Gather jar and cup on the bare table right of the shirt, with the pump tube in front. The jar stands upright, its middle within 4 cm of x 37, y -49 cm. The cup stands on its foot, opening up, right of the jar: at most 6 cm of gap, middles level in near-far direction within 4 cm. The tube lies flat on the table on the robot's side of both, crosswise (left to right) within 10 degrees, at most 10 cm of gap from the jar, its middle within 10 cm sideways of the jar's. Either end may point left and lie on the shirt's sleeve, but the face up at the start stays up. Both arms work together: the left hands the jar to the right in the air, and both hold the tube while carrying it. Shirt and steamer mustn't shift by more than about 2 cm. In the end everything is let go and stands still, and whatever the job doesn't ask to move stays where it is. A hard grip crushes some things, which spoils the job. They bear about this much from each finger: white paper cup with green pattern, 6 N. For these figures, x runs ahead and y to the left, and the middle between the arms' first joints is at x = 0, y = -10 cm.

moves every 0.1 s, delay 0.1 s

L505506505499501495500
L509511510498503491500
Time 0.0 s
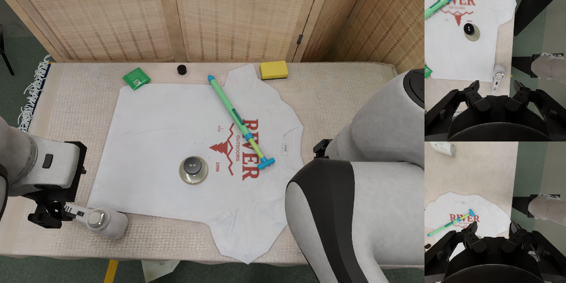C565 R545634283499600498500498400085e546549166 L422634282501600499499499400085e421548165

L516519517496505484500
L521526523495506479500
L524530529493507476500
L525533532493507475500
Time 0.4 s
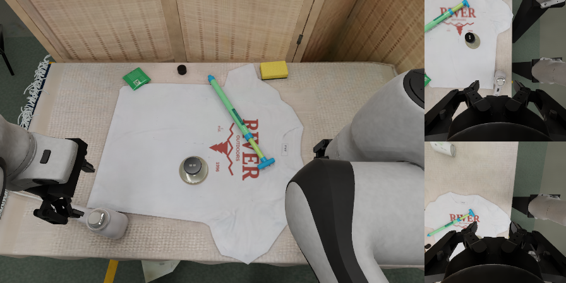C565 R545634283499600498500498400085e546549166 L426638285514599496494497400085e419546171

L525534534492508475500
L525534535493508475500
L524534535493508475500
L524534535493508476500
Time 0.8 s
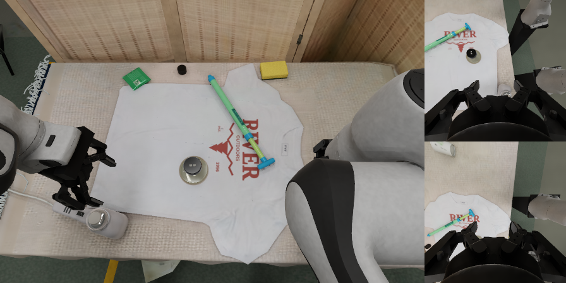C565 R545634283499600498500498400085e546549166 L433646291538592487486492401085e416542189

L524533534492508476500
L524532533492509475500
L524532533492509475500
L524533534492509474500
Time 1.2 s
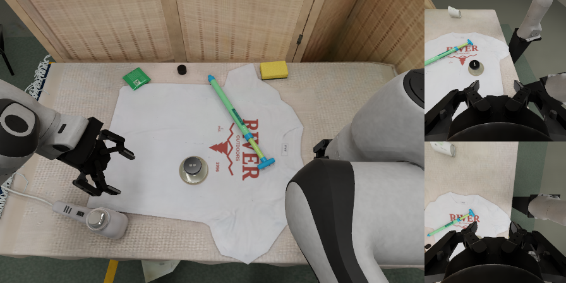C565 R545634283499600498500498400085e546549166 L441654299558579479477491403085e417541211

L524533534492509474500
L523534534492509474500
L522534534492509474500
L521534534493509474500
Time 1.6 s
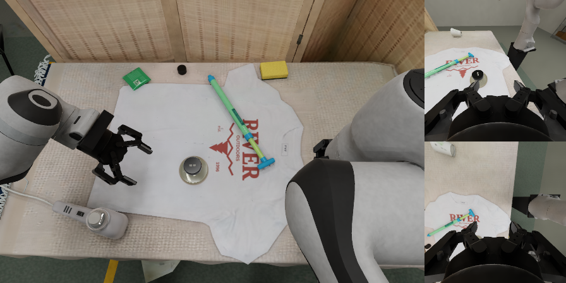C565 R545634283499600498500498400085e546549166 L448662306573561468467490406085e420548235

L521534535493508473500
L522534535493508473500
L521532533493508474500
L518529530494507476500
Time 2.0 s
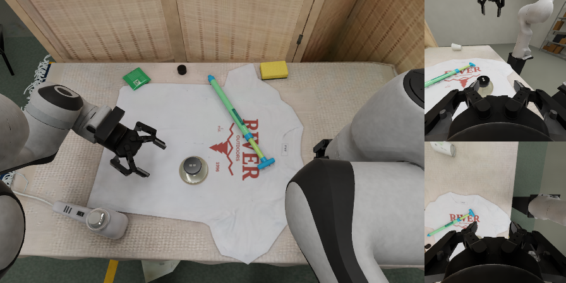C565 R545634283499600498500498400085e546549166 L455671314582540459459492409085e420562256

L515524527495506479500
L509516520497504484500
L507511517498503487500
L506507515498503488500
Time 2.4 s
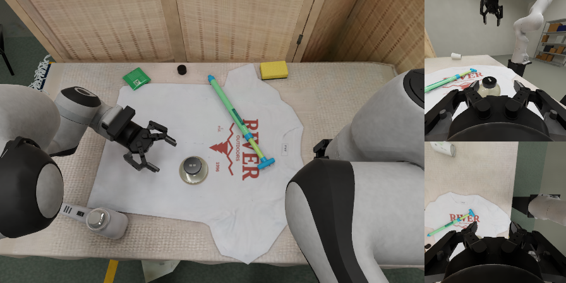C565 R545634283499600498500498400085e546549166 L459678319585524453453495412085e418577269

L506505514498503489500
L506506513498502489500
L506507512498502490500
L506508511498501490500
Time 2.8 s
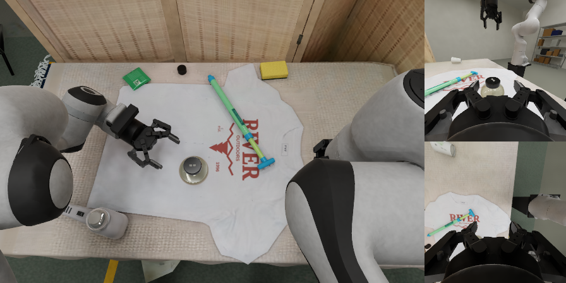C565 R545634283499600498500498400085e546549166 L461680322585517450450497413085e417584273

L505508510498501490500
L505506509498501491500
L503504507498501492500
L501502506499501494500
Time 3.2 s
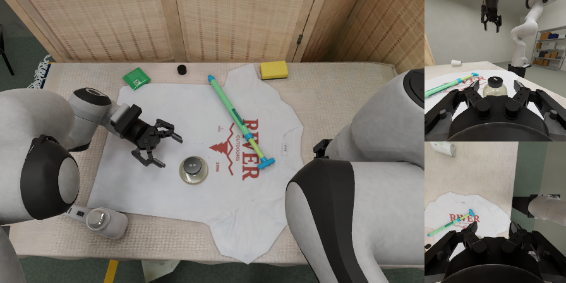C565 R545634283499600498500498400085e546549166 L463682323585511449449499414085e416589275

L501500505499500495500
L500499504499500496500
L500498503499500496500
L500500503499500497500
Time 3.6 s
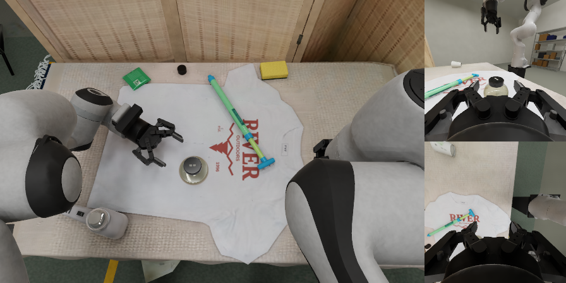C565 R545634283499600498500498400085e546549166 L463682324585509448448499414085e416592276

L500501502
hold
hold
hold
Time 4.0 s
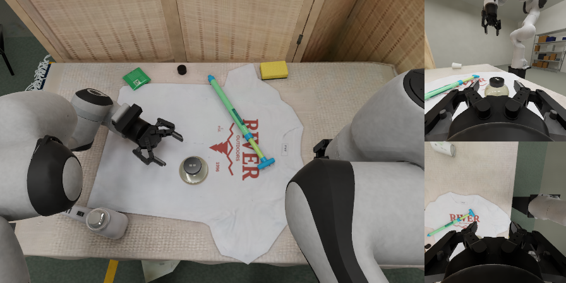C565 R545634283499600498500498400085e546549166 L463682325585507448448500414085e415594277

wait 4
L511506493
L519512487
L522515486
L525516484
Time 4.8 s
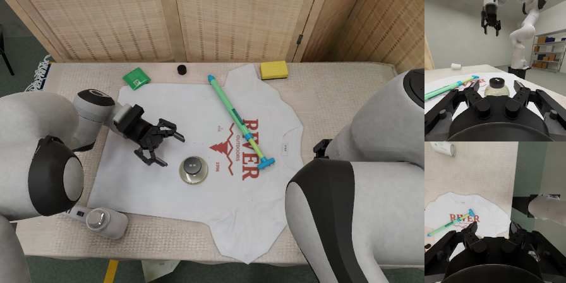C565 R545634283499600498500498400085e546549166 L465683324585505448448500415085e415594277

L525516485
L522513486502498502500
L519511488503498502500
L513508490503498502500
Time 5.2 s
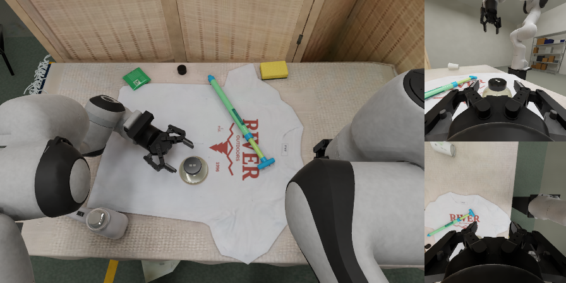C565 R545634283499600498500498400085e546549166 L471686320585504447447499415085e418594277

L511506491503498503500
L510504492503498503500
L510503492503498503500
L511502491503498503500
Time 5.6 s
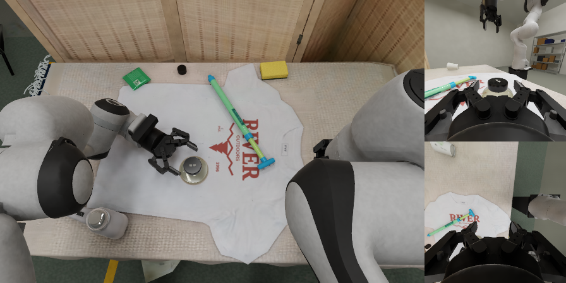C565 R545634283499600498500498400085e546549166 L474687319585504447447499415085e419594277

L512502490503498503500
L510502491503498503500
L507503492503498503500
L505503494503498503500
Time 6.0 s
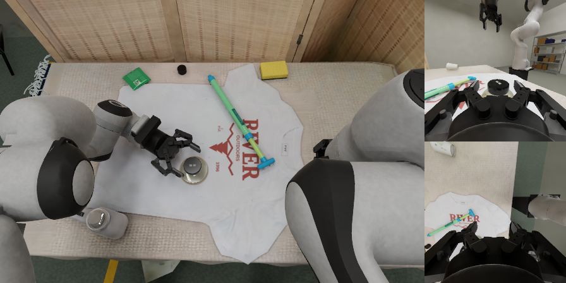C565 R545634283499600498500498400085e546549166 L476687317585504447447499415085e420593277

L503503495503498503500
L503502495503498503500
L503502495503498503500
L502501495502499502500
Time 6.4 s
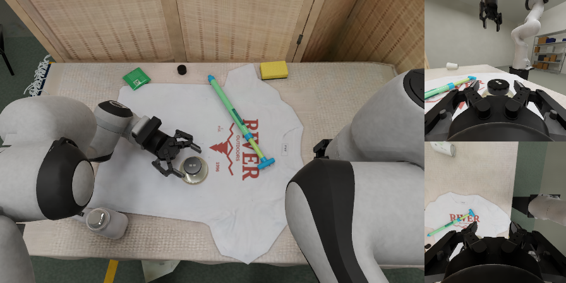C565 R545634283499600498500498400085e546549166 L477687317585505448448500415085e420592277

L502500496
L501500497
L500501499500500501460
L499502500500500500460
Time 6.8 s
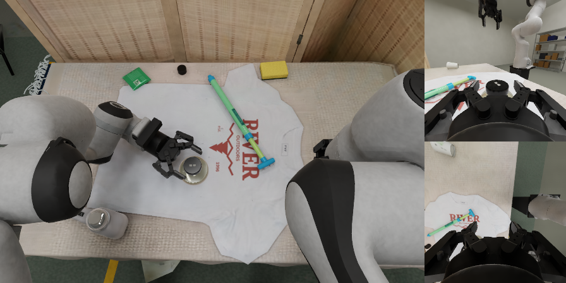C565 R545634283499600498500498400085e546549166 L477687316586507449449500414084e421590276

L499502501500500500460
L499501501500500500460
L499501501500500500460
L499501501500500500460
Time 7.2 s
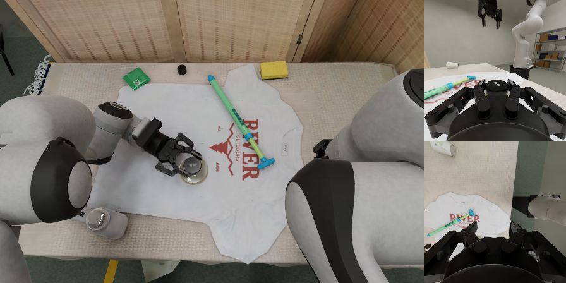C565 R545634283499600498500498400085e546549166 L477687316586507449449500414054e421590276

L499501501500500500460
L499501501500500500460
L499501501500500500460
hold
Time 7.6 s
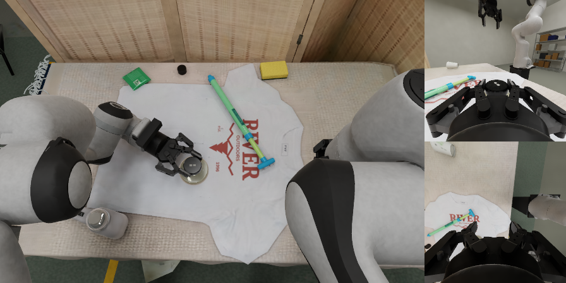C565 R545634283499600498501498400085e546549167 L477687316586507449449500414053e421589275

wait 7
R494502506500495500500 L501492501
R487503512500490500500 L501484501
R479505521500484500500 L503473501
R472508529500480500500 L504463501499501499490
R467510534500476500500 L508452500
R465512538499475500500 L511443498497501499490
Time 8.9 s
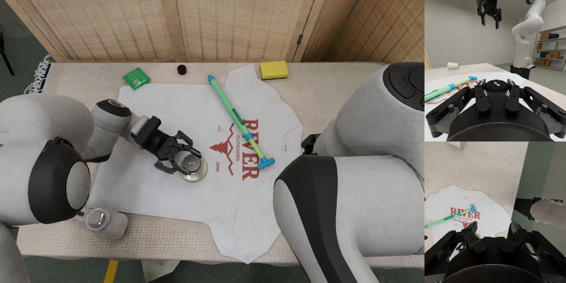C565 R541635287500600500514500401085e547547170 L477685317586509449449502414053e421588275

R464512539499474500494 L518440496496502498490
R464512540499474500494 L524439495496502497490
R464512540499473500494 L533446495496502497490
R464512540499473500500 L540453495495502497490
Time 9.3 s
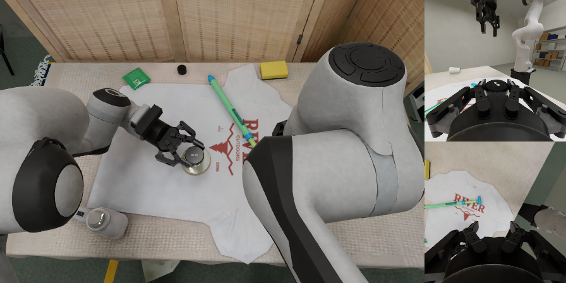C565 R531637297500600500538500408079e548543182 L481673319585509448448502415053e422582272

R465512540499473500500 L545463496495502497490
R465512540499473500500 L547471497495502497490
R467512538499475500500 L545478499495502497490
R470511535500477500500 L540483502496502498490
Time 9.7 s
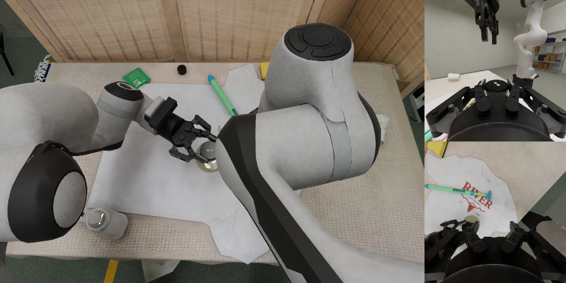C565 R522639306500600500561500421078e547541194 L493665318584505446446502416053e426579270

R474510531500481500500 L534485504497501498490
R482508523500486500500 L523488505497501499490
R485507519500489500500 L519489506497501499490
R487505517500490500500 L517490506497501499490
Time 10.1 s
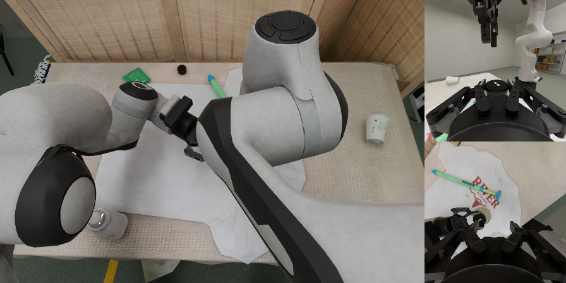C565 R516641313500600500574500432078e545540203 L502663318584504445445502416053e429579270

R487505516500490500500 L517490506497500499490
R488505515500491500500 L517490506497500499490
R488505514500492500500 L517490505497501499490
R489505514500493500500 L516490505497501498490
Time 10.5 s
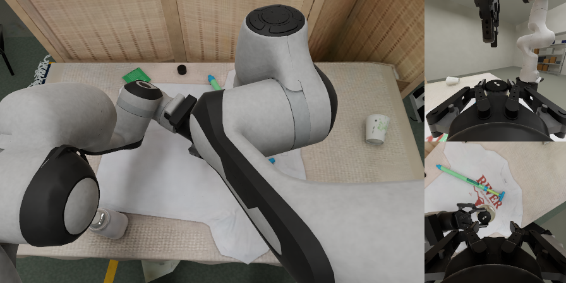C565 R513642316500600500579500438078e544540207 L505663319584504445445501416053e430580270

R489505513500493500500 L516490505497501498490
R490505512501493500500 L515490505497501499490
R492505510501495500500 L513490504497501499490
R494504508501496500500 L510490504
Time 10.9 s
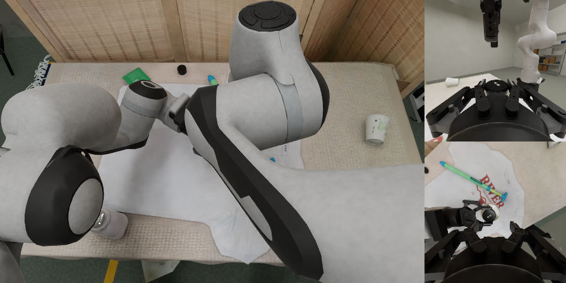C565 R511642318500600500582500442078e543541210 L508663319583503445445502417053e431581271

R495504507 L508490504
R496503506 L506490504
R496503506 L506490503
R496503505 L506490503
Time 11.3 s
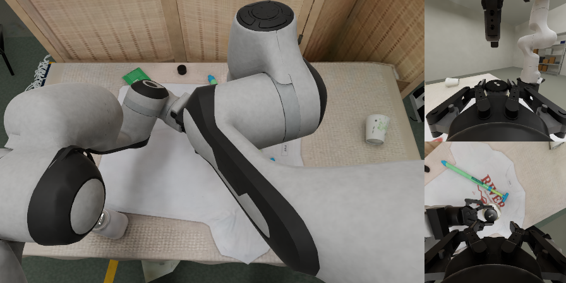C565 R511642319500600500583500444078e543541210 L509663319583503444444501417053e431581271

R497503505 L505490503
R498503503 L503493502
R500502502 L500496502
L498498501
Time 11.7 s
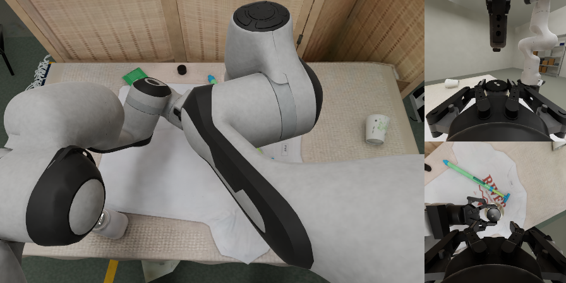C565 R509643320499600500583501445078e543541212 L511661320583502444444500417053e431581271

L497500500
R502498500 L498500499
R502499500 L499500498
R502499499 L501499497
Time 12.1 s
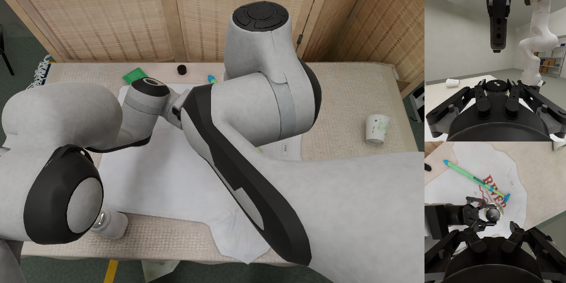C565 R509643321500600500584501445078e543541212 L510661320583501445445500417053e430582271

R502499499 L501499497
R502499499 L500499498
hold
hold
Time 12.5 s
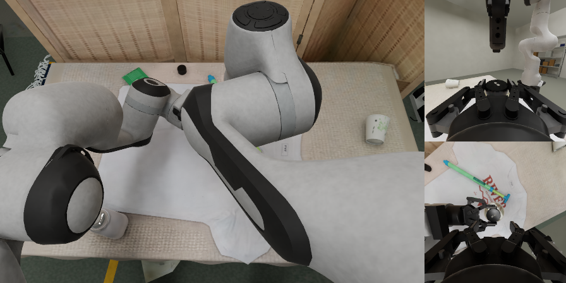C565 R510643321500600501584501445078e543541212 L510661320583501444444500417053e430582271

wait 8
R500501498
R500501498
R500501498
R500501498
R499513499
R497525500
R496535501
R495539504
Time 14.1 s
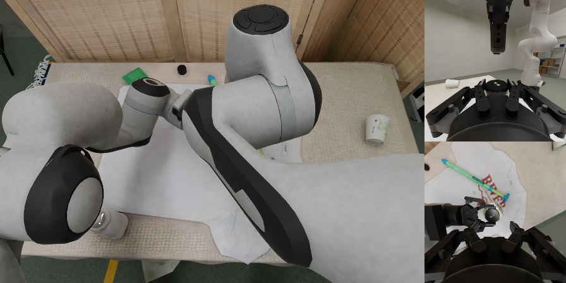C565 R510646319500600500584500445078e542541213 L510661320583500444444500417053e430582271

R495536506
R496531507
R496526507
R497521507
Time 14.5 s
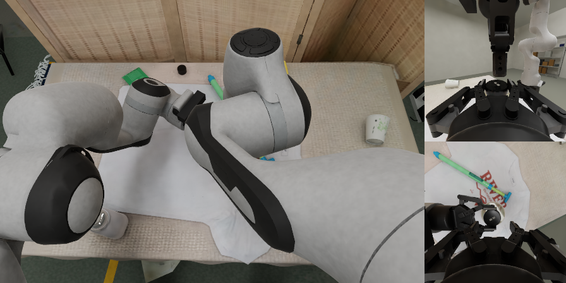C565 R509655319500600499584499446078e541542216 L510661320583501444444500417053e430582271

R497518507
R497513506
R497512506
R497513506
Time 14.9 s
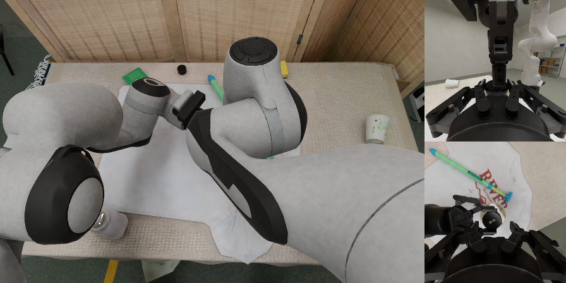C565 R509659319500600499584499446078e541542219 L510661320583501444444500417053e430582271

R497514506
R497515506
R497513506
R497510506
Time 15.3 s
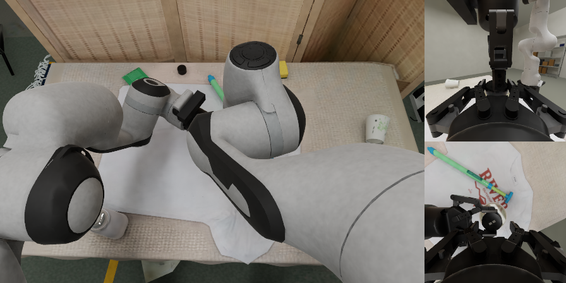C565 R509661319500600499584500446078e540542220 L510661320583501444444500417053e430582271

R497508506
R497506506
R497505505
R498504503
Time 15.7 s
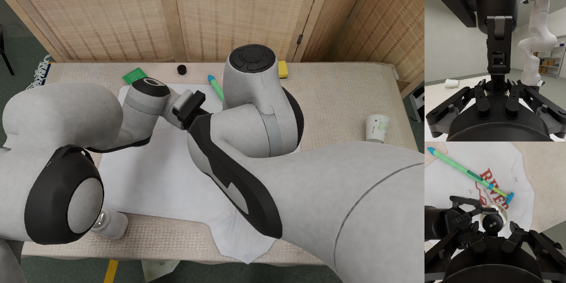C565 R509663321500600500584500446078e540543221 L510661320583501444444500417053e430582271

R499502502
hold
hold
R500498501500500500460
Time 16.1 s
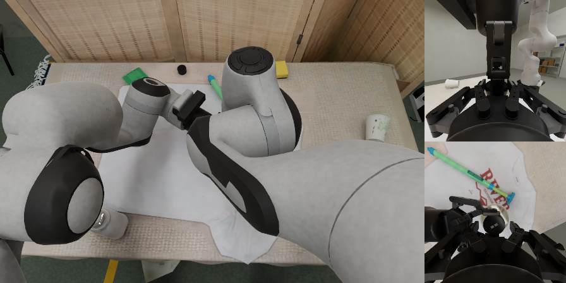C565 R508664321500600501584500445078e540543222 L510661320583501444444500417053e430582271

R501498501500500500460
R501498501500500500460
R501498501500500500460
R501498501500500500460
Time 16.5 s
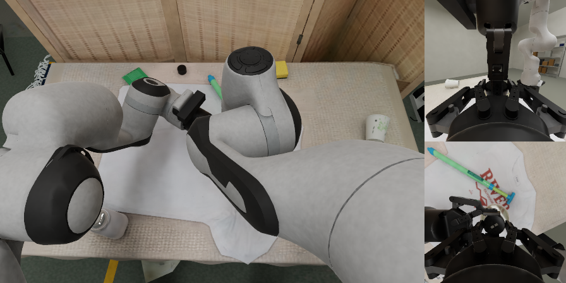C565 R508663321500600501584501445054e540543222 L510661320583501444444500417053e430582271

R501499500499500500460
R501499500499500500460
R501499500499500500460
hold
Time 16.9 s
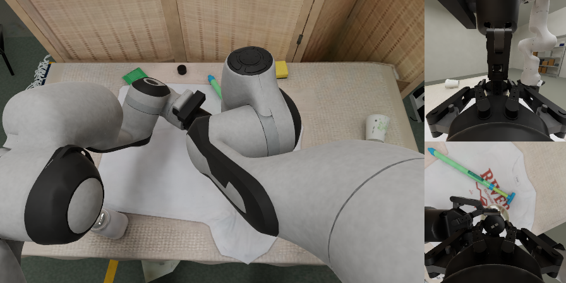C565 R508663321500600501584501445053e540543222 L510661320583501444444500417053e431582271

hold
hold
hold
hold
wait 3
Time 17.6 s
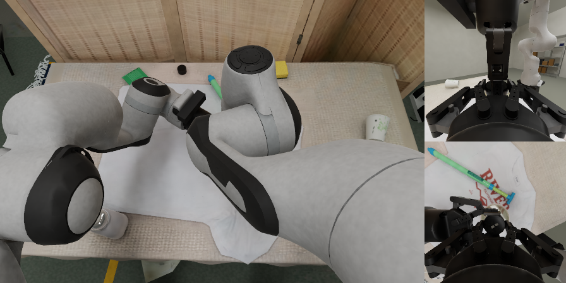C565 R508663321500600500584500445053e540543222 L510660320583501444444500417053e431582271

L500501500500499500528
L500501500500499500528
L500501500500499500528
L500501500500499500521
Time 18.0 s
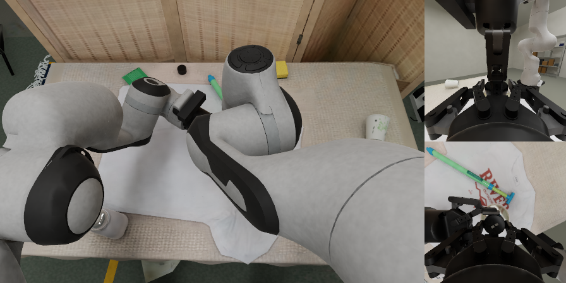C565 R509663321500600500583500445053e540543222 L510660320583501444444500417063e431582271

R497498500 L500501500500499500512
R495497500
R495497500
R496498499
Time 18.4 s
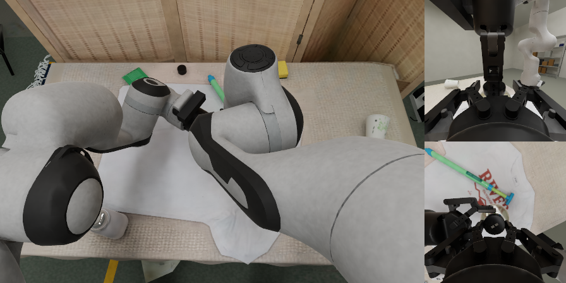C565 R510663321500600500583500445053e540543222 L510660319583501444444500417080e431581271

R496499498
R498500498 L501501502
R499500498 L501501502
L501501502
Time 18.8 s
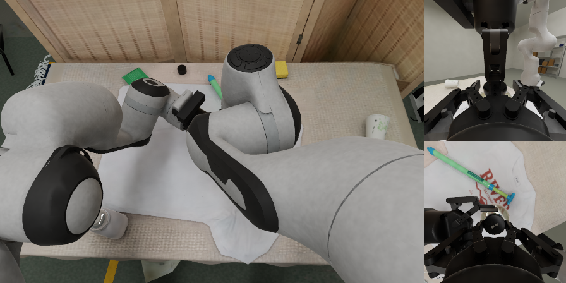C565 R508663321500600500584500445053e540543222 L510660319583501444444500417080e430581271

L501501502
R513500492 L488501509
R525500484 L475501517
R526500483 L475501517
R534499479 L467500521501502501500
R538498478501499501490 L463500522501504502500
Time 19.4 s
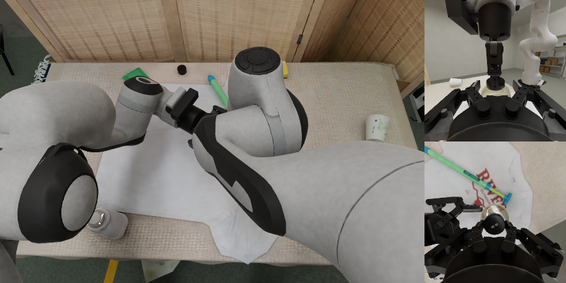C565 R513664319500600499584499445053e541542220 L505660323585501447447501415080e428581271

R542498476 L460501524502506503500
R547499477502497501490 L460502524505508507500
R549501478502495501490 L461503522507510510500
R550502480503494501490 L464502521508511512500
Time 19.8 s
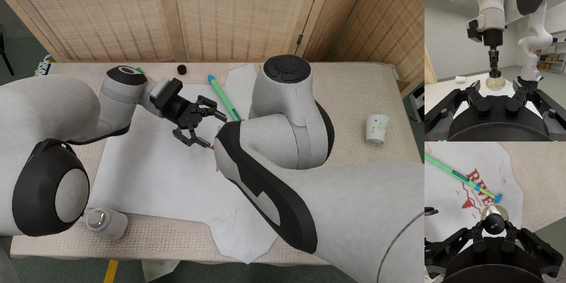C565 R524664314500600497585499447053e544541215 L494659330585507447447504415080e424582272

R551503483503494500490 L470501518509512513500
R551504485504493500490 L474501515509512514500
R551504486504493500490 L476502513509512514500
R552504487504492499490 L477502511509511515500
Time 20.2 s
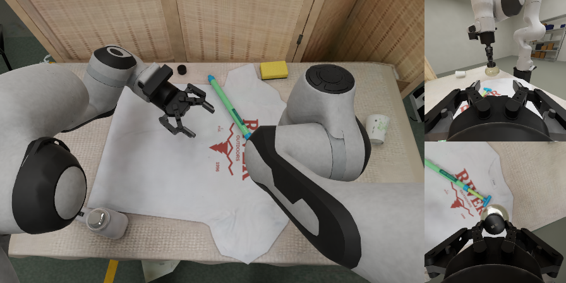C565 R538665309499600497587500451053e547541210 L486658336580522444441508420080e423583272

R552504487504492499490 L477502511510511515500
R552504487504492498490 L478501510510511516500
R551505487504492498490 L477500510511511516500
R551506487504492498490 L477500510512511516500
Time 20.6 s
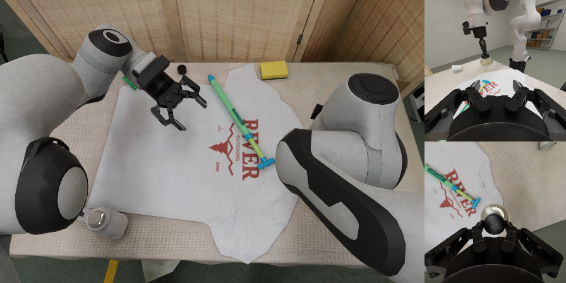C565 R552666305498600497590500457053e549540206 L480657340572537441435509425080e424582272

R550506487504492498490 L477500511513510516500
R550510488503492498490 L477501512513510516500
R549514488503492498490 L477501513514509516500
R547518489503492498490 L477502513514509516500
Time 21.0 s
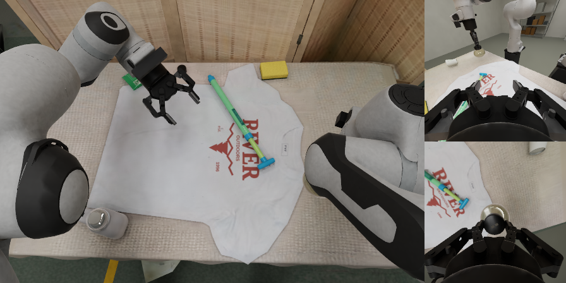C565 R567667301498600497593501463053e551540205 L474655343563552442428509431080e425580270

R538530491503493498490 L475501515514509517500
R530541494503494498490 L474501515515510518500
R520541496502495497490 L477501514513509516500
R511543498501497498490 L476500515514509516500
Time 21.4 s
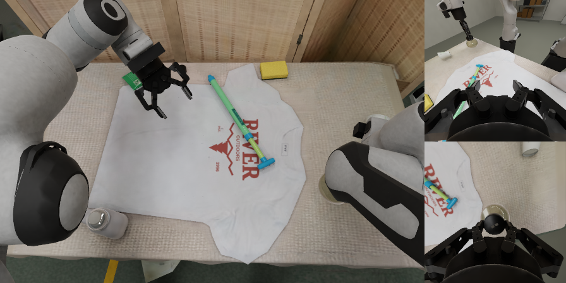C565 R577673298498600499595502468053e553541208 L467654346551567446422509438080e427577268

R506539501 L477500515513508516500
R503535502 L477500514513508516500
R502529503 L478500512512507515505
R501523502 L480500510510507513505
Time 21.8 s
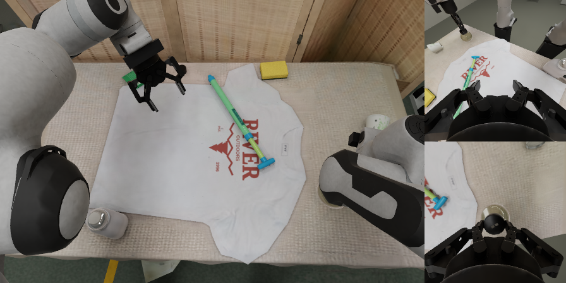C565 R579683297499600498595501470053e553542217 L462653351539579453418507444080e429574266

R501518502 L482501507509506512500
R500514503 L484502505507505510500
R500511503 L488503503505504508500
R500509503 L488503502505504508500
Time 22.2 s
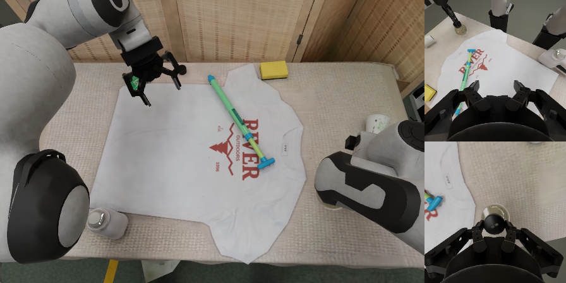C565 R579687297499600498595501470053e553543221 L458652354531586459415505448085e430572264

R500509502 L488503503505504509500
R500509502 L487502503506504509500
R500509502 L489501502505504509500
R500508502 L491501501504503507500
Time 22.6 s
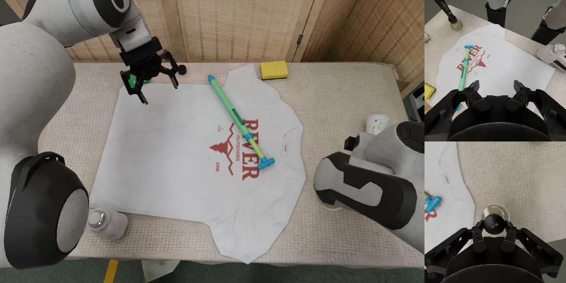C565 R580689297499600498595501470053e553543223 L456652355526589463413504450085e431570263

R500507502 L493502500502503506500
R500506502 L494503499501502505500
R500505503 L494504499501502504500
R499505501 L494504499501502504500
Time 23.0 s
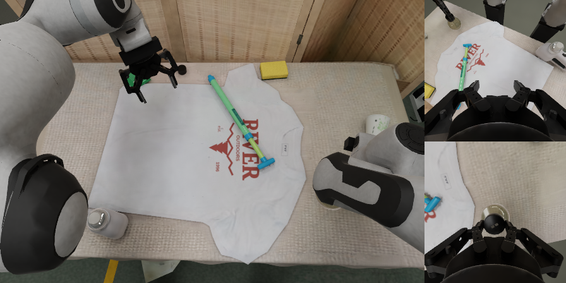C565 R580689298499600499595501470053e553543224 L455652355524590463413503451085e432570262

R499504500 L494503500501502504500
R499503499501500499525 L496502500501501504500
R499501499500500500525
R499500499500500500525
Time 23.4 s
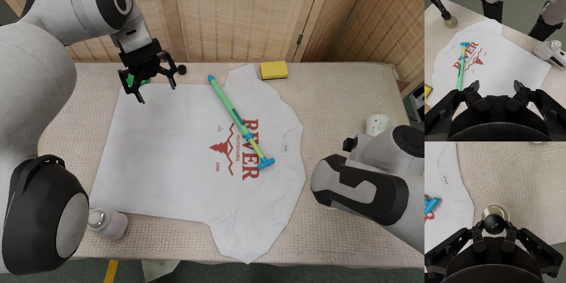C565 R580691298500600500595500470056e553544225 L454653355521591464412501452085e432569262

R499500498500500500519
R499500498500500500510
R499500498
R500500498
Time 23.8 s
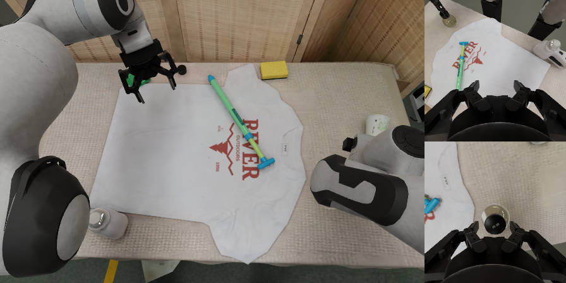C565 R580691298500600500596500471078e552544225 L454653355520591464412501453085e432569262

hold
hold
hold
hold
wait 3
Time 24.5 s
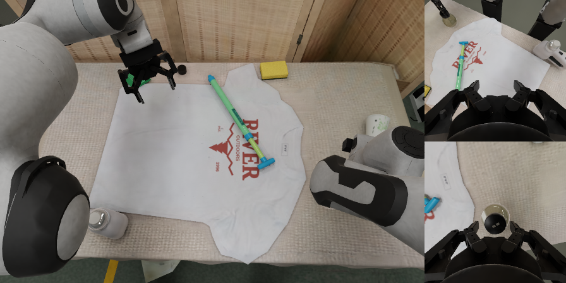C565 R579691298500600500596500471078e553544224 L454653355520591464412500452085e432569262

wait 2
R500484500
R501469500
R509456510498500500507
R517447519496501501507
R527458530495501501505
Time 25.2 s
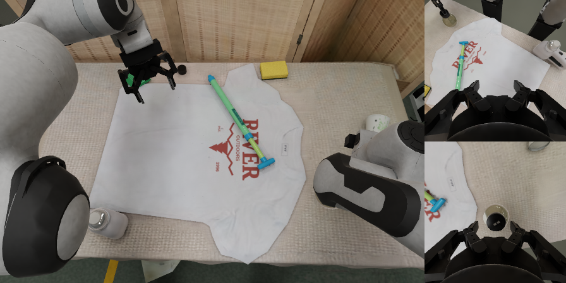C565 R579684300499600501596501471083e553542220 L454653355520591464412500452085e432569262

R534473537494501500500
R536490539492500500500
R528502530492499500500
R527508533491499501500
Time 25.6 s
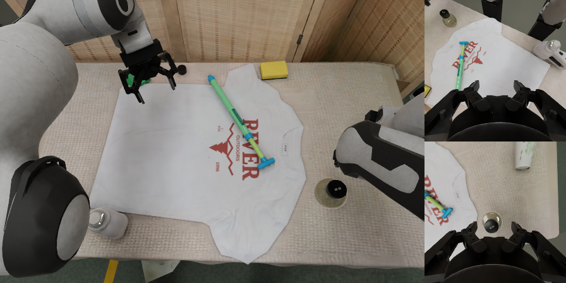C565 R588673309499600500595501470085e554543220 L454653355520591464412500452085e432569262

R528510536491499501500
R531508541491499502500
R526507535493499501500
R527506537493499502500
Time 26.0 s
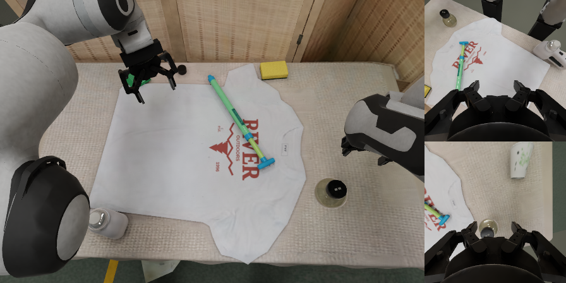C565 R596674318498600495595500470085e554546231 L454653355520591464412500452085e432569262

R527506538492499502500
R530505543492499503500
R524505536493499502500
R525506538493499502500
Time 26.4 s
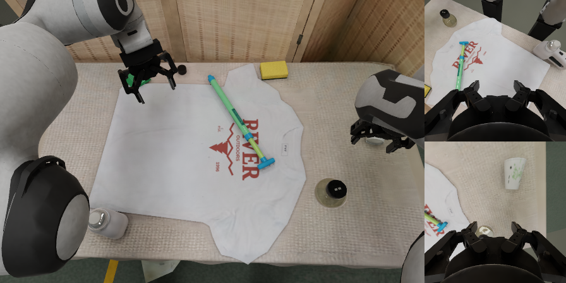C565 R602674325498600492595500470085e555550240 L454653355520591464412500452085e432569262

R525507539493499503500
R527506544493499503500
R522506537494499503500
R523507539493499503500
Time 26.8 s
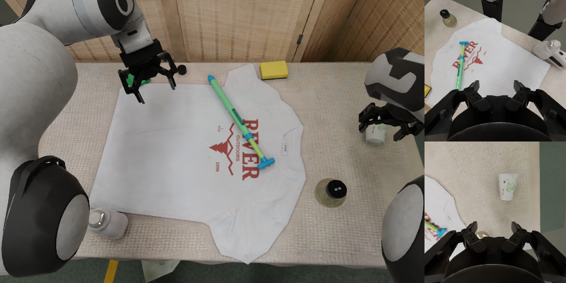C565 R609674334497599488595499469085e558556250 L454653355520591464412500452085e432569262

R524507540493499503500
R527506545493499503500
R522506538494499503500
R524507539494499503500
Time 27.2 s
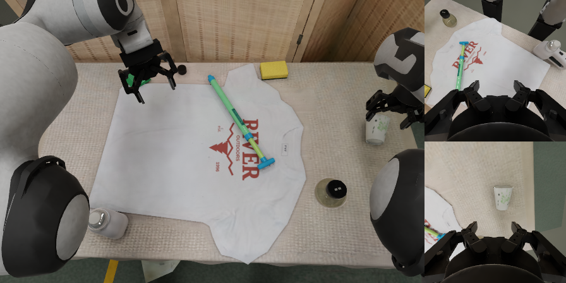C565 R616674343496599484595499469085e562565258 L454653355520591464412500452085e432569262

R523507539494499503500
R524506541494499503500
R522506538495498503500
R518513531495498503500
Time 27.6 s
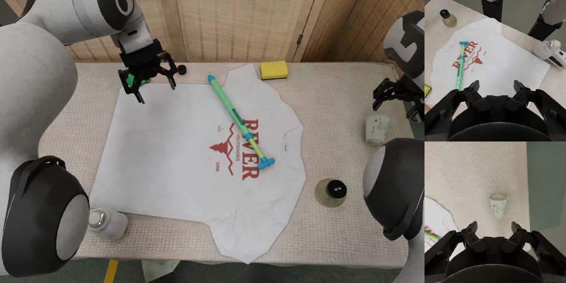C565 R623674351495598480595499469085e567575266 L454653355520591464412500452085e432569262

R513518524496498503500
R509521518496499503500
R505519515497499502500
R504516512497499502500
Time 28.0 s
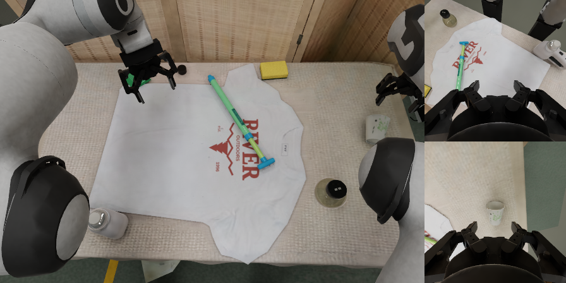C565 R628678357494597478595499469085e572586271 L454653355520591464412500452085e432569262

R502512510497499502500
R502510509498499502500
R502510508498499502500
R502510508498500503500
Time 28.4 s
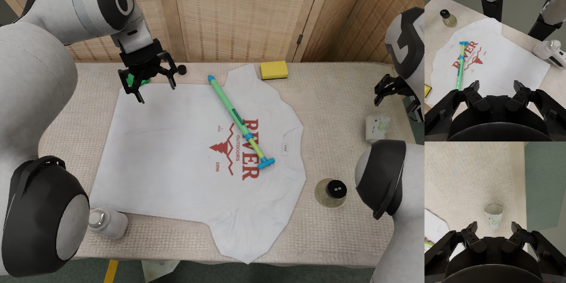C565 R629681359494597477595499470085e574592273 L454653355520591464412501452085e432569262

R500508506498500503500
R499506505498500502500
R498504504
R497502503
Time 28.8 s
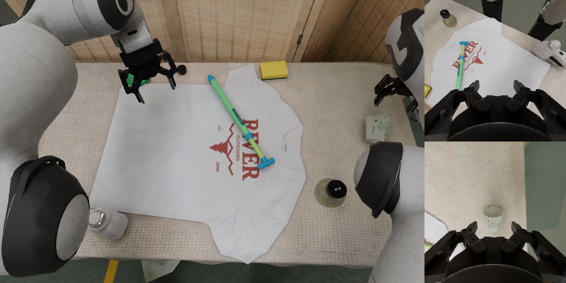C565 R630683360494597476595499470085e575595274 L454653355520591464412501452085e432569262

R497501502
R497502502
R498502503
R500500504
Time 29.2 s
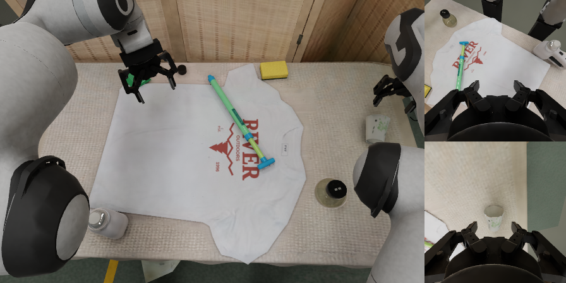C565 R630684359492596475595500470085e575597274 L454653355520591464412500452085e432569262

R500498504
R500496503
R500496502
R500497501
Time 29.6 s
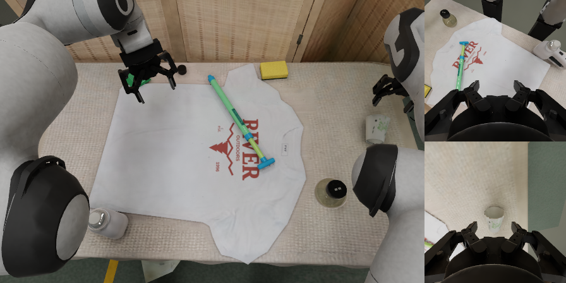C565 R630684360492596475596500470085e576599275 L454653355520591464412500452085e432569262

hold
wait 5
R498511494
R497521489
R497531485
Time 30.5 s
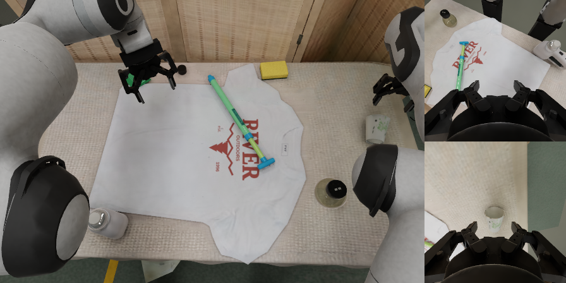C565 R630684360492596474595500470085e576599275 L454653355520591464412500452085e432569262

R496534485
R496528486
R495522488
R495515491
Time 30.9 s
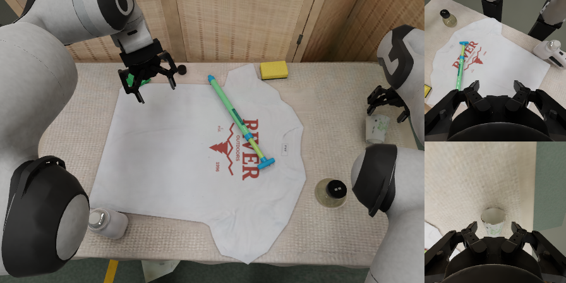C565 R629695357491596474595500469085e576599275 L454653355520591464412501452085e432569262

R495511492
R496508493
R496504495
R497503495
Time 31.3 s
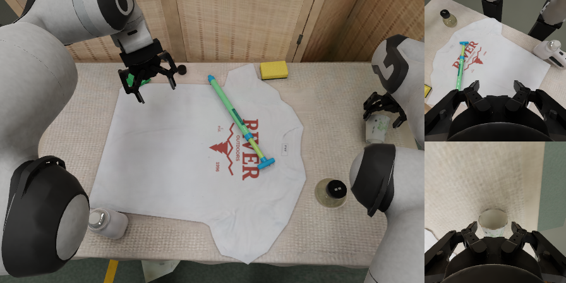C565 R629700355491596473595500468085e575599275 L454653355520591464412501452085e432569262

R497503495
R497504495
R496505495
R497503496
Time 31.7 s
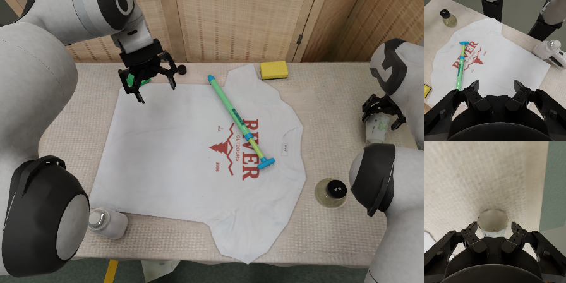C565 R629702354491596474595500468085e575599275 L454653355520591464412501452085e432569262

R497500497
R498498497
R498497498
R498497498
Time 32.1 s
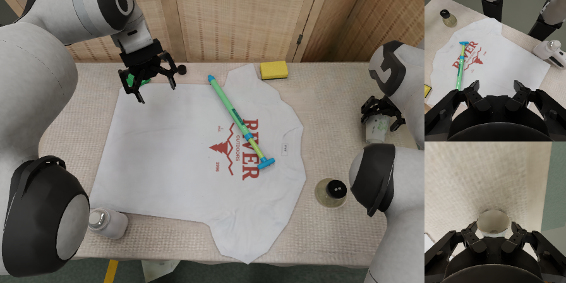C565 R629703354491596474595500468085e575599275 L454653355520591464412501452085e432569262

R497497496
R497499494
R499501493
R501503494499500500476
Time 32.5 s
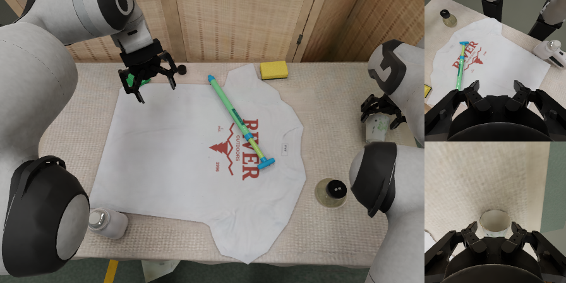C565 R627701355492597476595500470085e574597275 L454653355520591464412501452085e432569262

R502503496499500500476
R503503498500500500478
R502501501500500500488
R502500502
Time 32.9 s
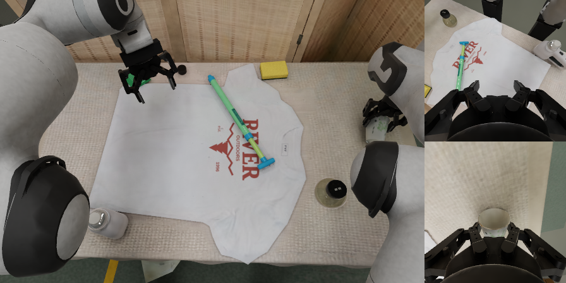C565 R627702353492596475595500470062e574596275 L454653355520591464412501452085e432569262

R501500502
R501500502
R501500502
R501500502
R501500502
R501500502
R501500502
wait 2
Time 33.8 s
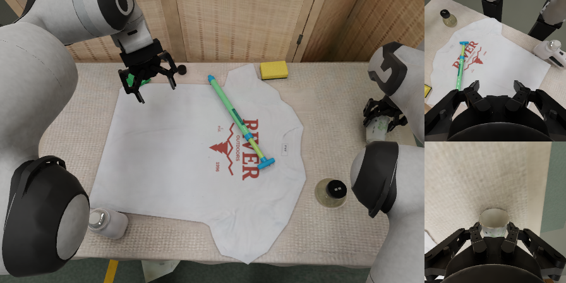C565 R628702353492597475595500470061e574596275 L454653355520591464412501452085e432569262

hold
hold
R499502500
R499502500
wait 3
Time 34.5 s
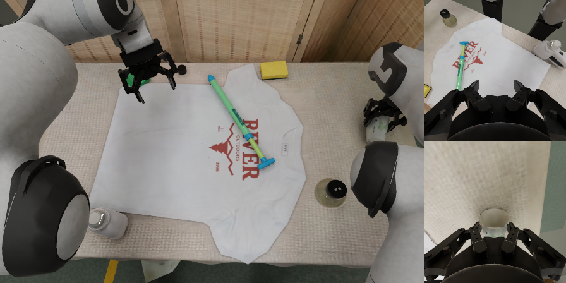C565 R628702354492597475595500470061e574596275 L454653355520591464412501452085e432569262

hold
hold
R499488500
R499477500
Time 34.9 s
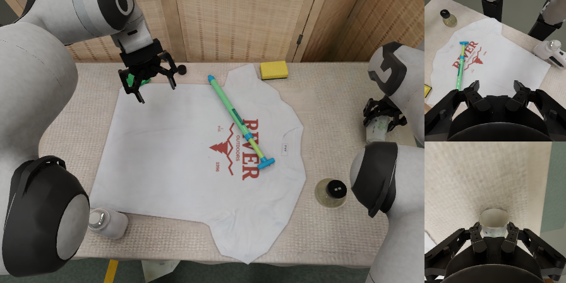C565 R628702354492596475595500470061e574596275 L454653355520591464412501452085e432569262

R499463497504498501500
R498451494506496502500
R495441487510493504500
R492436480513491506500
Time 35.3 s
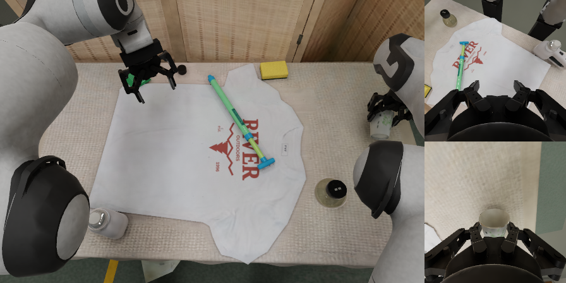C565 R629694355492597478596502472061e574592273 L454653355520591464412501452085e432569262

R490453480511492505500
R489472481508495504500
R488490485504497502500
R488502489503498501500
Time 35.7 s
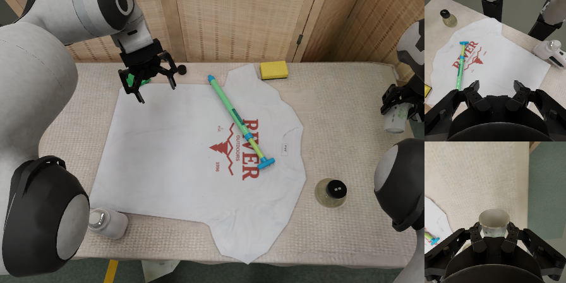C565 R629680353489598486597508478061e573580267 L454653355520591464412501452085e432569262

R490505493
R492504494
R493501493
R495501491
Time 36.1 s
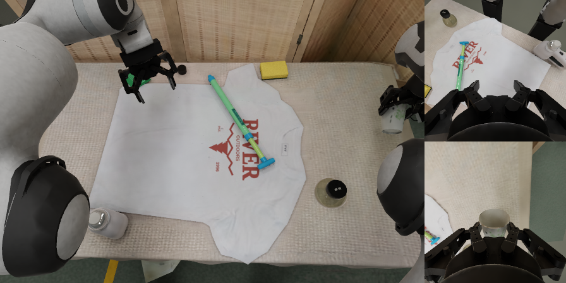C565 R628680353489599488598508480061e572577266 L454653355520591464412501452085e432569262

R496503490
R498505492
R499506495
R500505499
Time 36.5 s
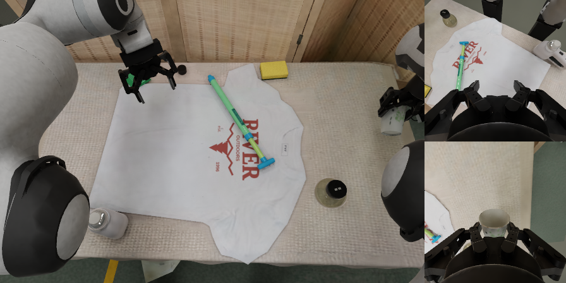C565 R626679350488599489597509480061e572575264 L454653355520591464412501452085e432569262

R501503501
R502500502
R503500503
R503500502
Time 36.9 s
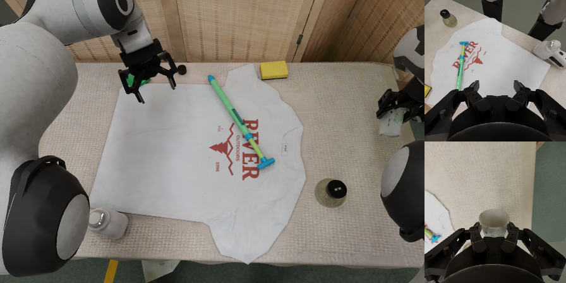C565 R626680350488599488598509480061e571575264 L454653355520591464412501452085e432569262

R503500502
R503500502
R503500502
R503500502
R503500502
R503501501
R502502500
R501502500
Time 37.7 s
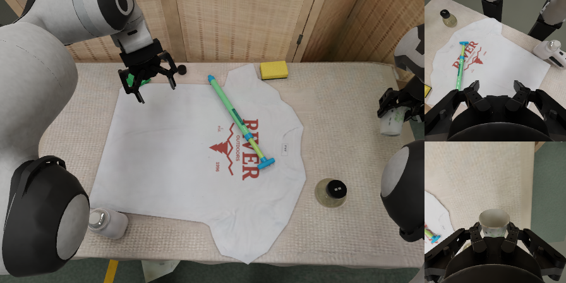C565 R626680351489599489598509480061e571575264 L454653355520591464412501452085e432569262

R501502500
hold
hold
hold
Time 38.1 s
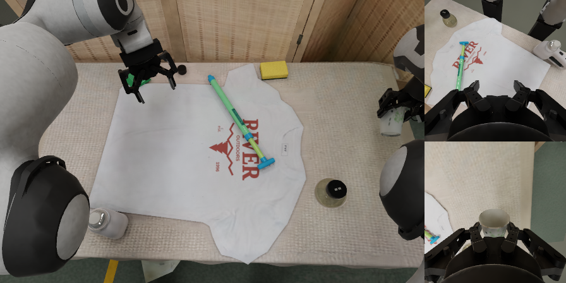C565 R627681351489599488598509480061e572575264 L454653355520591464412501452085e432569262

R499498498
R499499498
R499499498
R499499498
R499499499
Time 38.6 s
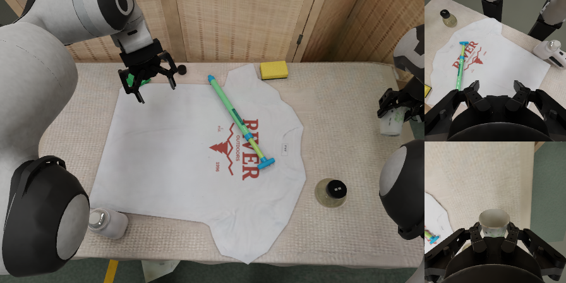C565 R627681351489599488598508480061e572576265 L454653355520591464412501452085e432569262

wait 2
R497499494504497502500
R495499488508494503500
R493499480515490506500
R488498473520487508500
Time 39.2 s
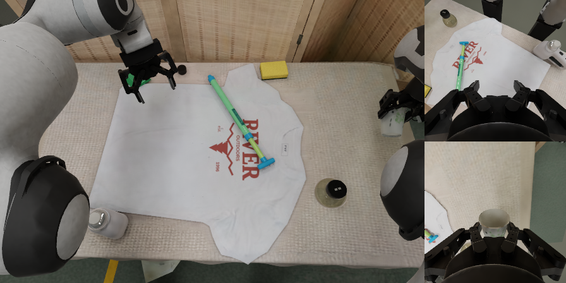C565 R627681350489599489598509483061e572574263 L454653355520591464412501452085e432569262

R484496467523486510500
R481494463525485511500
R478493461526485510500
R478493461526484510500
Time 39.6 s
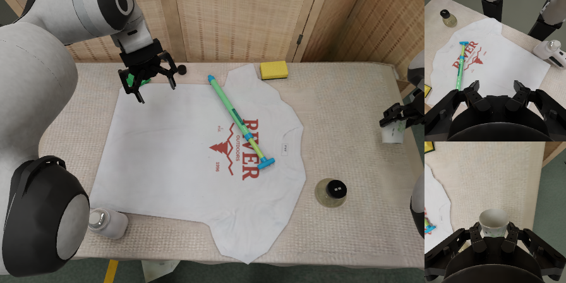C565 R626681344481598506598520499061e574566255 L454653355520591464412501452085e432569262

R478494461526484509500
R479494461526485508500
R481495462526485507500
R482495462525485506500
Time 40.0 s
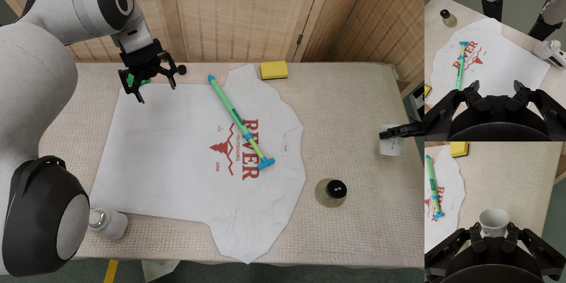C565 R621680333465590527593529523061e576558244 L454653355520591464412501452085e432569262

R482496463525485505500
R482496464525486506500
R480495464525485507500
R480494464525485507500
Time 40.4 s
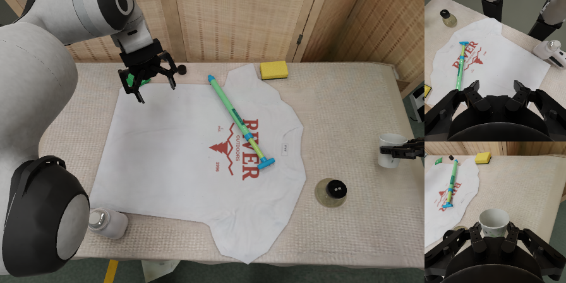C565 R619680325456581539587528541061e578556237 L454653355520591464412501452085e432569262

R481494465525485507500
R482494466525486507500
R481493466526485508500e582524394
R482493463528483509500e596547370
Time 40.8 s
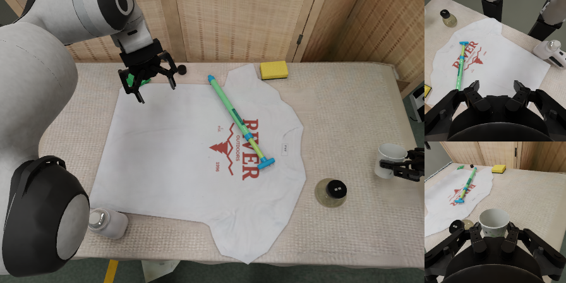C565 R614680316444568547578525557061e586556227 L454653355520591464412501452085e432569262

R485494462532481509500e602568357
R489490464538480509500e601589347
R492489469543481509500e594610343
R496487474546482510500e581628346
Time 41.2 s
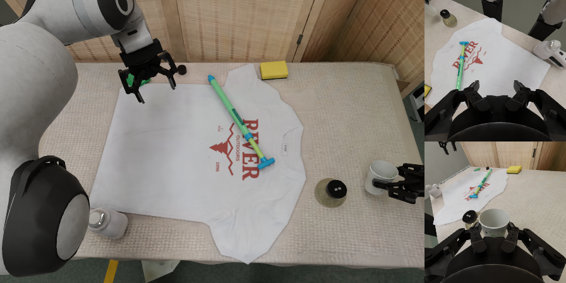C565 R608685305432559542567527569061e600563210 L454653355520591464412501452085e432569262

R501494487542488508500e562625373
R501502500535494508500e544614406
R495510512526498508500
R489513520518499507500
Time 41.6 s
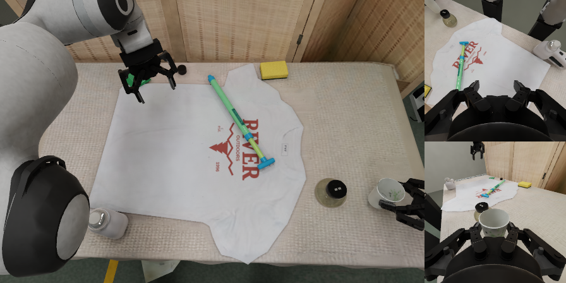C565 R610686294424544548556508582061e615586179 L454653355520591464412501452085e432569262

R488512520511498504500e514558485
R491510516506498501500e509545489
R494509512504499500500
R496506510503501500500
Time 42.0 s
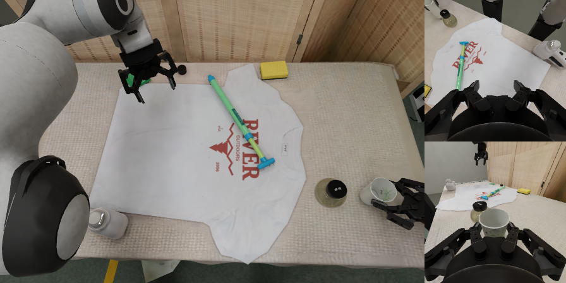C565 R608691297421536550554503584061e619602173 L454653355520591464412501452085e432569262

R497504509503501500500e501533487
R497505507e500534485
R497504507503502501500
R496499509504502502500
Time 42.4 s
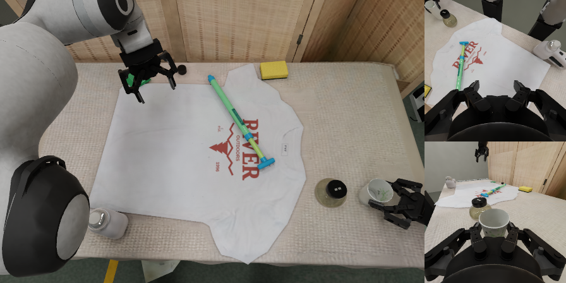C565 R608695297421537549553502584061e620609171 L454653355520591464412501452085e432569262

R496498508503502501500e498529487
R495497508503501501500e498523490
R495495508
R496494508503501501500
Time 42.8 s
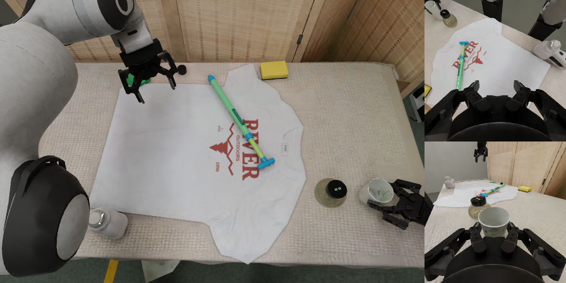C565 R608696298421536550554502584061e620614169 L454653355520591464412501452085e432569262

R496494507
R497494506
R498494505502501500524
R499496502501501500524
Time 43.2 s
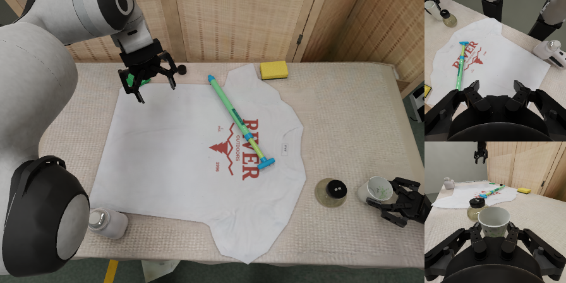C565 R607695299421535551554501584062e620617168 L454653355520591464412501452085e432569262

R499499500500501500522
R499500499500501499513
R498501499
R498501500
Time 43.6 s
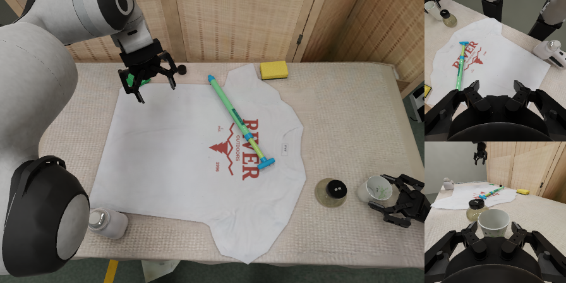C565 R608694299421534552555500584085e619617167 L454653355520591464412501452085e432569262

R498501500
hold
hold
hold
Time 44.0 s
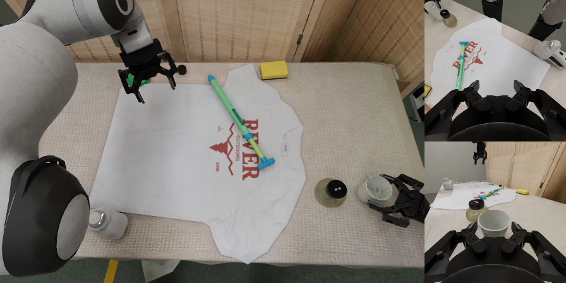C565 R607694300422534552555500583085e619617167 L454653355520591464412501452085e432569262

hold
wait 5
R505487496
R510473492
R509474493e494499487
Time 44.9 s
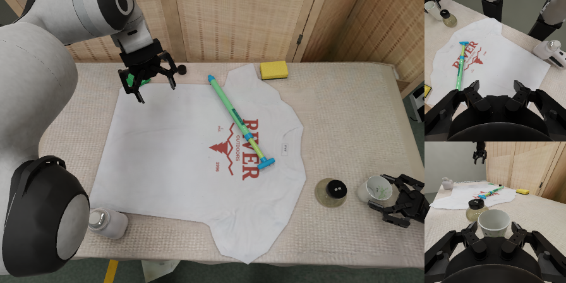C565 R608694300422535552556500583085e619617166 L454653355520591464412501452085e432569262

R509464491e491497483
R507459490499499501500
R505457491
R490464500497501500500
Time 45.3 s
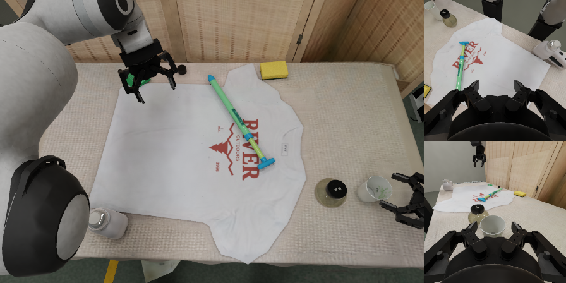C565 R611684298424536553557499582085e617614163 L454653355520591464412501452085e432569262

R475472508494503498500
R462479515493504496500e496480498
R455486521492505495500e498477504
R453489522492506494500
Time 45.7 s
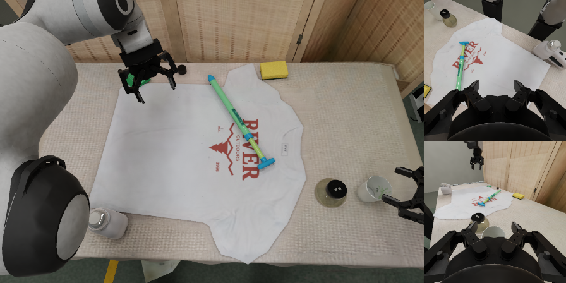C565 R606676301426540554560501580085e615610161 L454653355520591464412501452085e432569262

R455491522492506494500
R469495515493504495500
R470497516493504494500 L506504503501500500500
R470497518493505494500 L511508506503500501500
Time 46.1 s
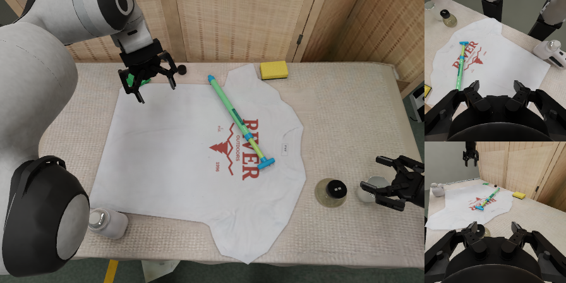C565 R594673307431546556564503577085e615603163 L454653355520591464412501452085e432569262

R464496522492506493500 L516511510504500502500
R471497516493504495500 L514510510504500502500
R469499517493504494500 L516513513506500503494
R469501519492505494500 L518516517507499504494
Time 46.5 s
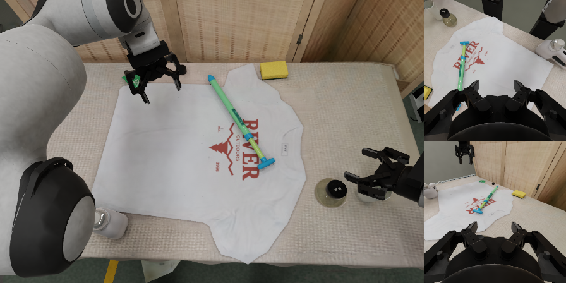C565 R584671313436552557568503573085e616596170 L458654356519592465412501453084e434570262

R465501522492506493500 L520518519508499505500
R472501517493504494500 L515515515507499505500
R470503518493504494500 L517516516507499505500
R470505519493505494500 L518517519508499506500
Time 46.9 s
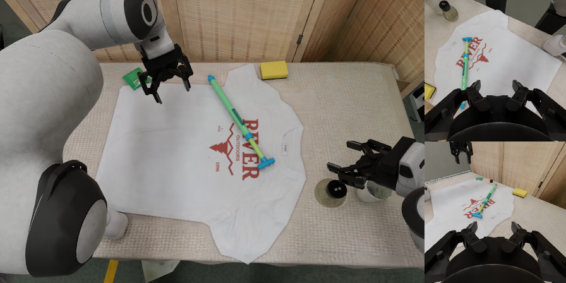C565 R575671319442558557572504570085e616588180 L464658359518594470412502453079e437572263

R466505522492506494500 L520520522510500507500
R474505517494505495500 L514516518508500506500
R472507519493505494492 L516517518508500506492
R472509521493506494492 L518518520509500507492
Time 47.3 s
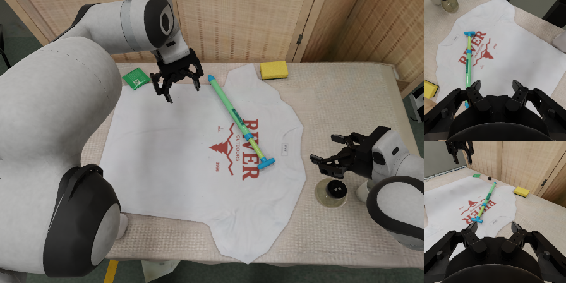C565 R565671324447563556575504566084e615579193 L471663362515596475412502453078e440574263

R467512523492507494493 L521519523510500507494
R475511518493505495500 L516515519508500506500
R474513520493505494495 L518516519508500506500
R475513522493506494495 L519517521509500506500
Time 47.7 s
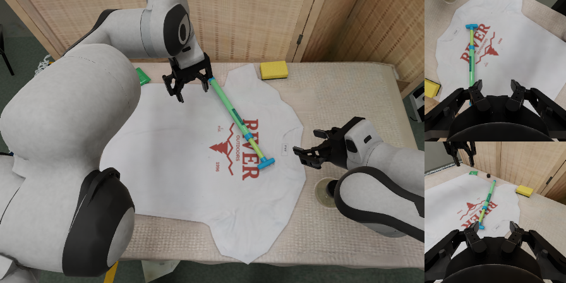C565 R555673329452568555577504563077e610571208 L477667366511597481411501454071e444576264

R471515526493507494500 L521519524510499507500
R479511523495506495500 L516515520509499506500
R476510526495506494495 L518516520509500506493
R475509528495506494495 L520517522509500506493
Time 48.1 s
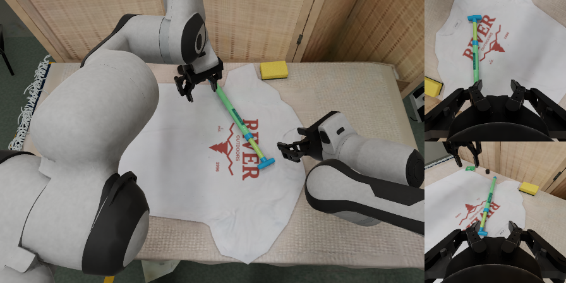C565 R545676334457573553580505560072e601565222 L483672369507599487411500454070e448580265

R471511530494507494495 L522518525510500506494
R477507526495506495500 L517515521509500505500
R474506527496506495495 L518516522509500505500
R473506528496507495495 L519517523510500506500
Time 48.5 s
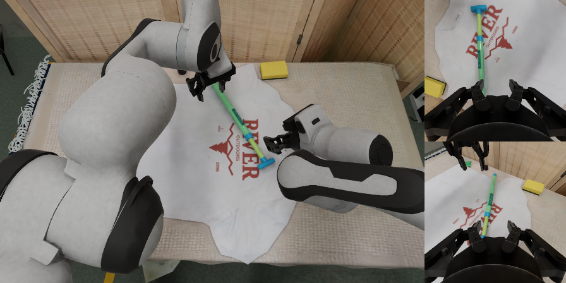C565 R537680339462577551583504556066e589561235 L490677372504600492411500454064e452585266

R471508529495507495500 L520517525511499506500
R475505526496506496500 L517514523509499506500
R476502525497505496495 L515513521509500505492
R480501522497505497495 L512511521508500505492
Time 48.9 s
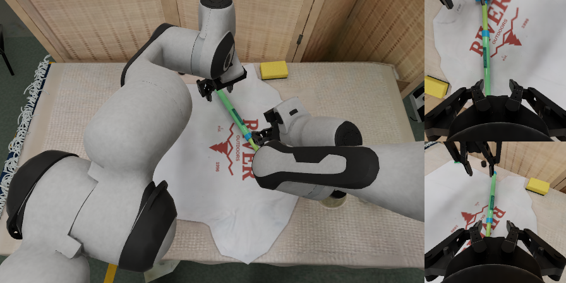C565 R529683345468581549585502552061e576559244 L496681375500600498411500454063e455590267

R483503520497505497500 L510509521508500504494
R484503518497504498500 L508508519508499504500
R485503515497503499500 L507506518507499503500
R487502513497503500500 L505505516507499503500
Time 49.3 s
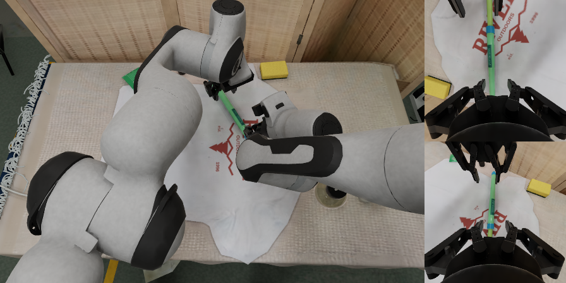C565 R524684349472583549587500550056e566558249 L500684378498600502411499454056e457594268

R488502512497503500500 L504504516506500503500
R489502511496503500500 L504504515506500503500
R488502511496502500500 L504504515506500503500
R487502510496502500500 L504504514506499503500
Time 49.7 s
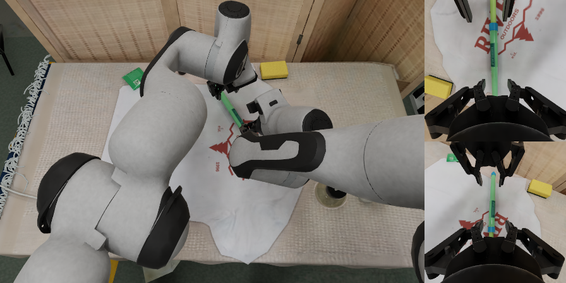C565 R522685351474584548588499548056e561558251 L502685379497600504411499454056e459597269

R489500509497502500500 L502503512505499502500
R491500507497502501500 L500502511505499502500
R493500505497501501500 L498500511505500502500
R495500505497501501500 L497500510504500502500
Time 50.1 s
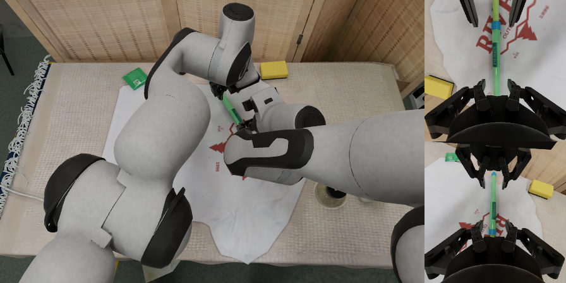C565 R520685352475584548588499547056e558558252 L504686380496600505411499454056e459599269

R496500505497501501500 L497499510504500501500
R495500505497501501500 L498500510504500501500
R495499504 L498500508504499501500
R496499503 L499501506
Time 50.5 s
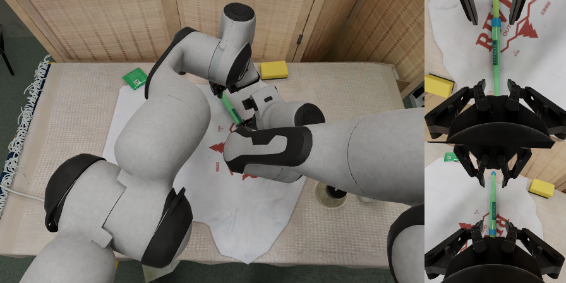C565 R520685353475585547588500547056e557558252 L503686382495600507411499455056e459600269

R498500501 L499501503
L500500500
R502501499
R502501499
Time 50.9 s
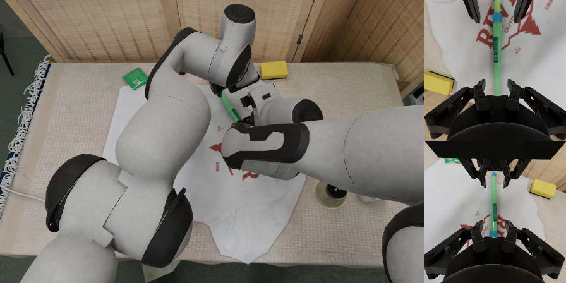C565 R519685353475585546589501546056e556558252 L503686383494599509411499454056e459600269

hold
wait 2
R498514499 L499514499
R496526499 L497525499
R496530499 L496528500
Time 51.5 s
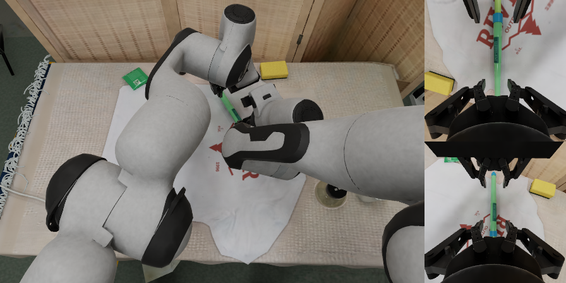C565 R519686353475585546589501546056e557558253 L503687383495599509411500454056e459600269

R495533501502499501500 L496532499
R496531504 L497529499
R497527507503499501500 L499524499
R497524508503500501500 L500519499
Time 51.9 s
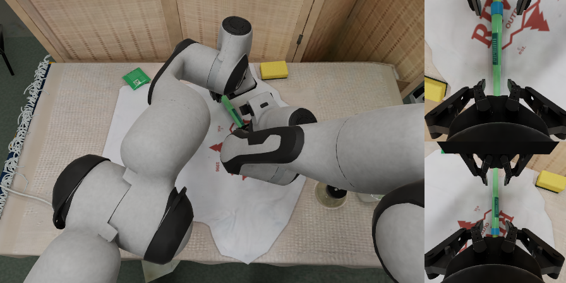C565 R518694351475586544588502547056e557562257 L502696383495599509411500454056e459604270

R497517510503500500500 L500513500
R496514510504500500500 L500510500
R496512509504500500500 L499509501
R496512508504500500500 L500510501
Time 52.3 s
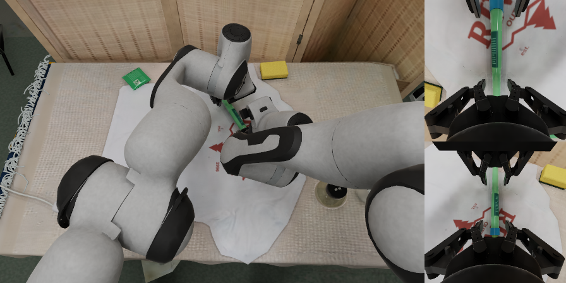C565 R518698351475586544588502547056e558566260 L502700382495599509411500454056e459606271

R497513508503500500500 L500511501
R498514508503500500500 L500512501
R498512508503500500500 L500510502
R497509508504500500500 L500507502
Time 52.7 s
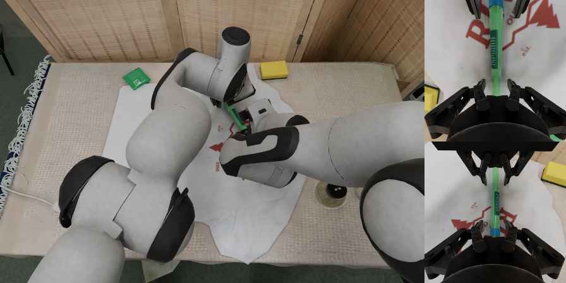C565 R518701351475586544588502547056e558567262 L502702382495599509411499454056e459607271

R497506508504500500500 L500504502
R497504507504499501500 L500502503
R497503507503499501500 L501501503
R497502507503500501500 L501501503
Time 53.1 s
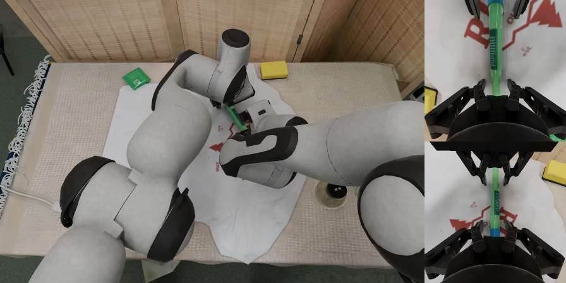C565 R518702351475586544588501547056e558569263 L502704382495599509411499454056e459608271

R497502506 L501501502
R497502504
R498501502
R498500501501500500460 L500501500499499500460
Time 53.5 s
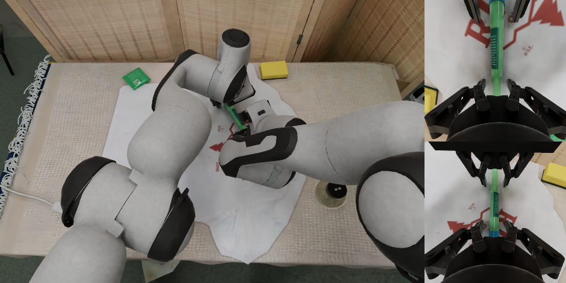C565 R518703353475585546588500547056e559570264 L502704383495599509411500454056e459608271

R500499500500500500460 L500500500499499500460
R500498500500500500460 L499499499499500500460
R500498499500500500460 L499499498499500500460
R500498499500500500466 L499499497499500500466
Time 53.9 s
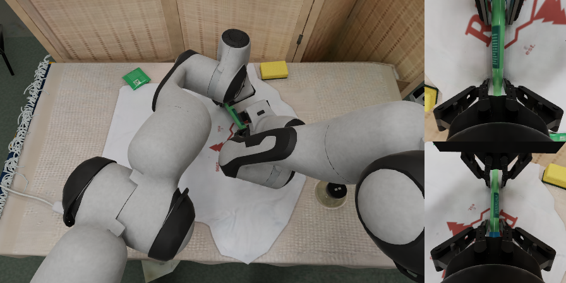C565 R517703353475585547588500547029e559571265 L502704384495599510412500453030e459609272

R501499499499500500476 L499499497499500500475
R500499498499500500477 L499499497499500500477
R500499498499500500477 L500499497499500500477
R500499498499500500477 L500499497499500500477
R500499498 L500499497
R500499498 L500499497
R500499498 L500499497
R500499498 L500499497
L500499497
L500499497
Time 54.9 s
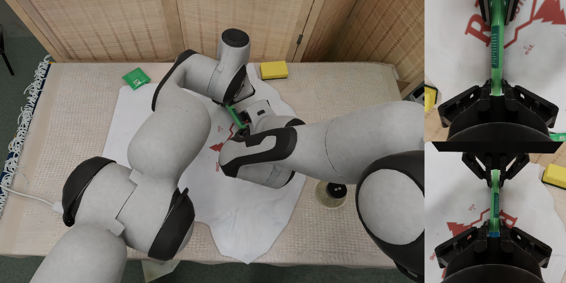C565 R518703353475585547588500547023e559571265 L502704383495599509412500453023e459609272

L500499498
L501499498
L501499498
hold
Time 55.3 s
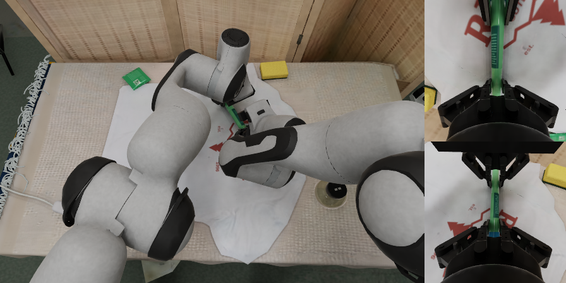C565 R517703353474585546588501547023e559570264 L502704383495599509412500453023e459609272

hold
hold
hold
hold
hold
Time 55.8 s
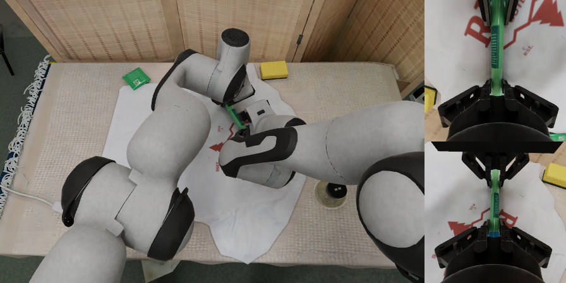C565 R517703353475585546588501547023e559570264 L502704383495600508412499453023e459609271

hold
hold
R504486499501499500490 L503485497500499500490
R507471496501497500490 L505470493500497500490
R513452491500495500490 L508451487500495500490
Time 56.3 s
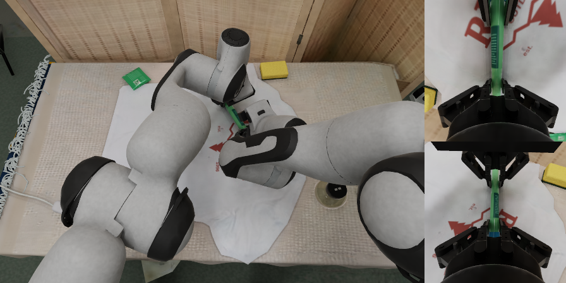C565 R518702353474585546588501547023e560569263 L502703382495600509412500453023e459607271

R516437486500492500490 L510438481500493500490
R524436476500489499490 L515435467499489501490
R520453476500490498490 L511454470499490501490
R523462470500489498490 L515460460499488502490
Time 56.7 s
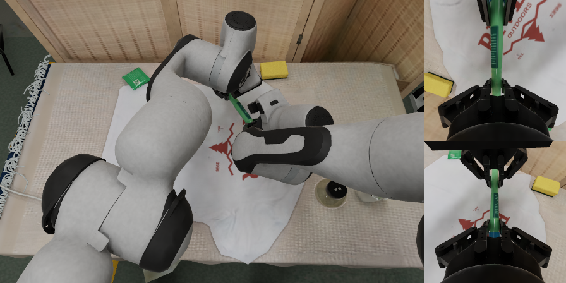C565 R523686350471584545586502552023e566560251 L506687379496600509414502449023e460596267

R515477475500490498490 L508479469499491502490
R518485473501488499490 L509487465499489503490
R522490471501487499490 L512491462500488502490
R527493468502485500490 L515493458500486502490
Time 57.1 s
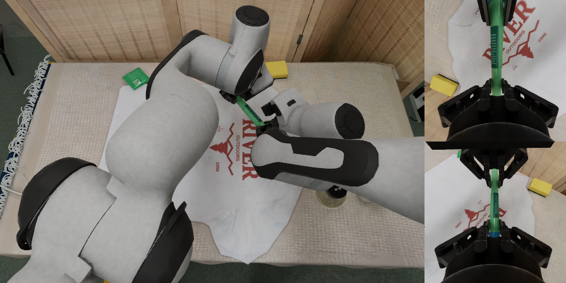C565 R531678341468586541581502559023e573553237 L511679368496600507419500441023e462584260

R520495476502488500490e536503472 L511494468501489502490
R520496477503488501490 L511495468502489502490
R519497477503487502490 L510495467502488503490
R522497473503486502490 L512495463502487503490
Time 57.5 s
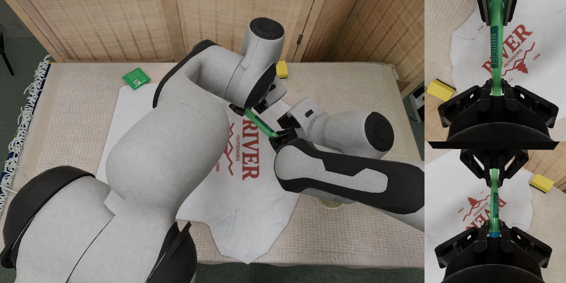C565 R538677333466587537575501566023e580552228 L516679358495600505425500434023e464579255

R516496480503489503490 L509494472502490502490
R518496480504489503490 L511494471503490502490
R519495479504488503490 L511493469503489502490
R523494475503486503490 L514493464503487502490
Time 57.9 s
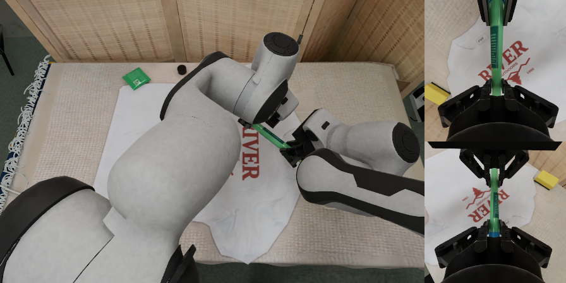C565 R545678324463587533568501573023e587553219 L521679347493600504432499427023e465574250

R518494482503489503490 L511493473503490502490
R519494481504489503490 L512492472503490501490
R519493480504489503490 L513493471503490501490
R523493477504487503490 L516493466503488501490
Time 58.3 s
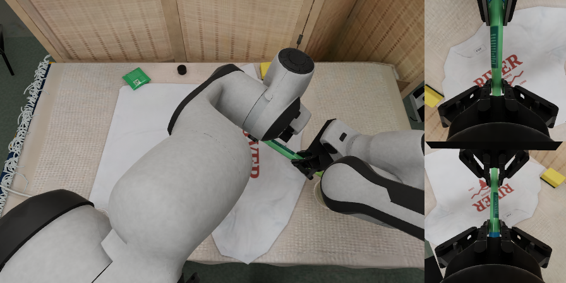C565 R552678316459587528560502580023e593555209 L526679336492600503440498420023e467570244

R518493483504490503490e525518464 L512492475503491501490
R519493483504490503490 L514492474503491501490
R520492482505489503490 L515492473503490501490
R523492479504488502490 L517492468503489501490
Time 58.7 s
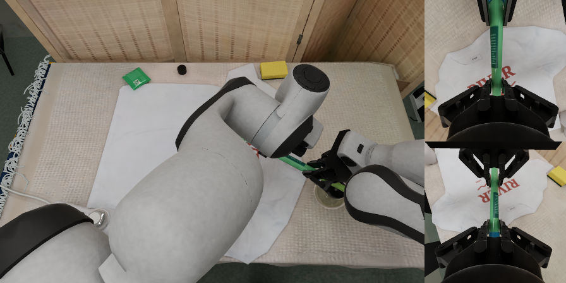C565 R559678308456587524552503585023e597558200 L530679326491600502448497414023e467567239

R518492485505490502490 L513492477504491501490
R519492484505490502490 L515492476504491501490
R520492483505490502490 L516493474504490500490
R524492480504488502490 L519493469503489500490
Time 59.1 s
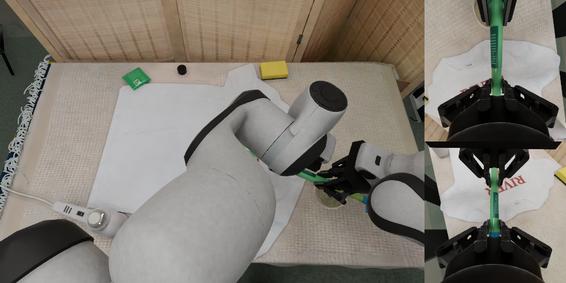C565 R565678301453586519543504590023e599561191 L535679315490600501457497410023e468565235

R519492487504491502490 L515493479504491500490
R521492486505490502490e511520469 L517493478504491500490
R522492486505489501490e511521469 L518494476504490500490
R526492483504488501490 L521494471504489500490
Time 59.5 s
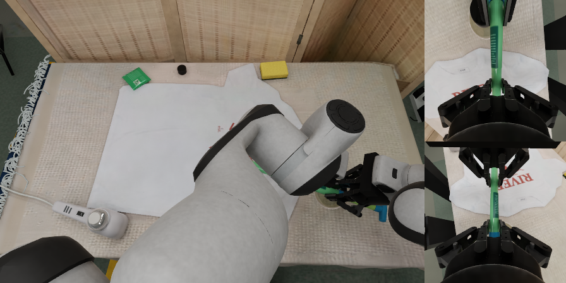C565 R571678293451586514534504594023e599563183 L540679304490599500466496406023e469563231

R521492488504491501490 L517494480504491500490
R522492487504490501490 L519495478503491500490
R523492486505490501490 L520495477503490500490
R526492483504488501490 L523495471503489500490
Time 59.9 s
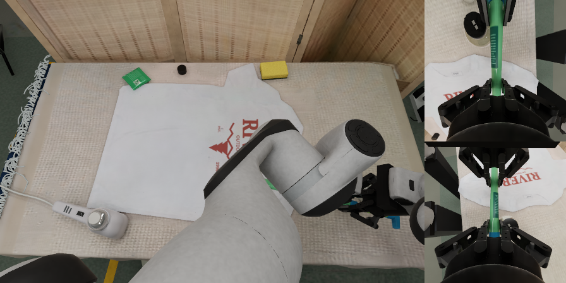C565 R577678285449585509524504597023e599566176 L545678293489599500476497403023e469561226

R521493488504491501490 L518495479503491500490
R522493486504490501490 L519496477503491500490
R523493486504490501490 L520496475502490500490
R525493482504488501490e508525474 L523496470502488500490
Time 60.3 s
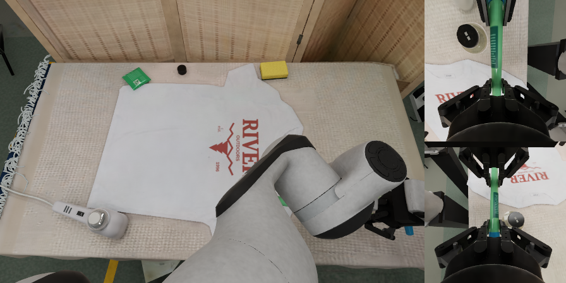C565 R583678279448585505516504599023e598567171 L550678284489599499484498401023e470561223

R521494488504491501490e511527475 L519496478502491500490
R521500487504491501490 L519502478502491500490
R521506487505490502490 L519508477502490500490
R522512485504489502490e517536479 L521514474501489500490
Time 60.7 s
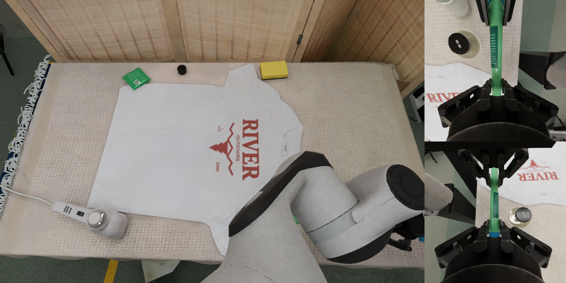C565 R588678272448585500507504600023e598571167 L555678274490599499493499400023e471560220

R520525490504491501490e523541484 L518527481501491500490
R517536496505494501490 L516539491501494499490
R513541504505497501490 L512544501502496499490
R510541509505498501490 L509544508502497499490
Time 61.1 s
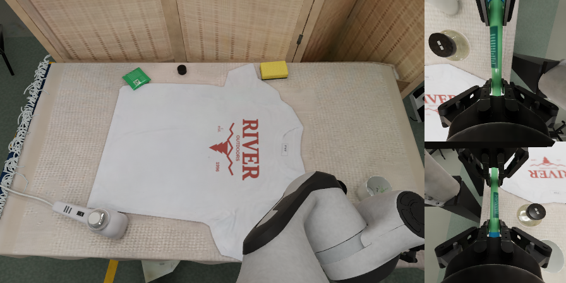C565 R591686265447584495499505600023e602578163 L558686265489599498500498400023e474563218

R509536513505498500490e527541500 L507540512502498499490
R509530515505499499490e523540499 L507534514502498498490
R509524515505499499490 L507529514
R508520515505500500490 L506524515
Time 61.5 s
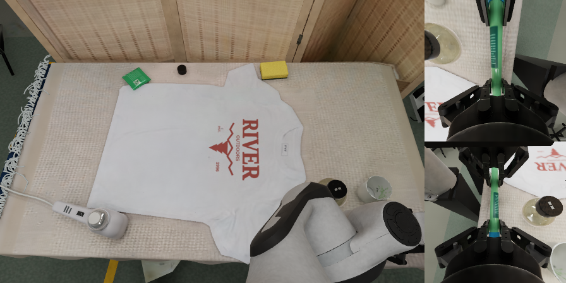C565 R591695264447584494497505600023e607584164 L559695264489599498501499400023e478566219

R508517514505500500490 L506521514
R508515514505500499490e513530497 L506519514
R508515514505500499490e512530496 L507519514
R508513514504500499490 L506517514
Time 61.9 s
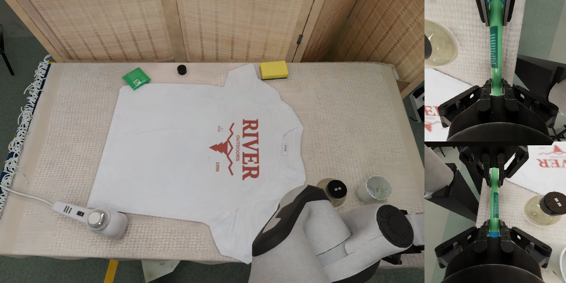C565 R591699264446584495497504600023e609589163 L559699264489599499501499400023e480568219

R508513514504500499490 L506517513
R508513513504500499490 L506517513
R508510513504500499490e510528497 L507514513
R509508513504500499490e509525497 L507512513
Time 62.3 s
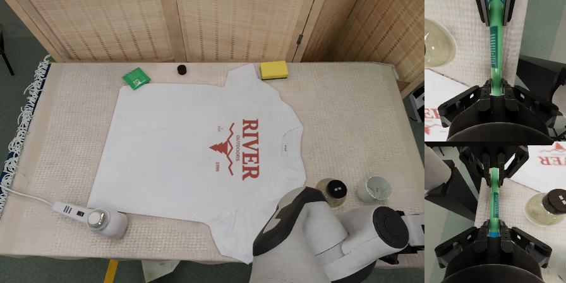C565 R591701265446584495497504600023e610592162 L558702264489599499501499400023e480569219

R509506513504500499490 L507510513
R509505513503500499490 L507509513
R509504512503500499490 L507508512
R509504512503500500490 L507508511
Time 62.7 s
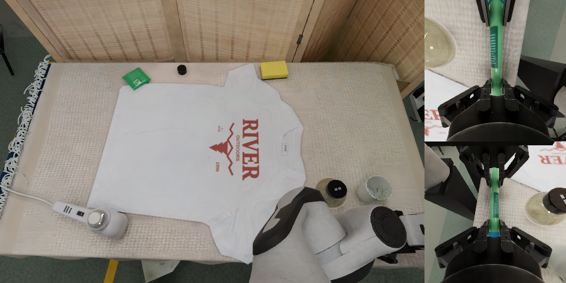C565 R592702265447584496497503600023e611594162 L559702265489599500501500400023e481570220

R507504510 L505507510
R505503507 L503505507
R502501504 L500504504
L499502501
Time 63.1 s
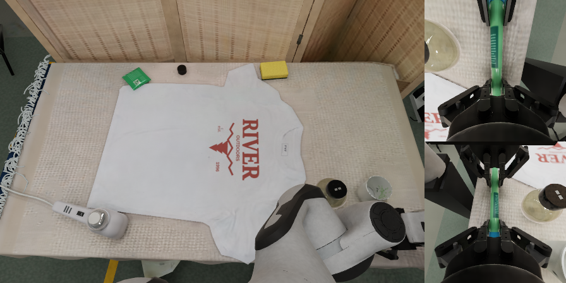C565 R593704268447585498497501600023e613598162 L561704267490600500502500400023e482572221

R500498499 L498500499
R499498498 L498500498
R499498498 L498500498
R499498498 L498500498
R499498498 L498500498
R499498498 L498500498
R499498498 L498500498
R499498498 L498500498
R499498498 L498500498
R499498498 L498500498
R499498498 L498500498
R499498498 L498500499
R499498499 L497499499
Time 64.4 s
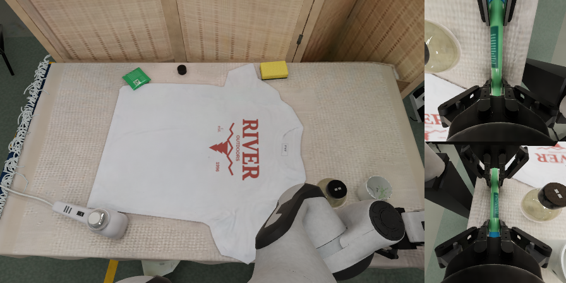C565 R594704268447584498497501600023e613599162 L561704268491600500502500400023e483573221

R499498499 L497499500
R498498500 L497499500
R498499500 L497499501
R498499501 L497499501
L497499501
L497499501
R499499501500500500524 L497499501500500501524
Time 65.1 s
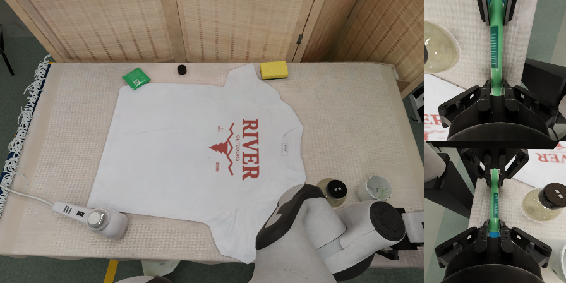C565 R594703268447585498497501600023e613598162 L561704267491600499502500400023e483573221

R499499501500500500524 L497499501500500501524
R499499501500500500524 L497499501500500501524
R499502500500500500516 L501498503501500500516
R499505497500500500507 L505495505501500499508
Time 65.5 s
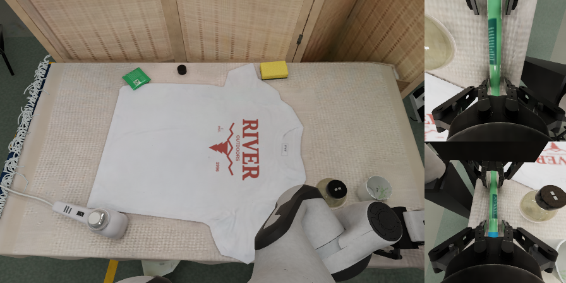C565 R594702268447585498497500600043e612598162 L559706266488599498502499400042e483573221

R499505497 L507494505
R499505498 L507494505
R499505498 L506494504
R500504499 L504496503
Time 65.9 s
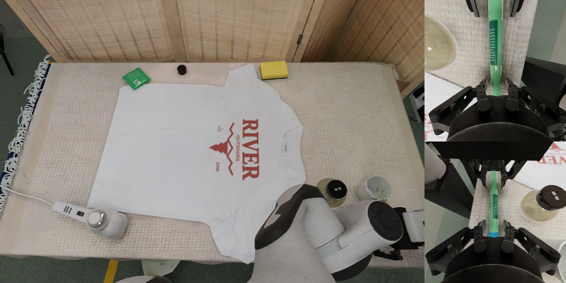C565 R593702268446584498497501600046e612598162 L559705267489599499502499400046e483573221

R501503501 L502498501
R501502502
R501501502
R508491502 L500488500
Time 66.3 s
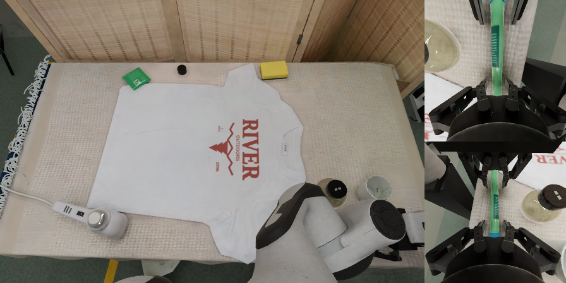C565 R593703268446584498498501600046e612598161 L561704268490599499502499400046e482572221

R514481502 L501476500
R521466502 L502460500
R525455500 L503447500
R525444498e490492489 L502438500
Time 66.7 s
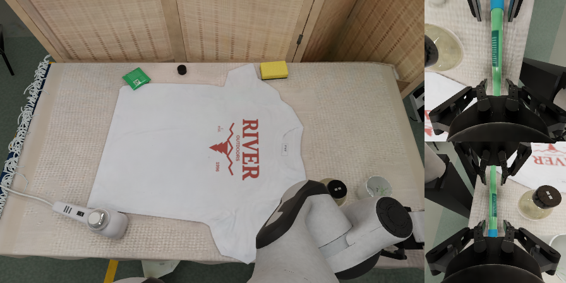C565 R596699269448585500498498600046e611597160 L562699268490599498503499400046e481570221

R524439497497499501500e490493489 L500434500
R520435497497499502500 L499433499
R517434499498499503500 L498434499
R510451499499499503500 L498455499
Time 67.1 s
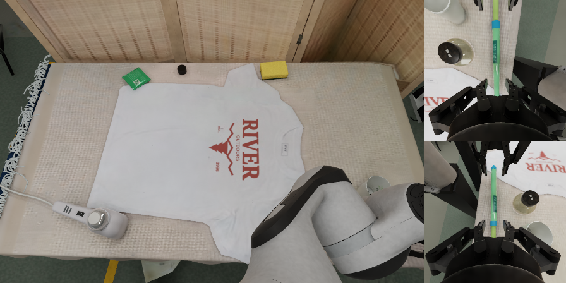C565 R604683269449586499498500600046e608593158 L563679268491600498501498400046e475563219

R505469498499499503500e500504497 L497475499
R500484497499499504500e502507498 L497493499
R497491497498499505500 L497503499502499502500
R497492498499500505500 L497506499502499502500
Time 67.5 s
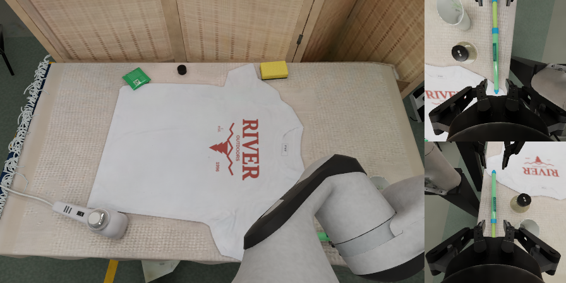C565 R606675269450587499497500600046e606591157 L563669268491600498501498400046e471560218

R497492498499500505500 L497506499502499502500
R498493500500500504500 L498505499
R499494501 L499503499
R499496502
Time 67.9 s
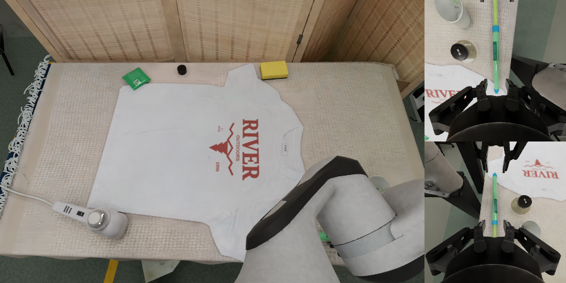C565 R606674268447585498498501600046e607593156 L563670268490599499502499400046e471560218

R499497502
R500499501
hold
hold
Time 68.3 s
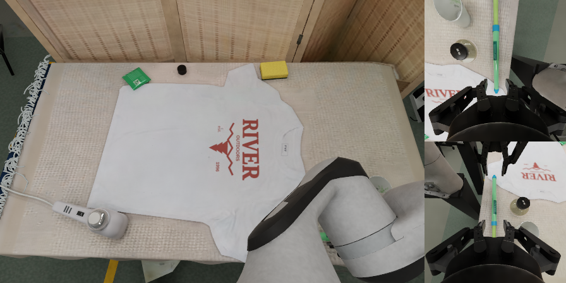C565 R605673268446584499497500600046e607594156 L562671268489599499502499400046e471560218

hold
hold
hold
hold
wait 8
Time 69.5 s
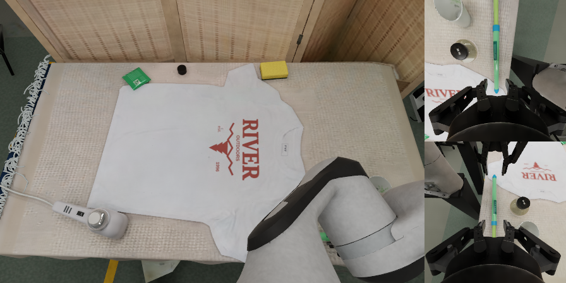C565 R606673268446584499497500600046e607594156 L562671268489599499502500400046e471560218

hold
hold
hold
hold
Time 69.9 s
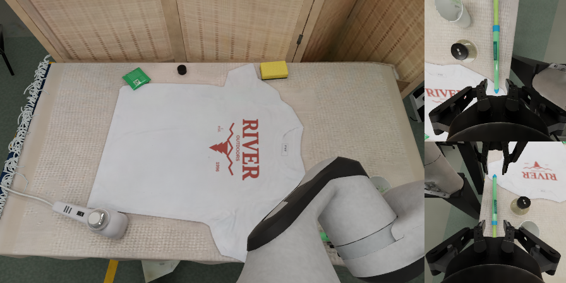C565 R606673268447585498497500600046e607593156 L563670268489599499502500400046e471560218

done
